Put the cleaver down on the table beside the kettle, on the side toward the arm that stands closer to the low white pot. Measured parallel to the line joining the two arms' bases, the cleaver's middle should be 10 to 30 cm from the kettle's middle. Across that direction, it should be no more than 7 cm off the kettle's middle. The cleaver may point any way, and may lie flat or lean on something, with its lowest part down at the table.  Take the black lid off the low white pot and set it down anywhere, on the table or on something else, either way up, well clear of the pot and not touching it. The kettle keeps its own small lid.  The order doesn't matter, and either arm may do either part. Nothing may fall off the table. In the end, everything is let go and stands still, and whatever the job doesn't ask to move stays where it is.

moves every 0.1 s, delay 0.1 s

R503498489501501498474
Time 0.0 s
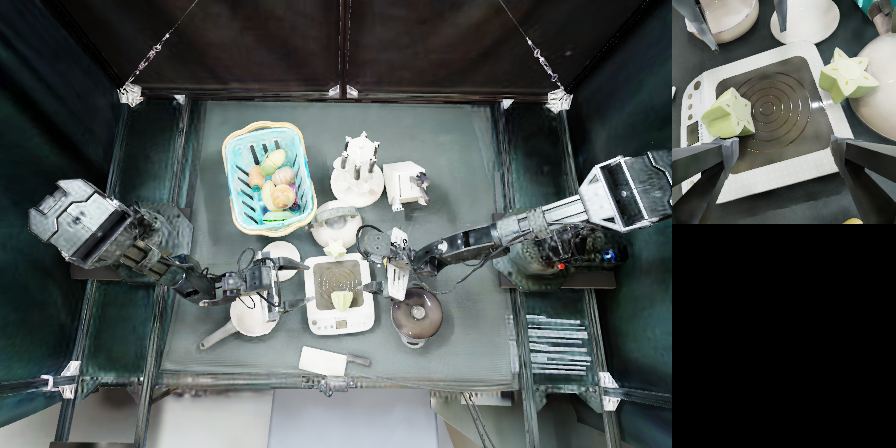C573 R516731291431572495487480403064 L489731286594531514483507598063

R504498486501501496474
R506494471501500494486
R505490467500501495500
R504489460500501494500
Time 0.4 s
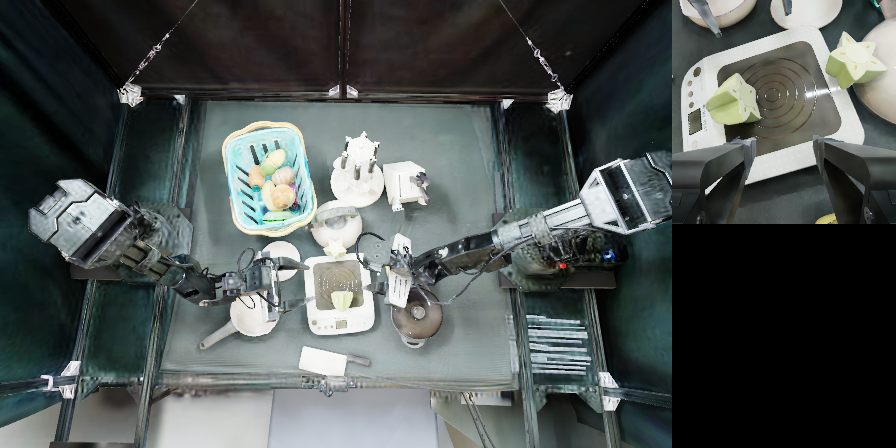C573 R519731286437578498484484403039 L489731286594531514483507598063

R502490456501500493500
R501490454502500491500
R500492465502500494500
R496494465502500494500
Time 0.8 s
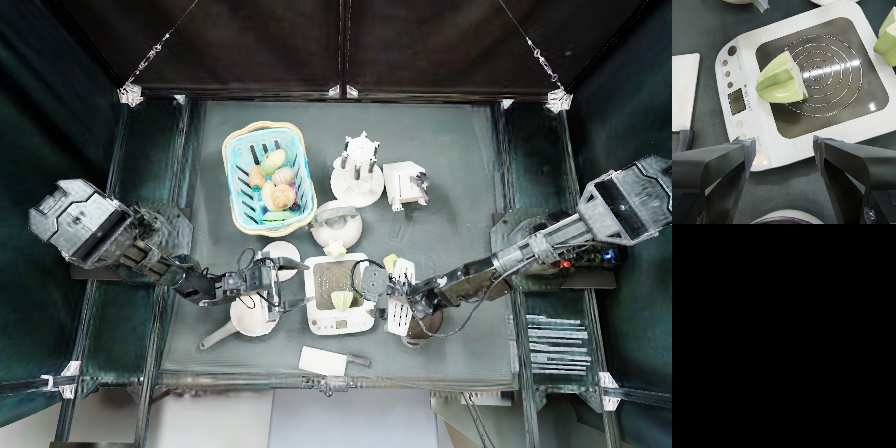C573 R520730274444583501481488402039 L489731286594531514483507598063

R492494461502500494500
R491494454502500492500
R493494464501499495500
R492498465502499495500
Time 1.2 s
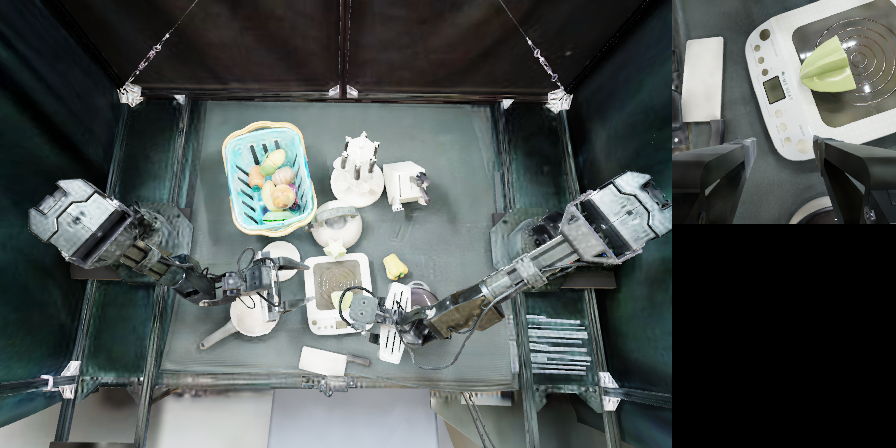C573 R519730261454589505478494403039 L489731286594531514483507598063

R488500463502500494500
R489503460502500493500
R491501466501499495500
R494504475
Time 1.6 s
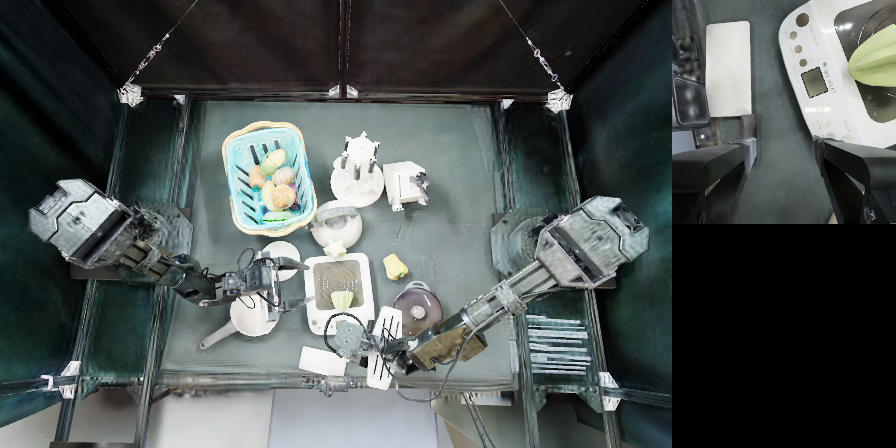C573 R516733251463593509476500403039 L489731286594531514483507598063

R495507483
R495507488499499501500
R495505489
R495501489
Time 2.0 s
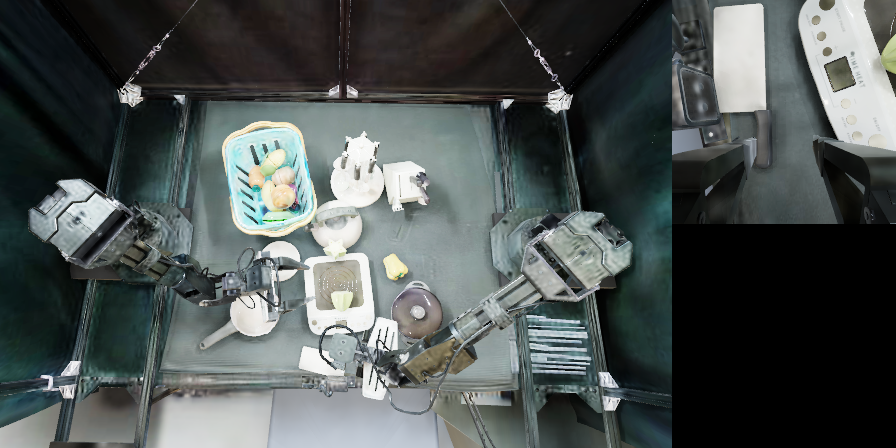C573 R516738249466593509477501403039 L489731286594531514483507598063

R496501489
R495499489
R495499489499498502500
R495499490
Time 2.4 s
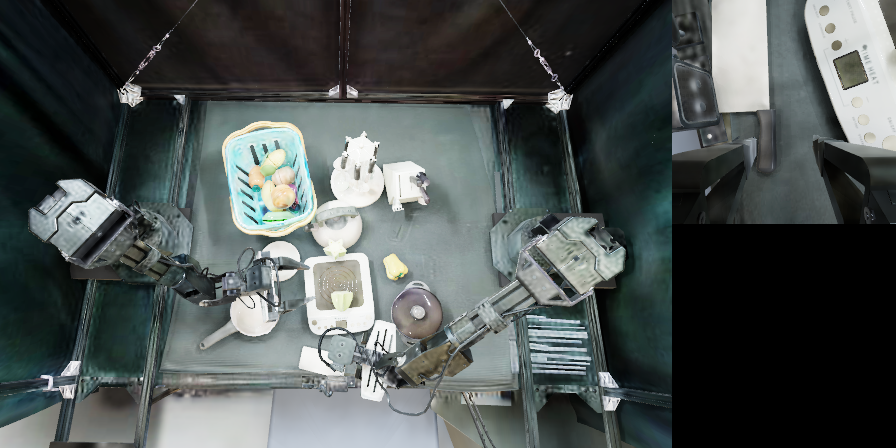C573 R515741248466594509476501403039 L489731286594531514483507598063

R496497490
R496494491
R496492491499499503500
R496491491499499503500
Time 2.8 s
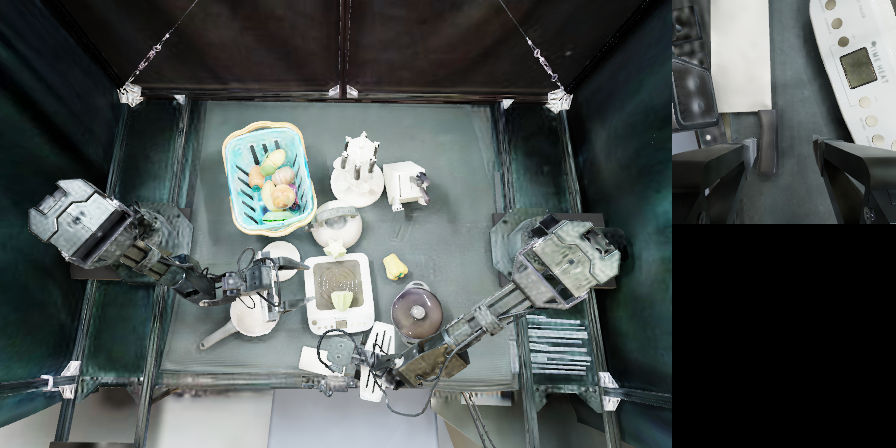C573 R515743247466594510476502403039 L489731286594531514483507598063

R496491492499499502500
R497491493498498502500
R498493494
R499494496
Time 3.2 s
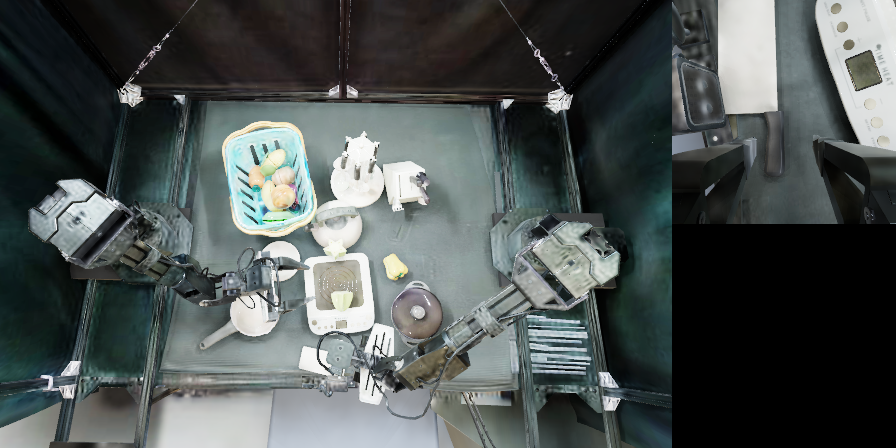C573 R515743246466593509477501403039 L489731286594531514483507598063

R499494497
R498495499
R498495499
R499496500
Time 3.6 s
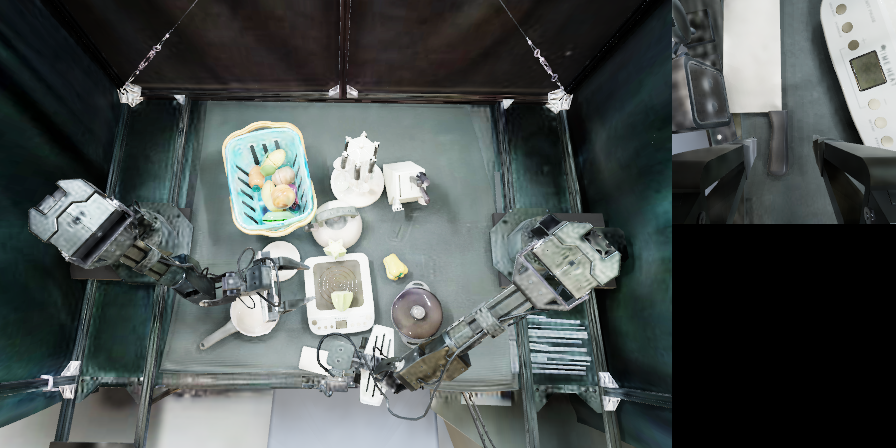C573 R515742245465593508478500402039 L489731286594531514483507598063

R499497500
R499498501
hold
hold
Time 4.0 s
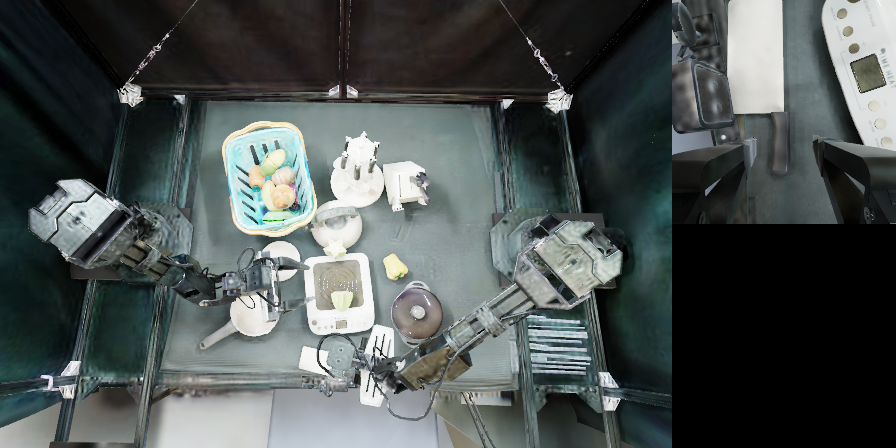C573 R514741245464593508478500402039 L489731286594531514483507598063

R501503500
R502506499
R503508498
R504508500
R505512501
R505515501
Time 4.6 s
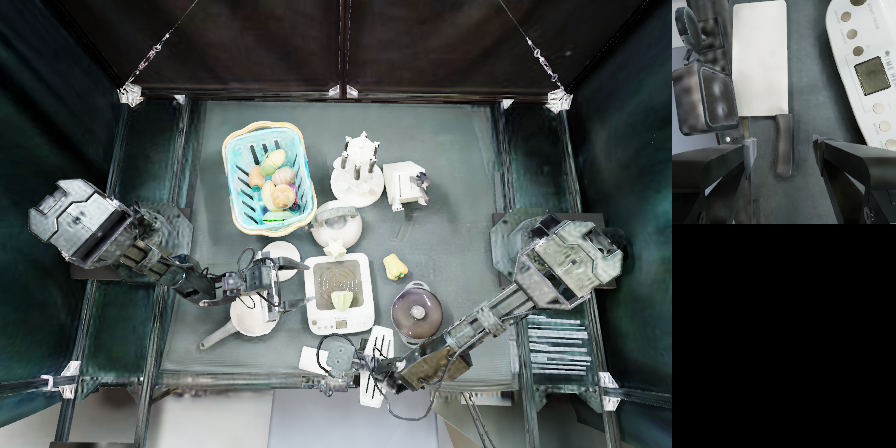C573 R514741244463593507478498402039 L489731286594531514483507598063

R505516502
R506518502502500498500
R506520502503500498500
R506520503503500498500
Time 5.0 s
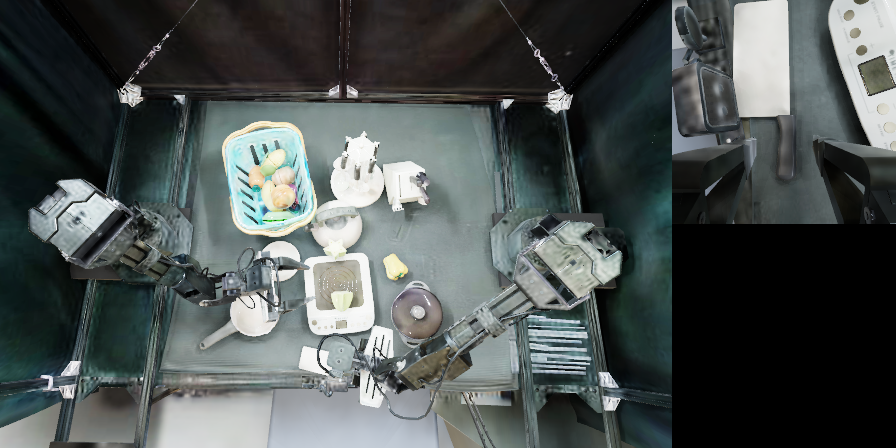C573 R514742244462592506478497402039 L489731286594531514483507598063

R506521503502500497500
R506521502502500497500
R506520504502500497500
R506520504502500497500
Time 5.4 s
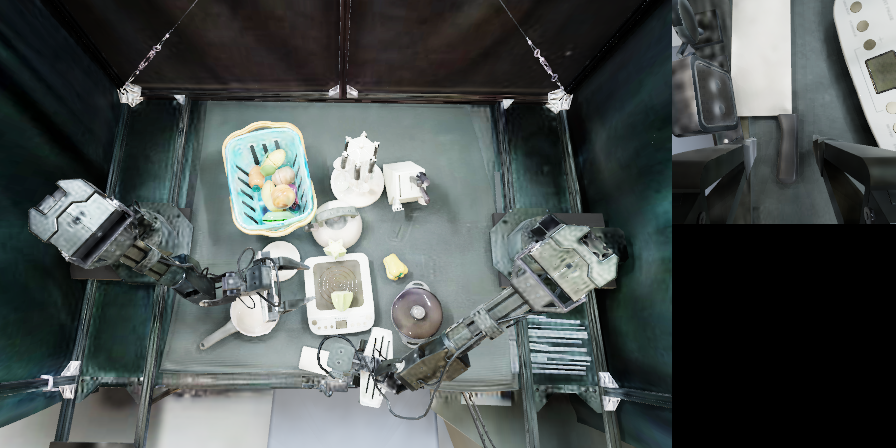C573 R514745244462592506479498402039 L489731286594531514483507598063

R506520504502500498500
R506520504502500498500
R506521505502501497500
R506521504502501497500
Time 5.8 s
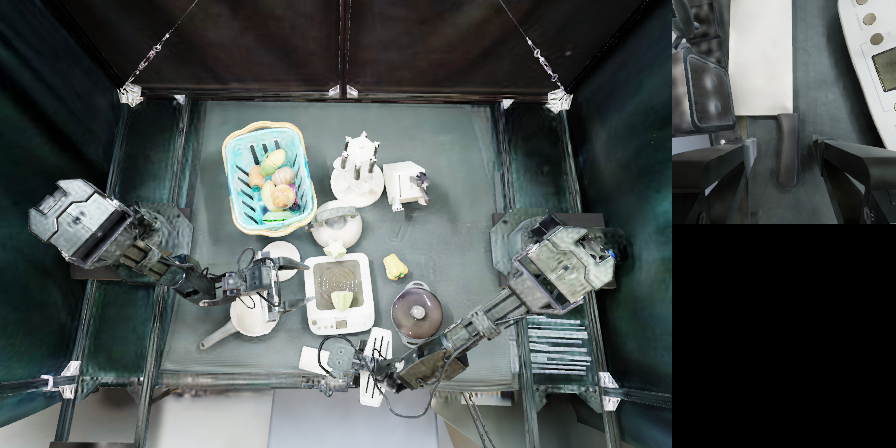C573 R514747244462592506479497402039 L489731286594531514483507598063

R506519504502500497500
R506520504503500498500
R506520505503500498500
R500500500500500500500
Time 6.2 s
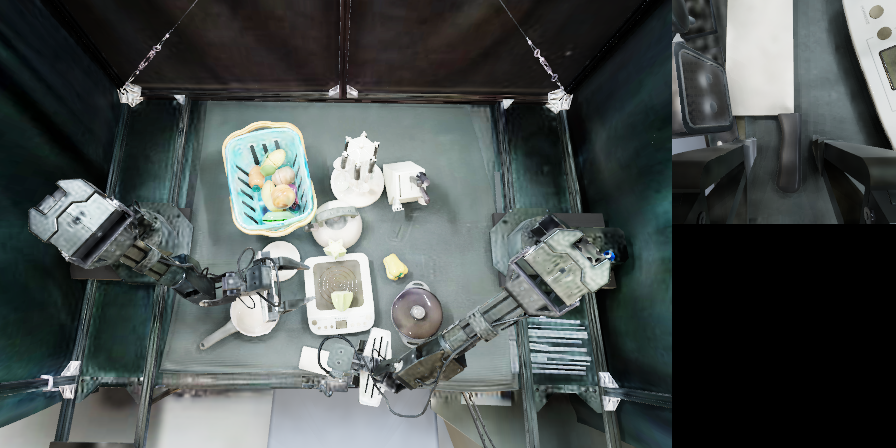C573 R513749243461592506479497402039 L489731286594531514483507598063

R500500500
hold
R500502501
R500501502501500500461
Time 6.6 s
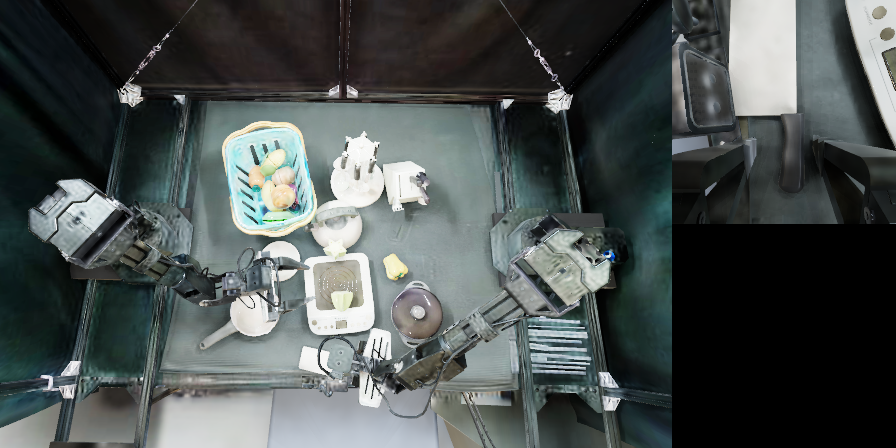C573 R513749243462592505479497402039 L489731286594531514483507598063

R500501502501500500461
R500501502501500500476
R501501502500500500488
R501501501500501500488
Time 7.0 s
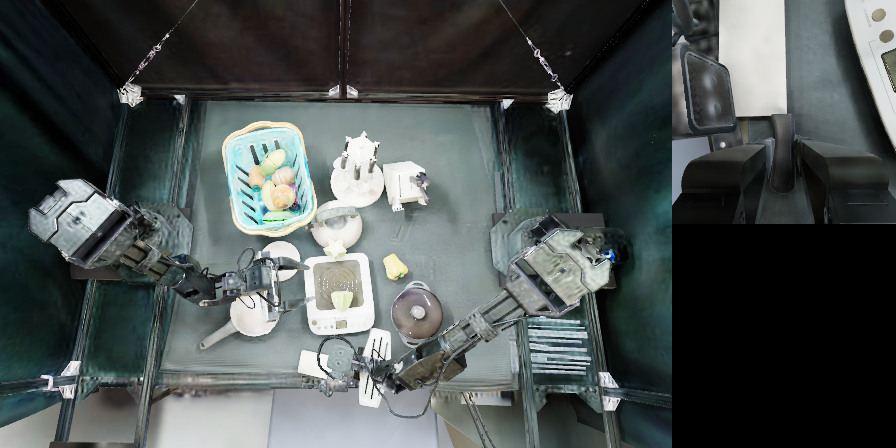C573 R513749243461592506479497402013 L489731286594531514483507598063

R500501501500501500488
R501501501
R501501502
hold
hold
R501502501
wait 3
R501500505
R503499509
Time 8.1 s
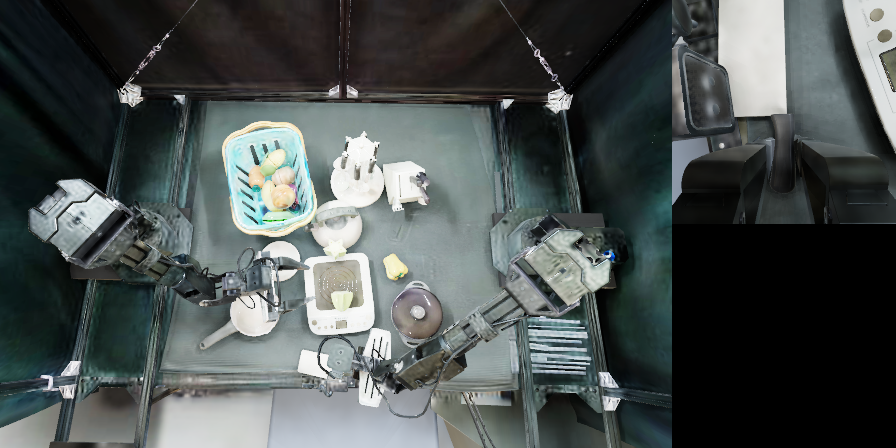C573 R513749243461592506479497402013 L489731286594531514483507598063

R502490511
R500481511
R500463510
R501447508
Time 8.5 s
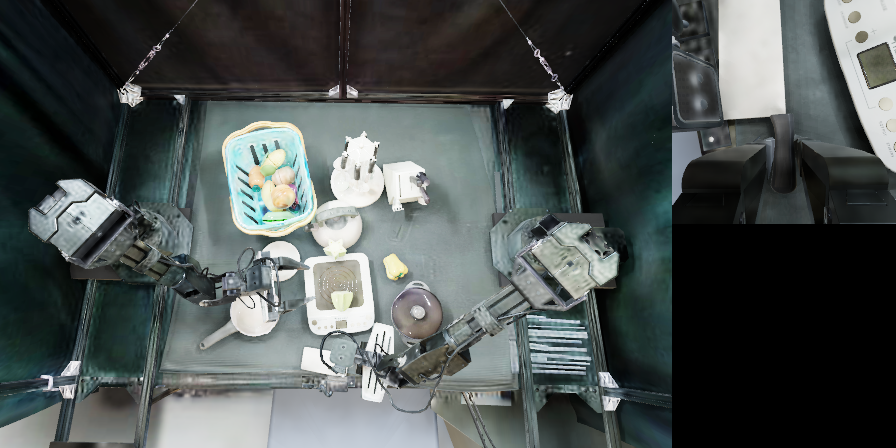C573 R515744247462592507479498402013 L489731286594531514483507598063

R509442517
R516446529
R520468538
R521487539501500499490
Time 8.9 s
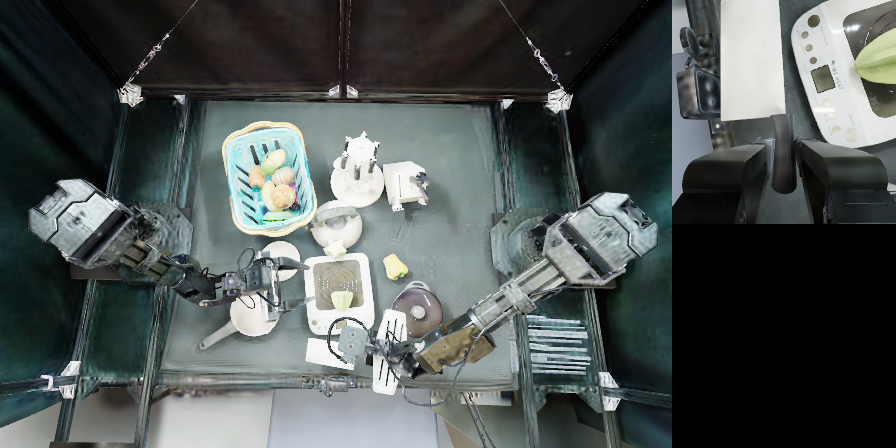C573 R519727253461592505480497402012 L489731286594531514483507598063

R522499538
R516501526
R516502526
R518503530
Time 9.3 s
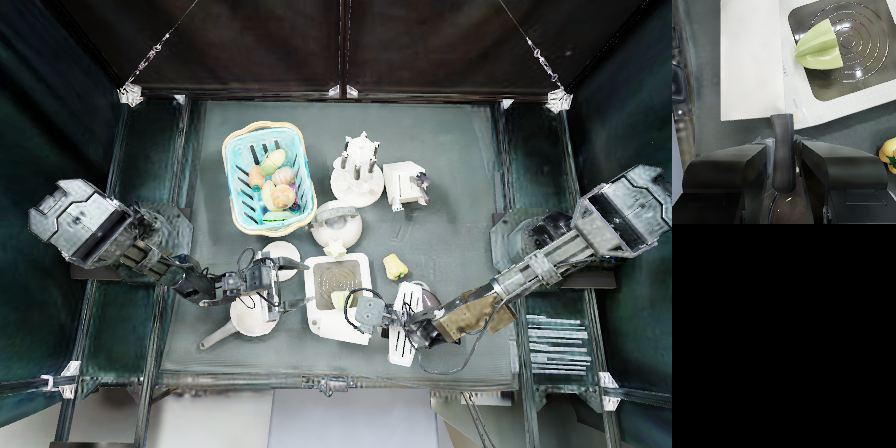C573 R527724266461592506480498402012 L489731286594531514483507598063

R522504534
R516504527
R517505525501500498490
R521507528
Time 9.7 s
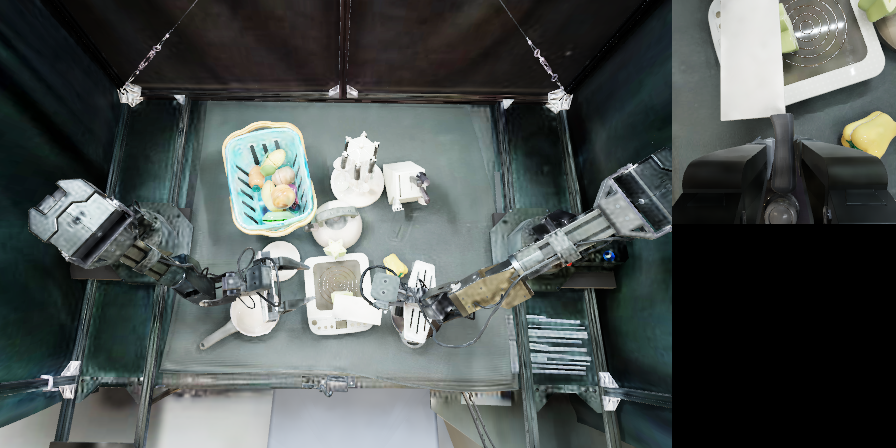C573 R533724275461592506480497402012 L489731286594531514483507598063

R524507532
R518507526
R519507525
R523509526
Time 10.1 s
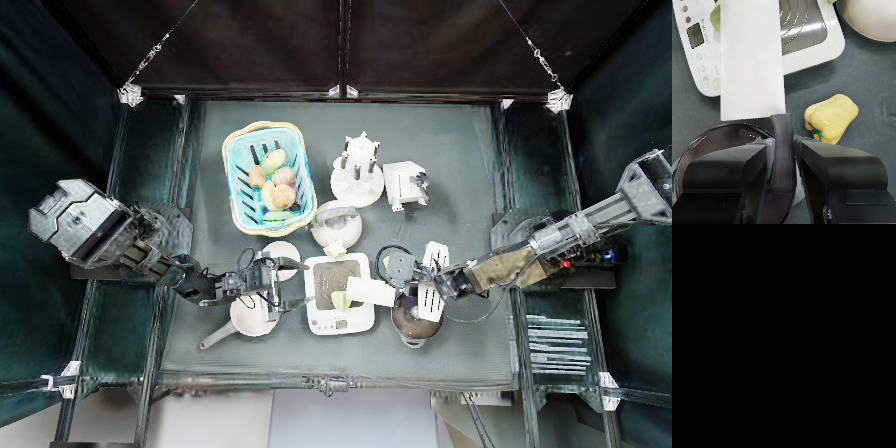C573 R540724285461592506480498402012 L489731286594531514483507598063

R526509530
R520509523
R522509523501500497490
R525510524501500497490
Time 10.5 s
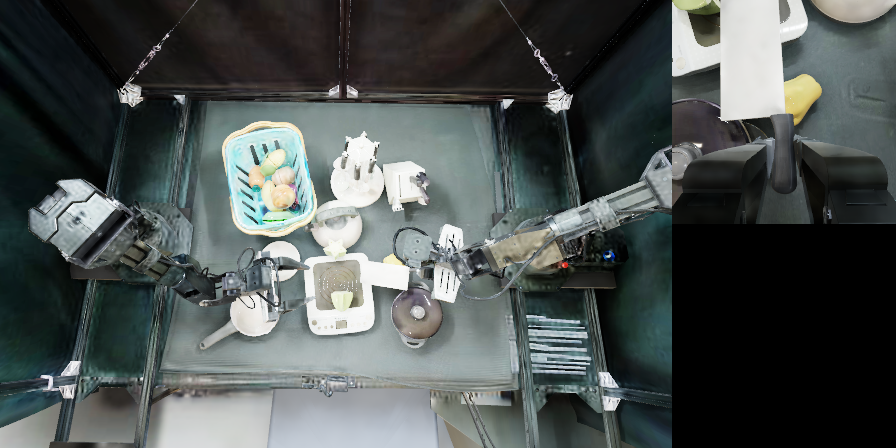C573 R548725294460592506480498402012 L489731286594531514483507598063

R529511528501500497490
R522511522500501497490
R522511521500501497490
R526512523500500496490
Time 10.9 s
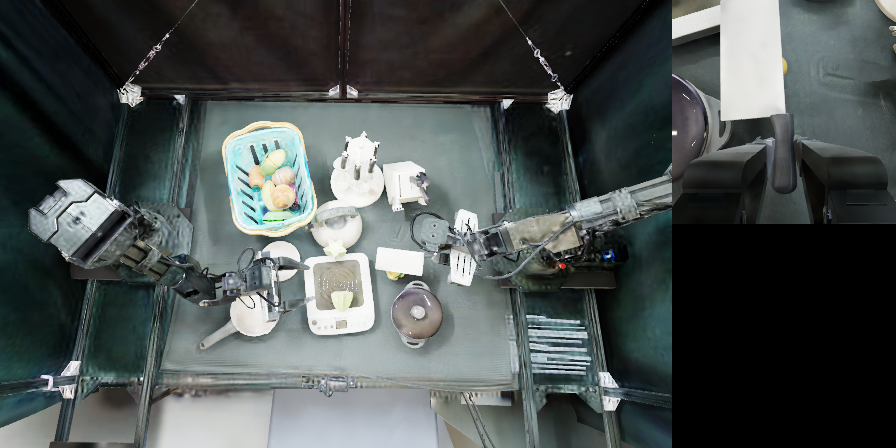C573 R557726302461592506481499402012 L489731286594531514483507598063

R530513527500501496490
R523512520500502497490
R522518518500502497490
R524526518500500496490
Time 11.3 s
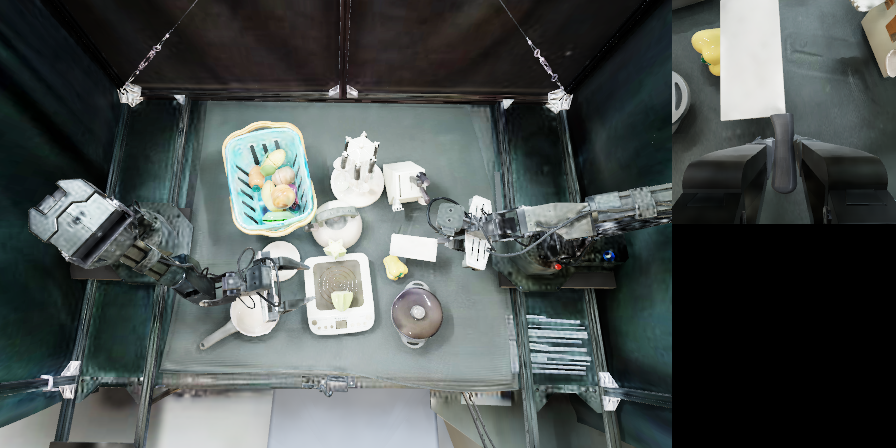C573 R566729310461592507481499402012 L489731286594531514483507598063

R524528522500501496490
R519523516499502496490
R511524508499502497490
R506526502498501497490
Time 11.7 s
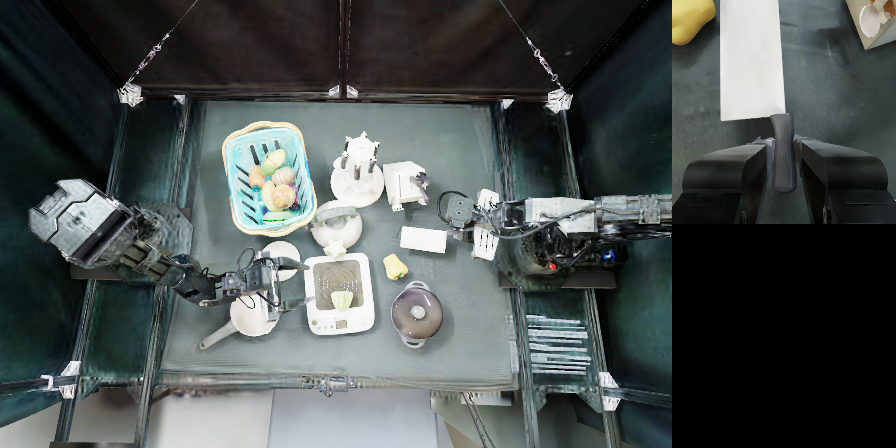C573 R573736317461592508480500402012 L489731286594531514483507598063

R504527500499500497490
R504524501499500496490
R504521500499500496490
R504518500499501496490
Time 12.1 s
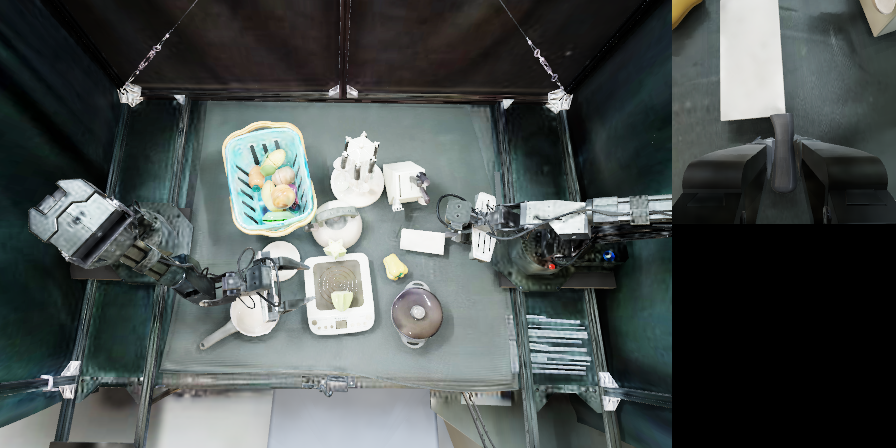C573 R573741317460592508481500402012 L489731286594531514483507598063

R505517501499501496490
R504515501499501496490
R504515501499501496490
R504515500499500496490
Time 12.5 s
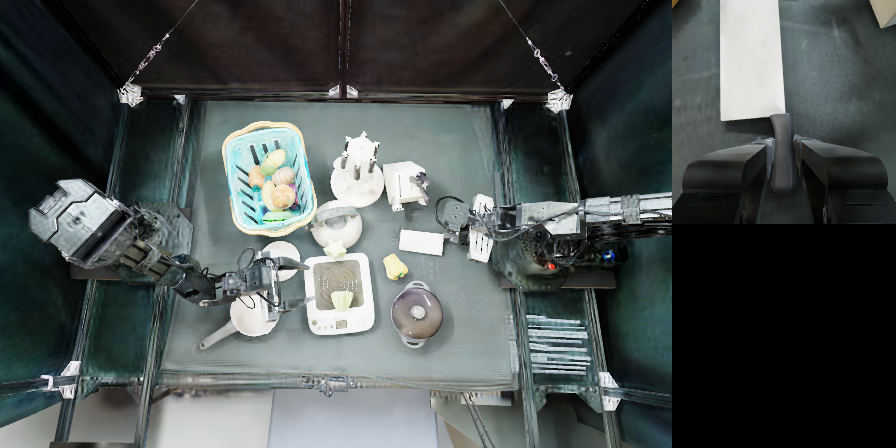C573 R573745317461592508481500402012 L489731286594531514483507598063

R505513500499500497490
R505510500499500496490
R506509500499501496490
R506509499499501496490
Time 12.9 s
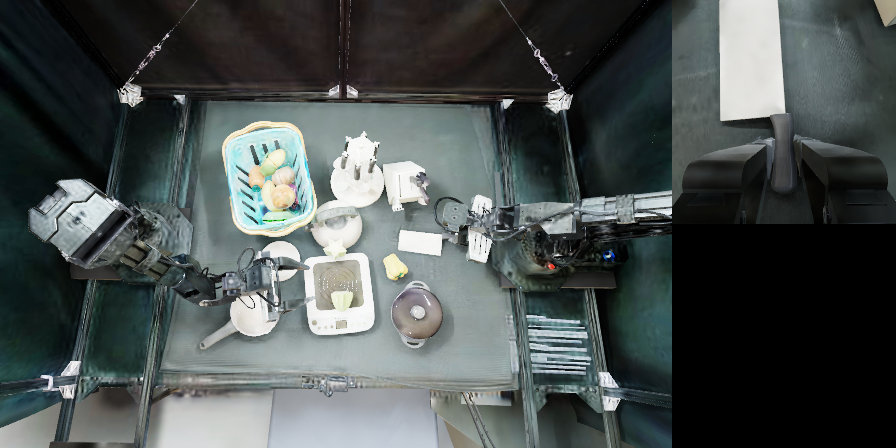C573 R573746317460591508481500402012 L489731286594531514483507598063

R506508499499500496490
R506508499499501495522
R506507499499500496522
R503503500499500498516
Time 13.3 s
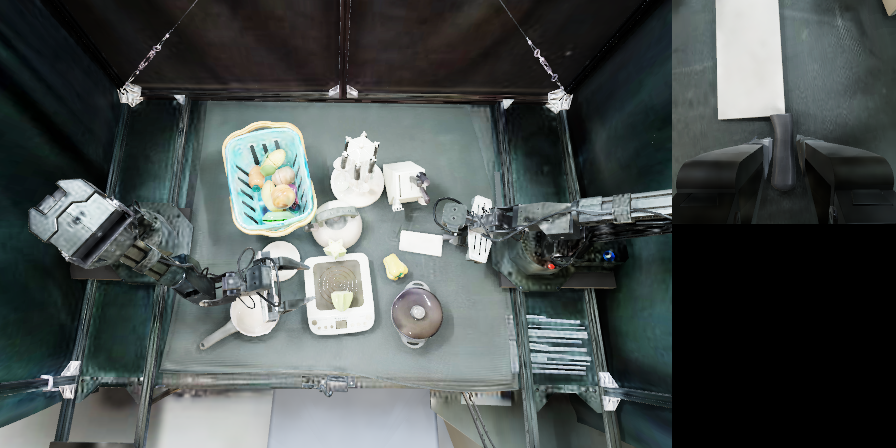C573 R574748317463592507481500402023 L489731286594531514483507598063

R500501500
hold
hold
R498499500
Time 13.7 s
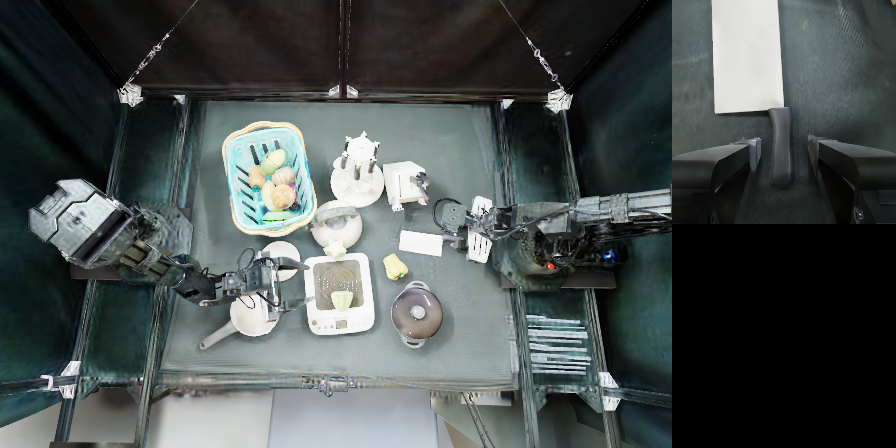C573 R575749317464593507480500402032 L489731286594531514483507598063

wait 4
R496482493501499501500
R493466486501498501500
R488456475501493502520
R486455469501491503520
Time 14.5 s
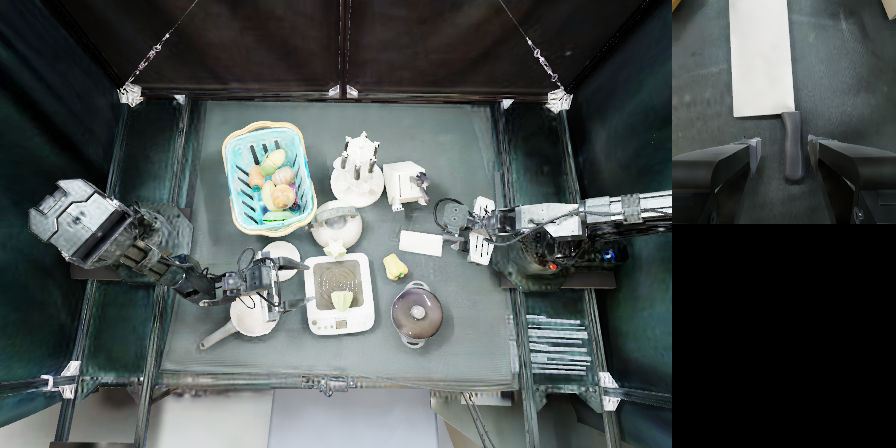C573 R573742314464593507480499402037 L489731286594531514483507598063

R485463465501491503511
R484471465501492503500
R485478468501493503500
R485482468501493503500
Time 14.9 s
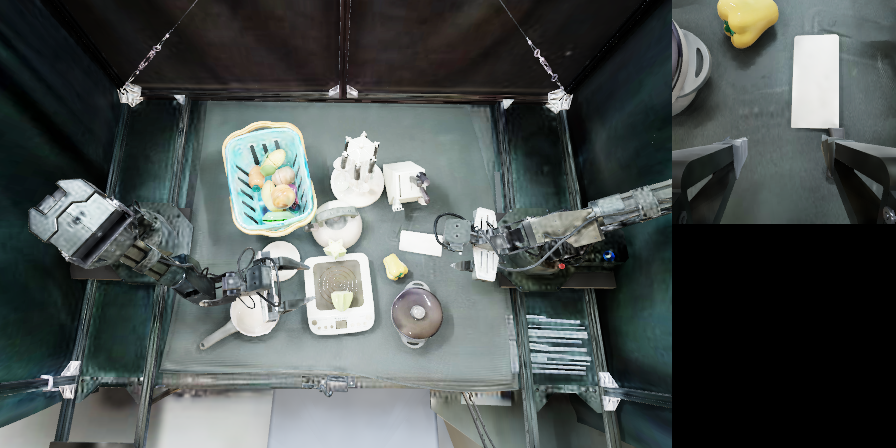C573 R568730301460592503490499400052 L489731286594531514483507598063

R484484466501493503500
R484486466501493503500
R484488465501493503500
R483489465501494503500
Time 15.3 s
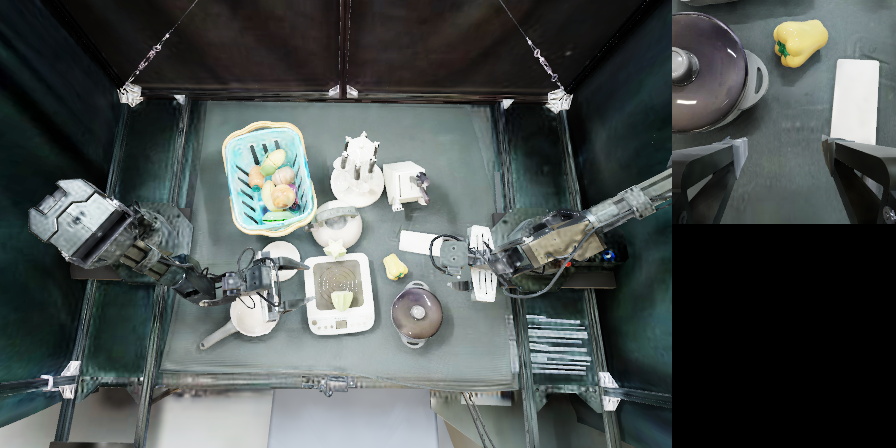C573 R564726291458591501496499400052 L489731286594531514483507598063

R484490467501494503500
R489492477501495502500
R490493481500496502500
R490493482500497502500
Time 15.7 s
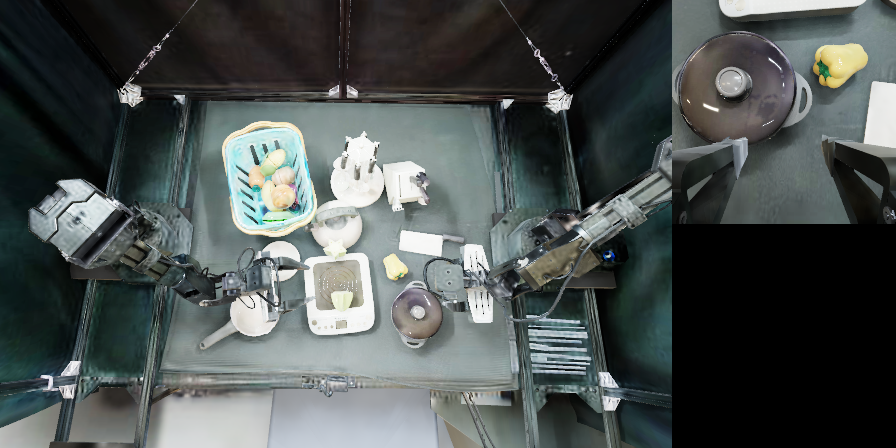C573 R559724281457590499503500400052 L489731286594531514483507598063

R491494482500497503500
R492494484500497503500
R493494486500498502500
R494494488
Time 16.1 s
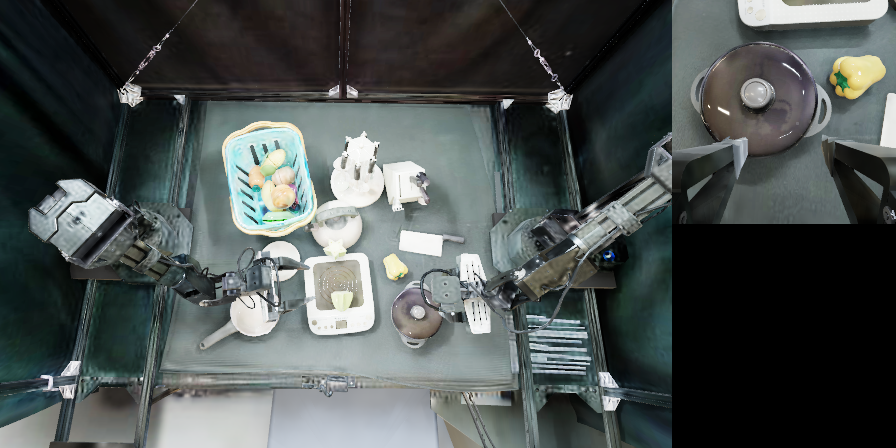C573 R557724276456590498505500400052 L489731286594531514483507598063

R494494489499498502500
R495494490500498502500
R494494490
R495495491500498502500
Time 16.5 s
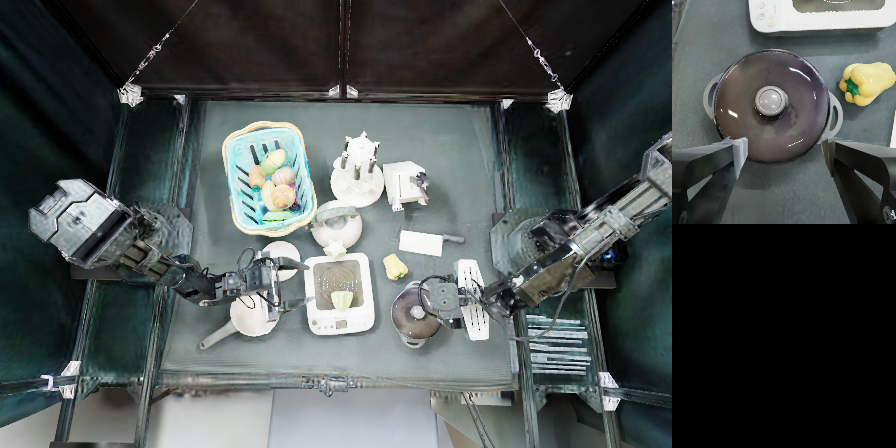C573 R556723273455589497506500400052 L489731286594531514483507598063

R497495494
R498496496
R498495497
R498495497
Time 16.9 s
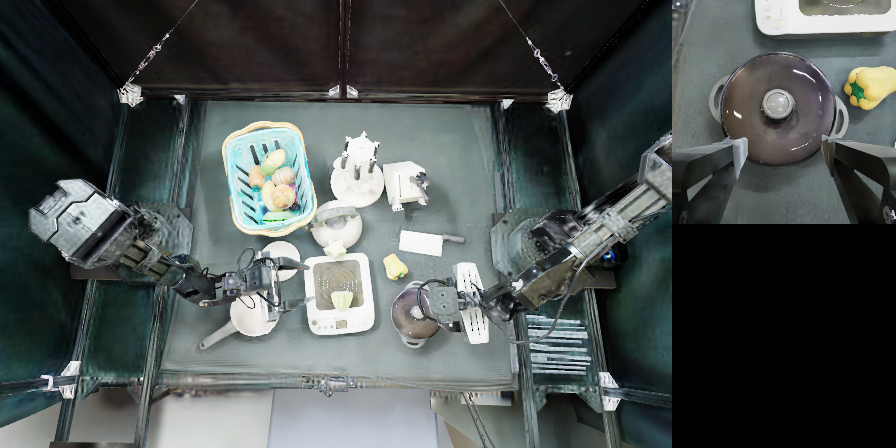C573 R556723272455589497507501400052 L489731286594531514483507598063

R498495498
R498495498
R498496498
R499497498
R499498499
hold
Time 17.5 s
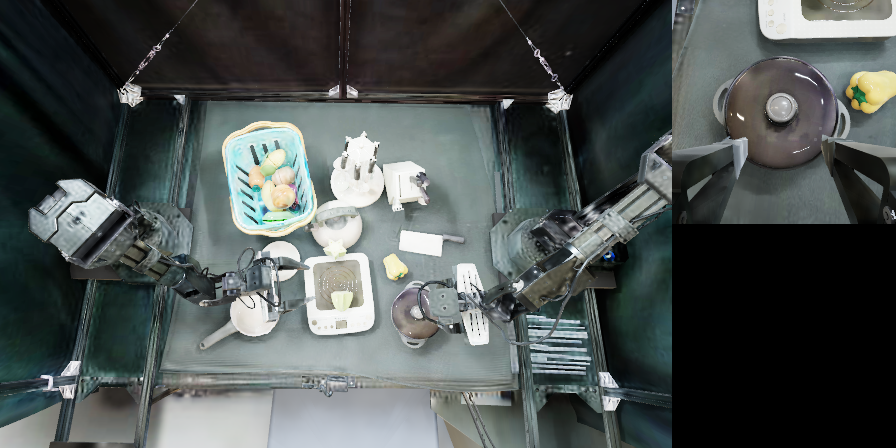C573 R555722271454589497508500400052 L489731286594531514483507598063

hold
R494506500
R489512499
R487517500
R489515501
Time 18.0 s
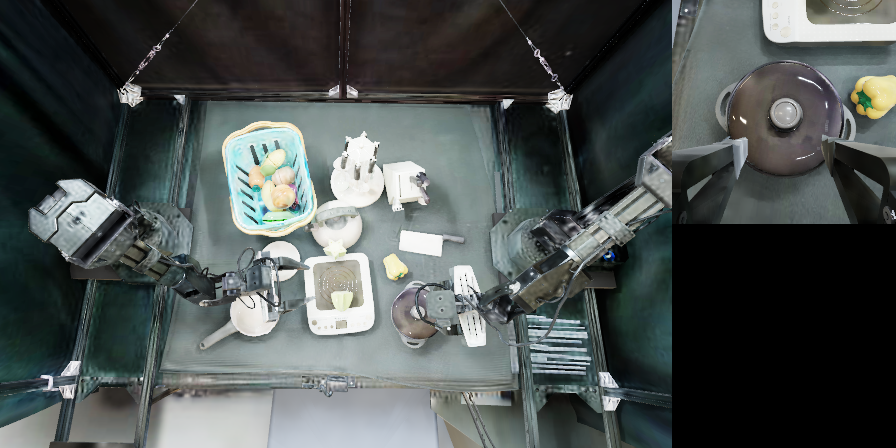C573 R553725270453588496509500400052 L489731286594531514483507598063

R491513501
R493511501
R493510502
R494510502
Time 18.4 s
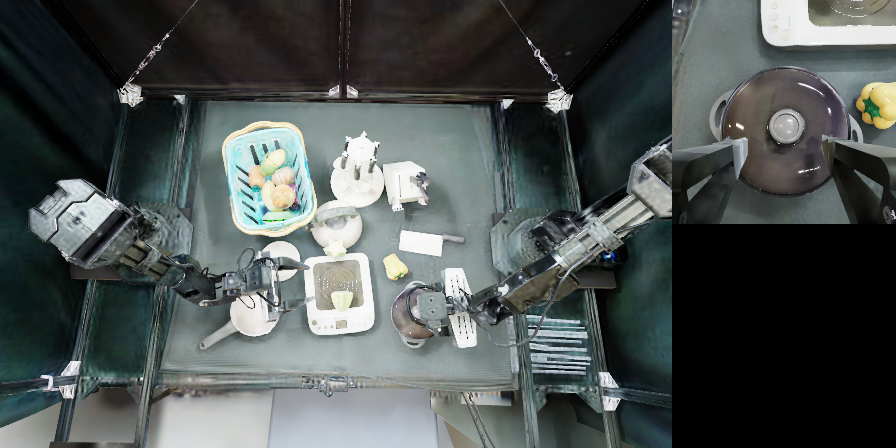C573 R550728270453588496509500400052 L489731286594531514483507598063

R493509502
R494509501
R494508502
R497506502
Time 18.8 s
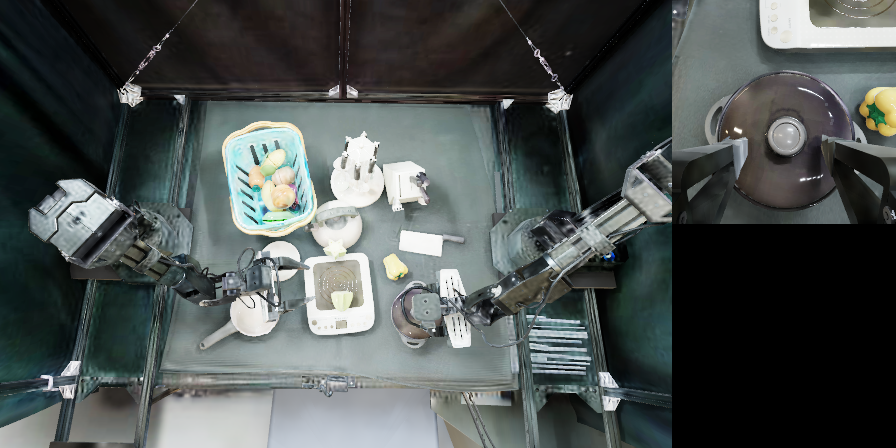C573 R549730270453588496509500400052 L489731287594531514483507598063

R498504502
R499503502
R500503502
R499503502
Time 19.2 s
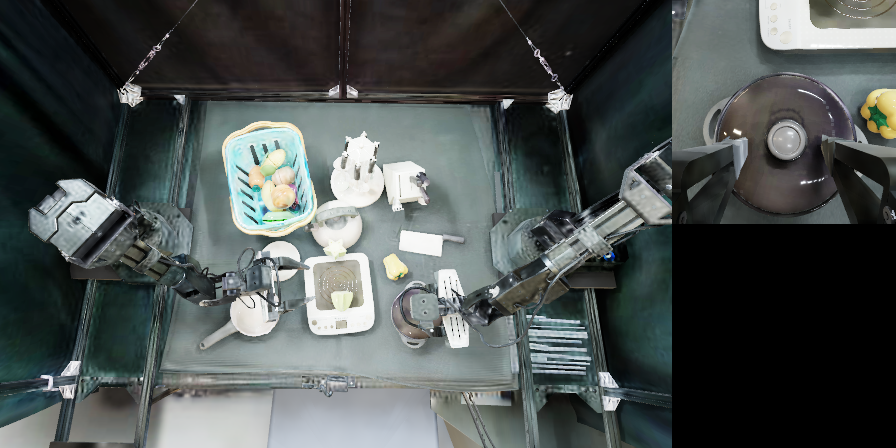C573 R548731270453588496509500400052 L489731287594531514483507598063

R499503503
R499502502500501499460
R500501502500500499460
R500500500500500500462
R501500500500500500476
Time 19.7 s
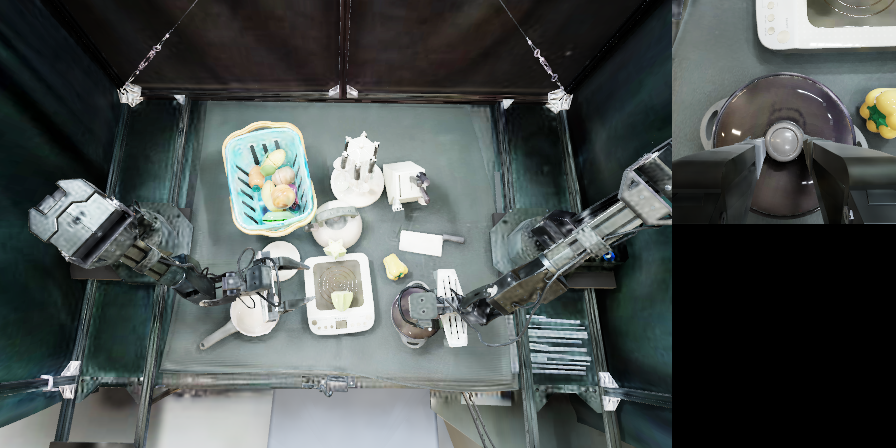C573 R548731270454589496508500400026 L489731287594531514483507598063

R500500501500500500476
R501500500500500500476
R501500500
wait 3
R499492500499500502490
R497483499497500505490
R504474507498503504490
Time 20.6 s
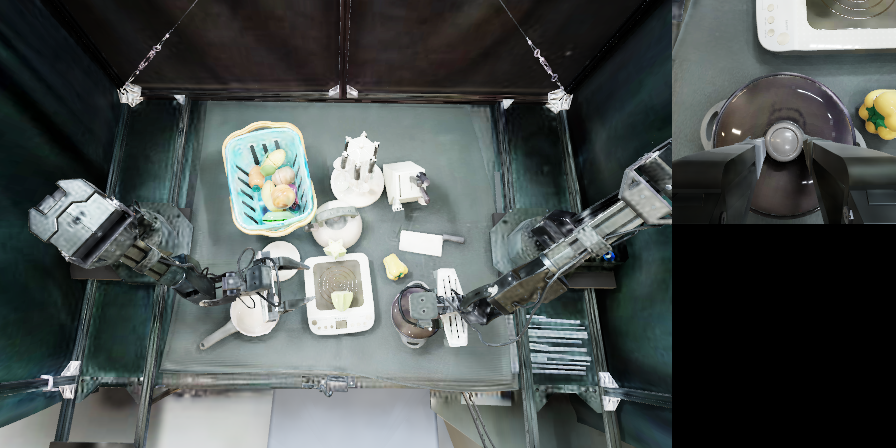C573 R547730270453588496508499400025 L489731287594531514483507598063

R511469517499506502490
R519478527500508500490
R522489533500508499490
R523498536500507499490
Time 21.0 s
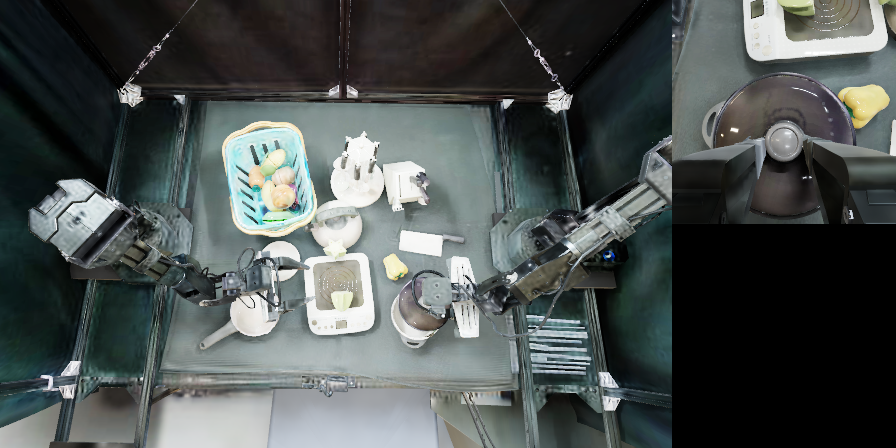C573 R551721276450587498501498400025 L489731287594531514483507598063

R523500537500507499490
R523502537500507499490
R523503536501507498490
R522503536501507498490
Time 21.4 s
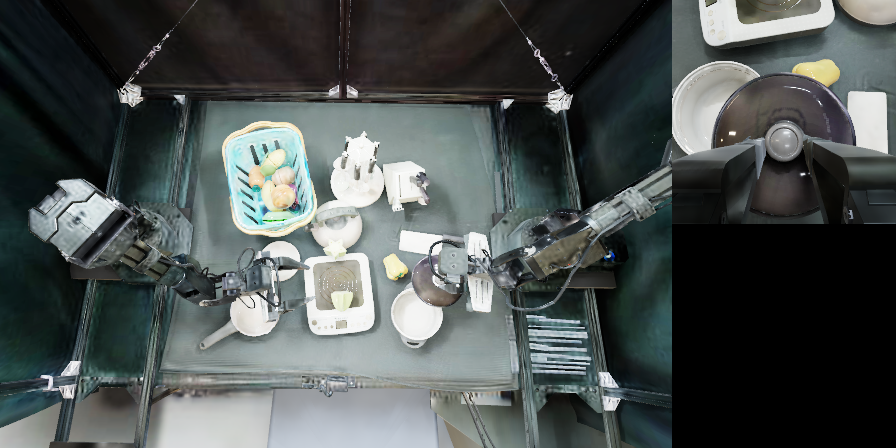C573 R559720289450587502493498400025 L489731287594531514483507598063

R522504537501507498490
R521505537500508498490
R520506538500508498490
R519507538500508498490
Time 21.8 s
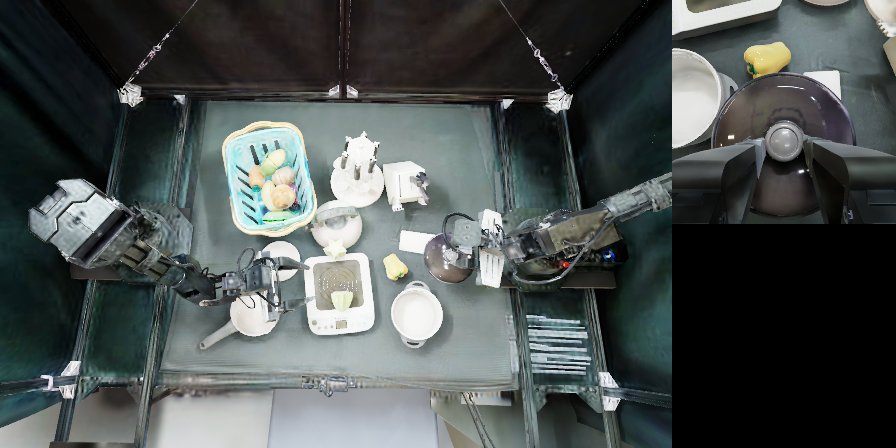C573 R566720301451587506485498401025 L489731287594531514483507598063

R519507537500508498490
R518508537499508498490
R517509537499508497490
R515509537499509498490
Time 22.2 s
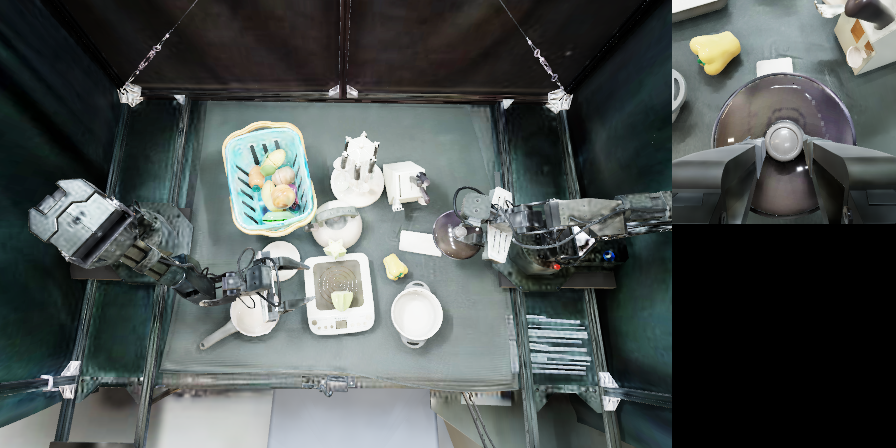C573 R573722317453587512476500403025 L489731287594531514483507598063

R514511536498509499490
R513512536498509499490
R512512536497510499490
R511519531497509499490
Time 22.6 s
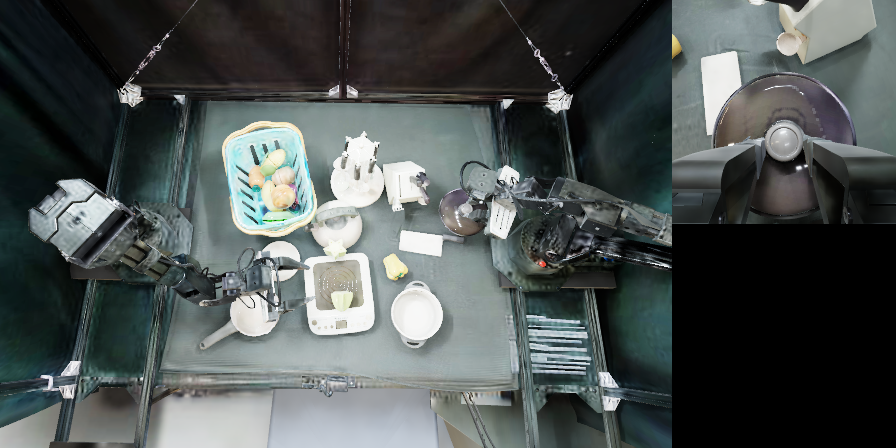C573 R577724329454587517469502405025 L489731287594531514483507598063

R509525528497509499490
R508527524497508500490
R505520516497506500490
R503520507497504500490
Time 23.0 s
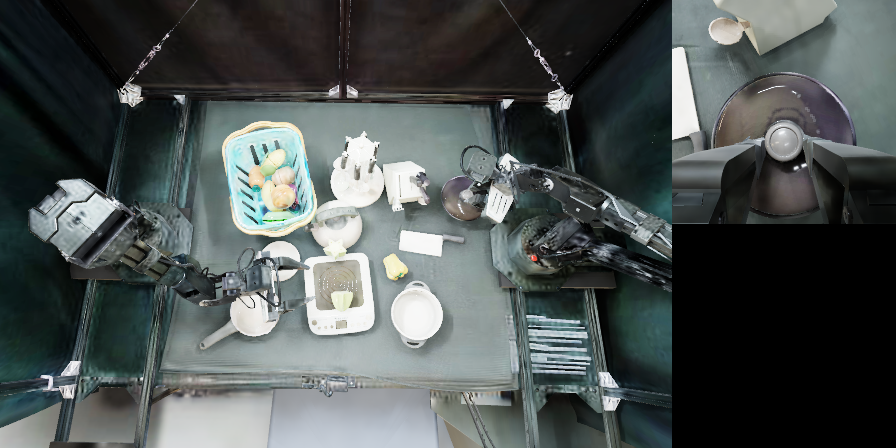C573 R580731340457588520461502408025 L489731287594531514483507598063

R500521501
R500521500
R500519500
R501517499498502500490
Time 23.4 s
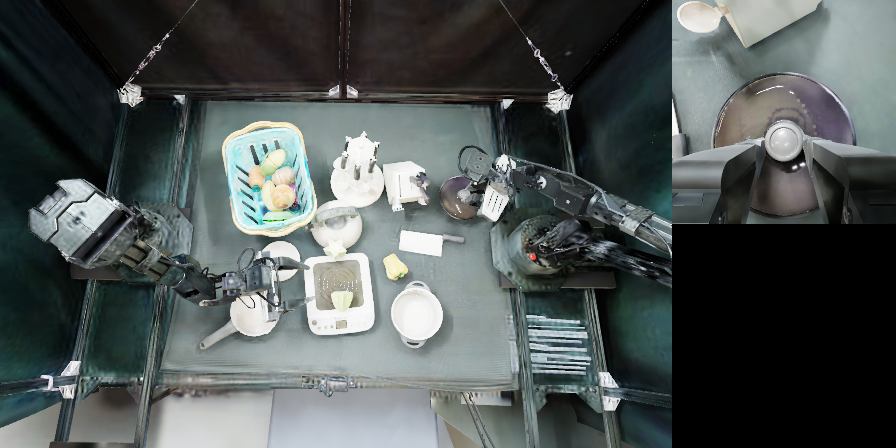C573 R580737341457588520460501408025 L489731287594531514483507598063

R502514498498502500490
R502512498
R502512498
R502513498498502499490
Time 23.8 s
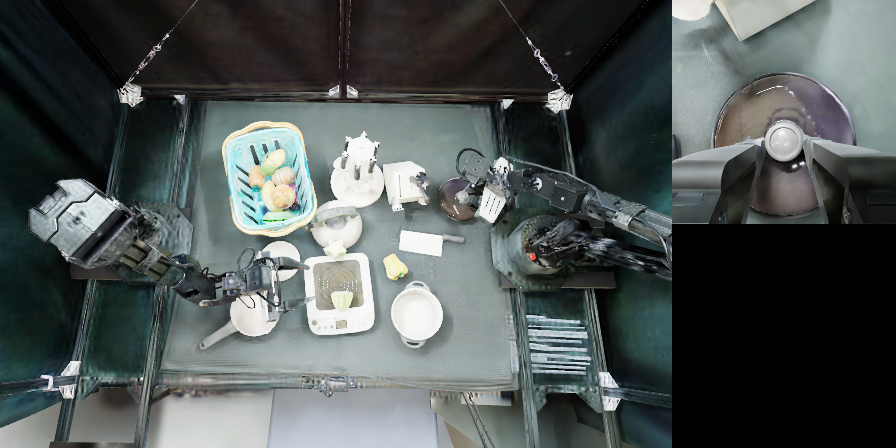C573 R580741342456588521459501409025 L489731287594531514483507598063

R502512498498502499490
R501508497
R501505497
R501504496
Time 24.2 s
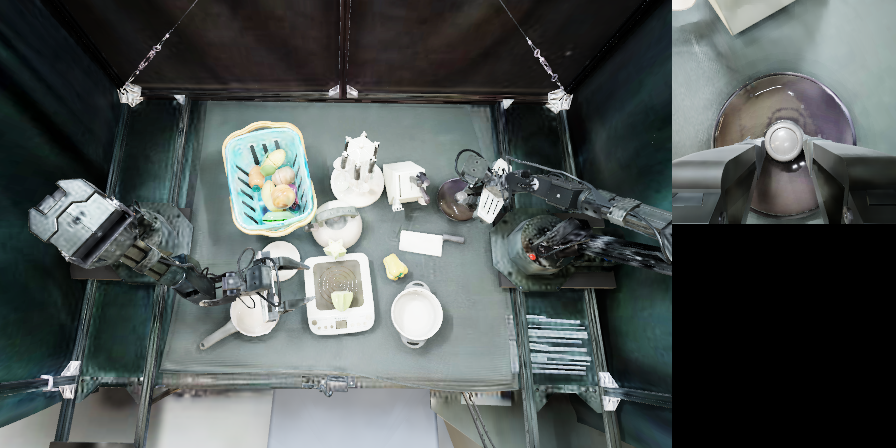C573 R581743342457588521458501409025 L489731287594531514483507598063

R501504496
R501504496498500500520
R501504496498500500520
R501503498498501500516
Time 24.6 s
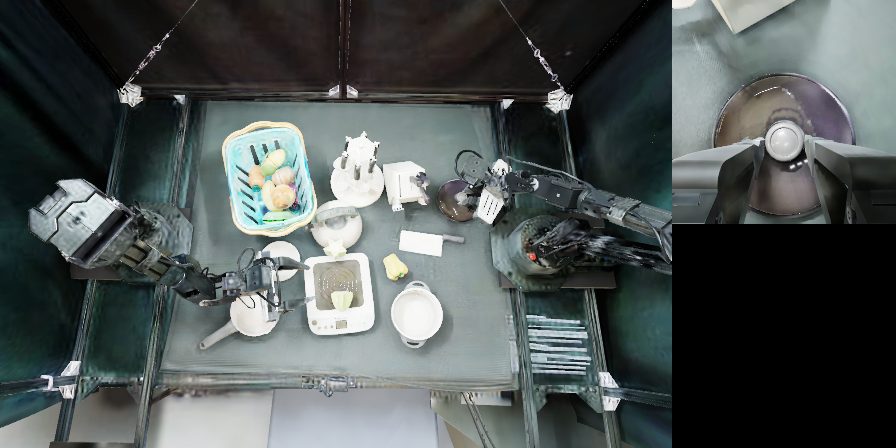C573 R581743342457588520458501409035 L489731287594531514483507598063

R501502498
hold
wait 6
R501480499
R503460499
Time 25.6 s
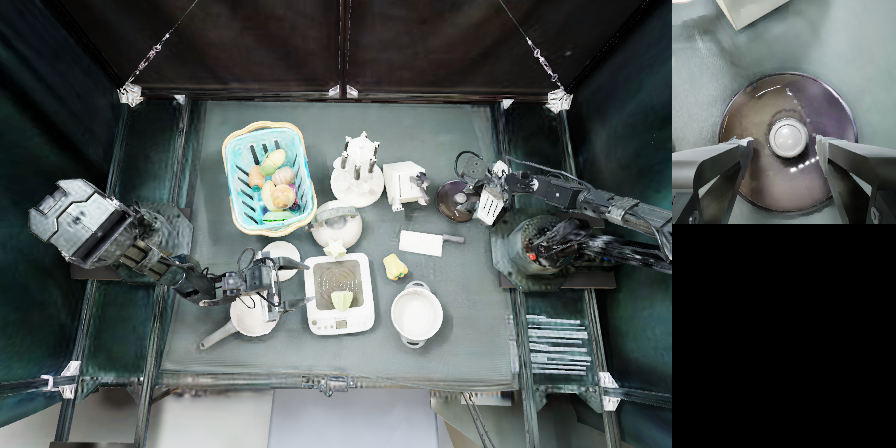C573 R581743341457588519457499410044 L489731287594531514483507598063

R503443501
R504438502503498499500
R503458503
R501478503
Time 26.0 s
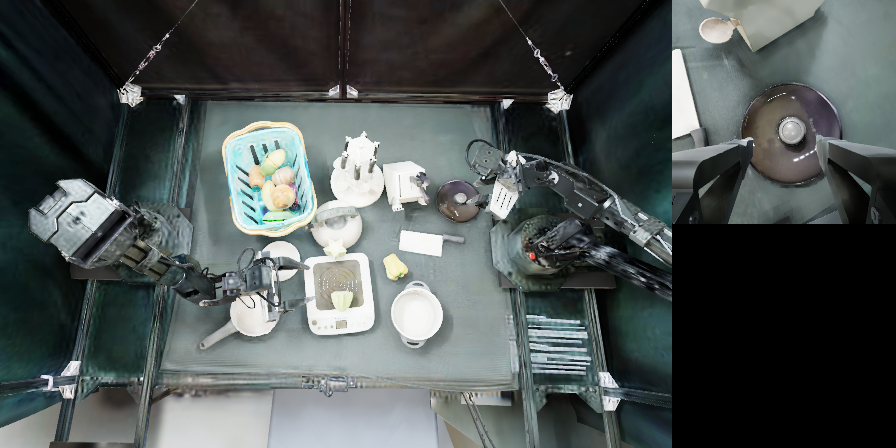C573 R582726339457589518458499409044 L489731287594531514483507598063

R499490505
R498493505
R498493505
R497494504
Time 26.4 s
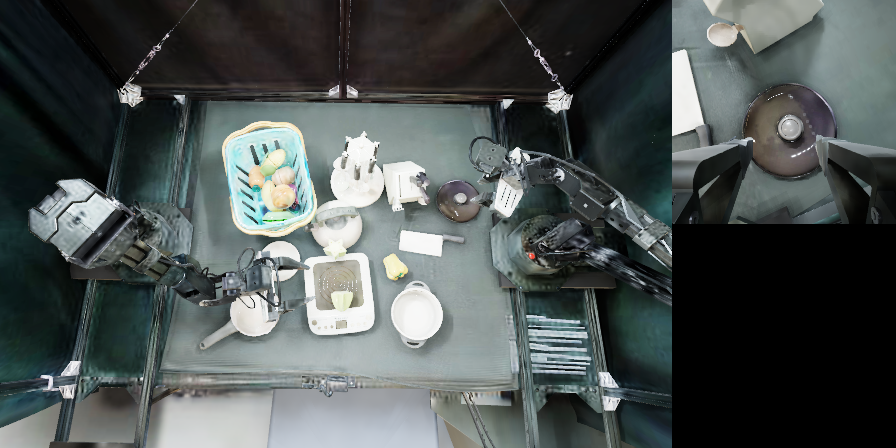C573 R583725339458589518458499409044 L489731287594531514483507598063

R498495503
R499497502
R499498501
hold
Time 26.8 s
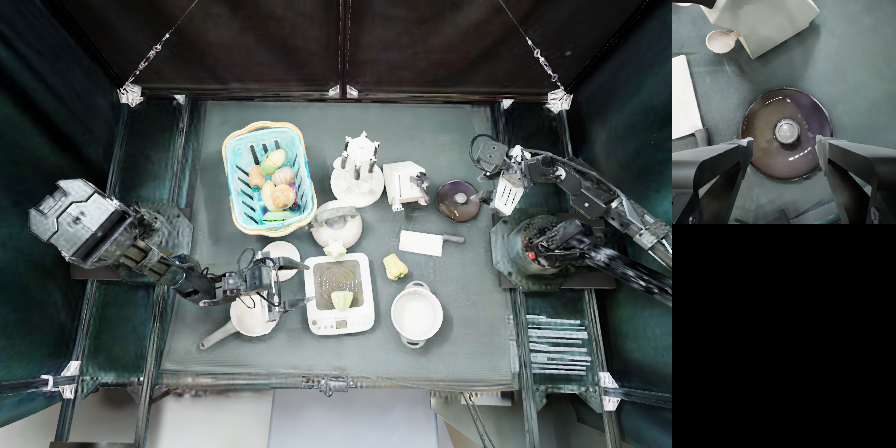C573 R582723340457588519458500409044 L489731287594531514483507598063

hold
hold
hold
hold
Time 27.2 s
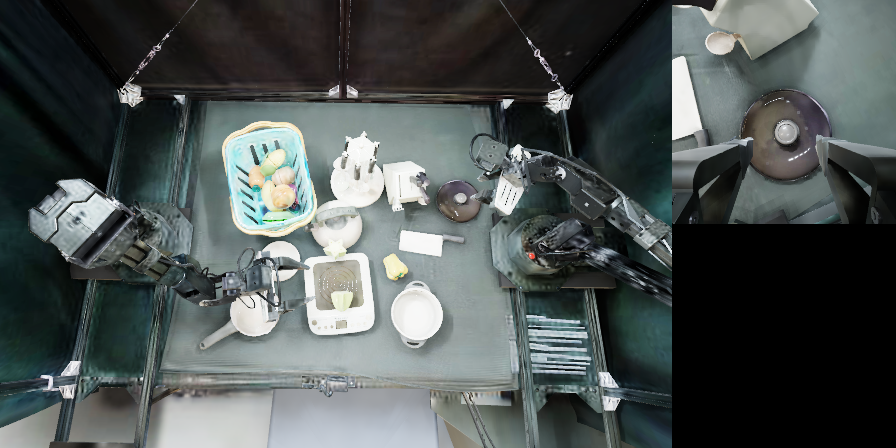C573 R582723340457588520458500409044 L489731287594531514483507598063

hold
hold
hold
hold
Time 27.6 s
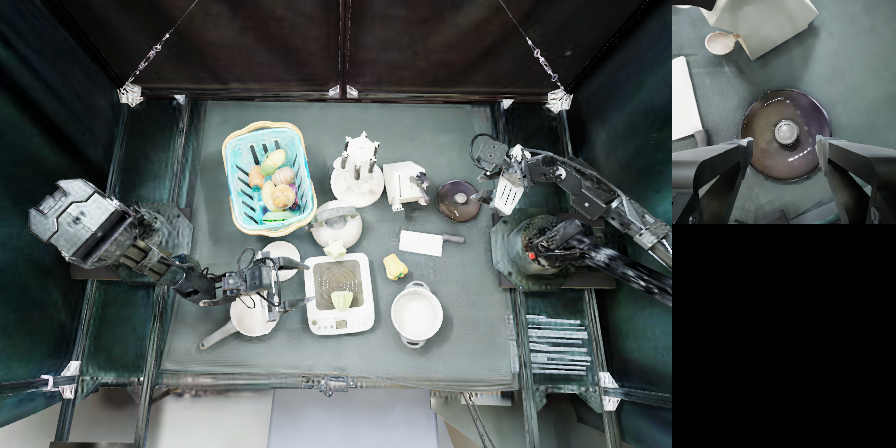C573 R582723341457588520458500409044 L489731287594531514483507598063

hold
hold
hold
hold
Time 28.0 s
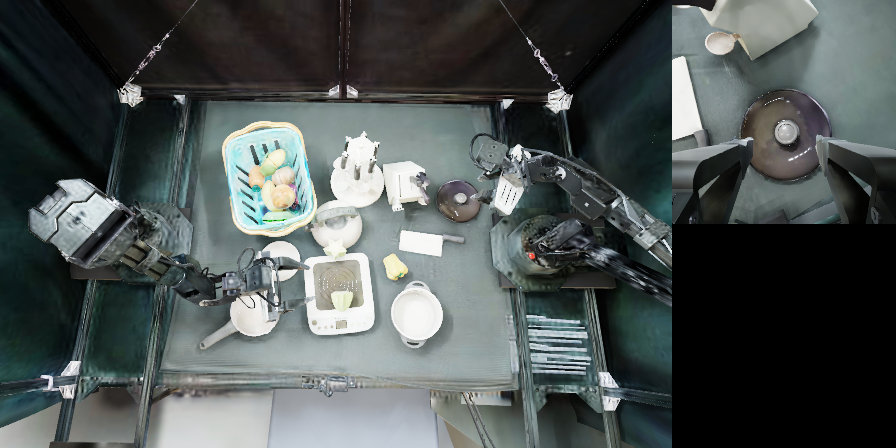C573 R582723341457588520458500409044 L489731287594531514483507598063

done
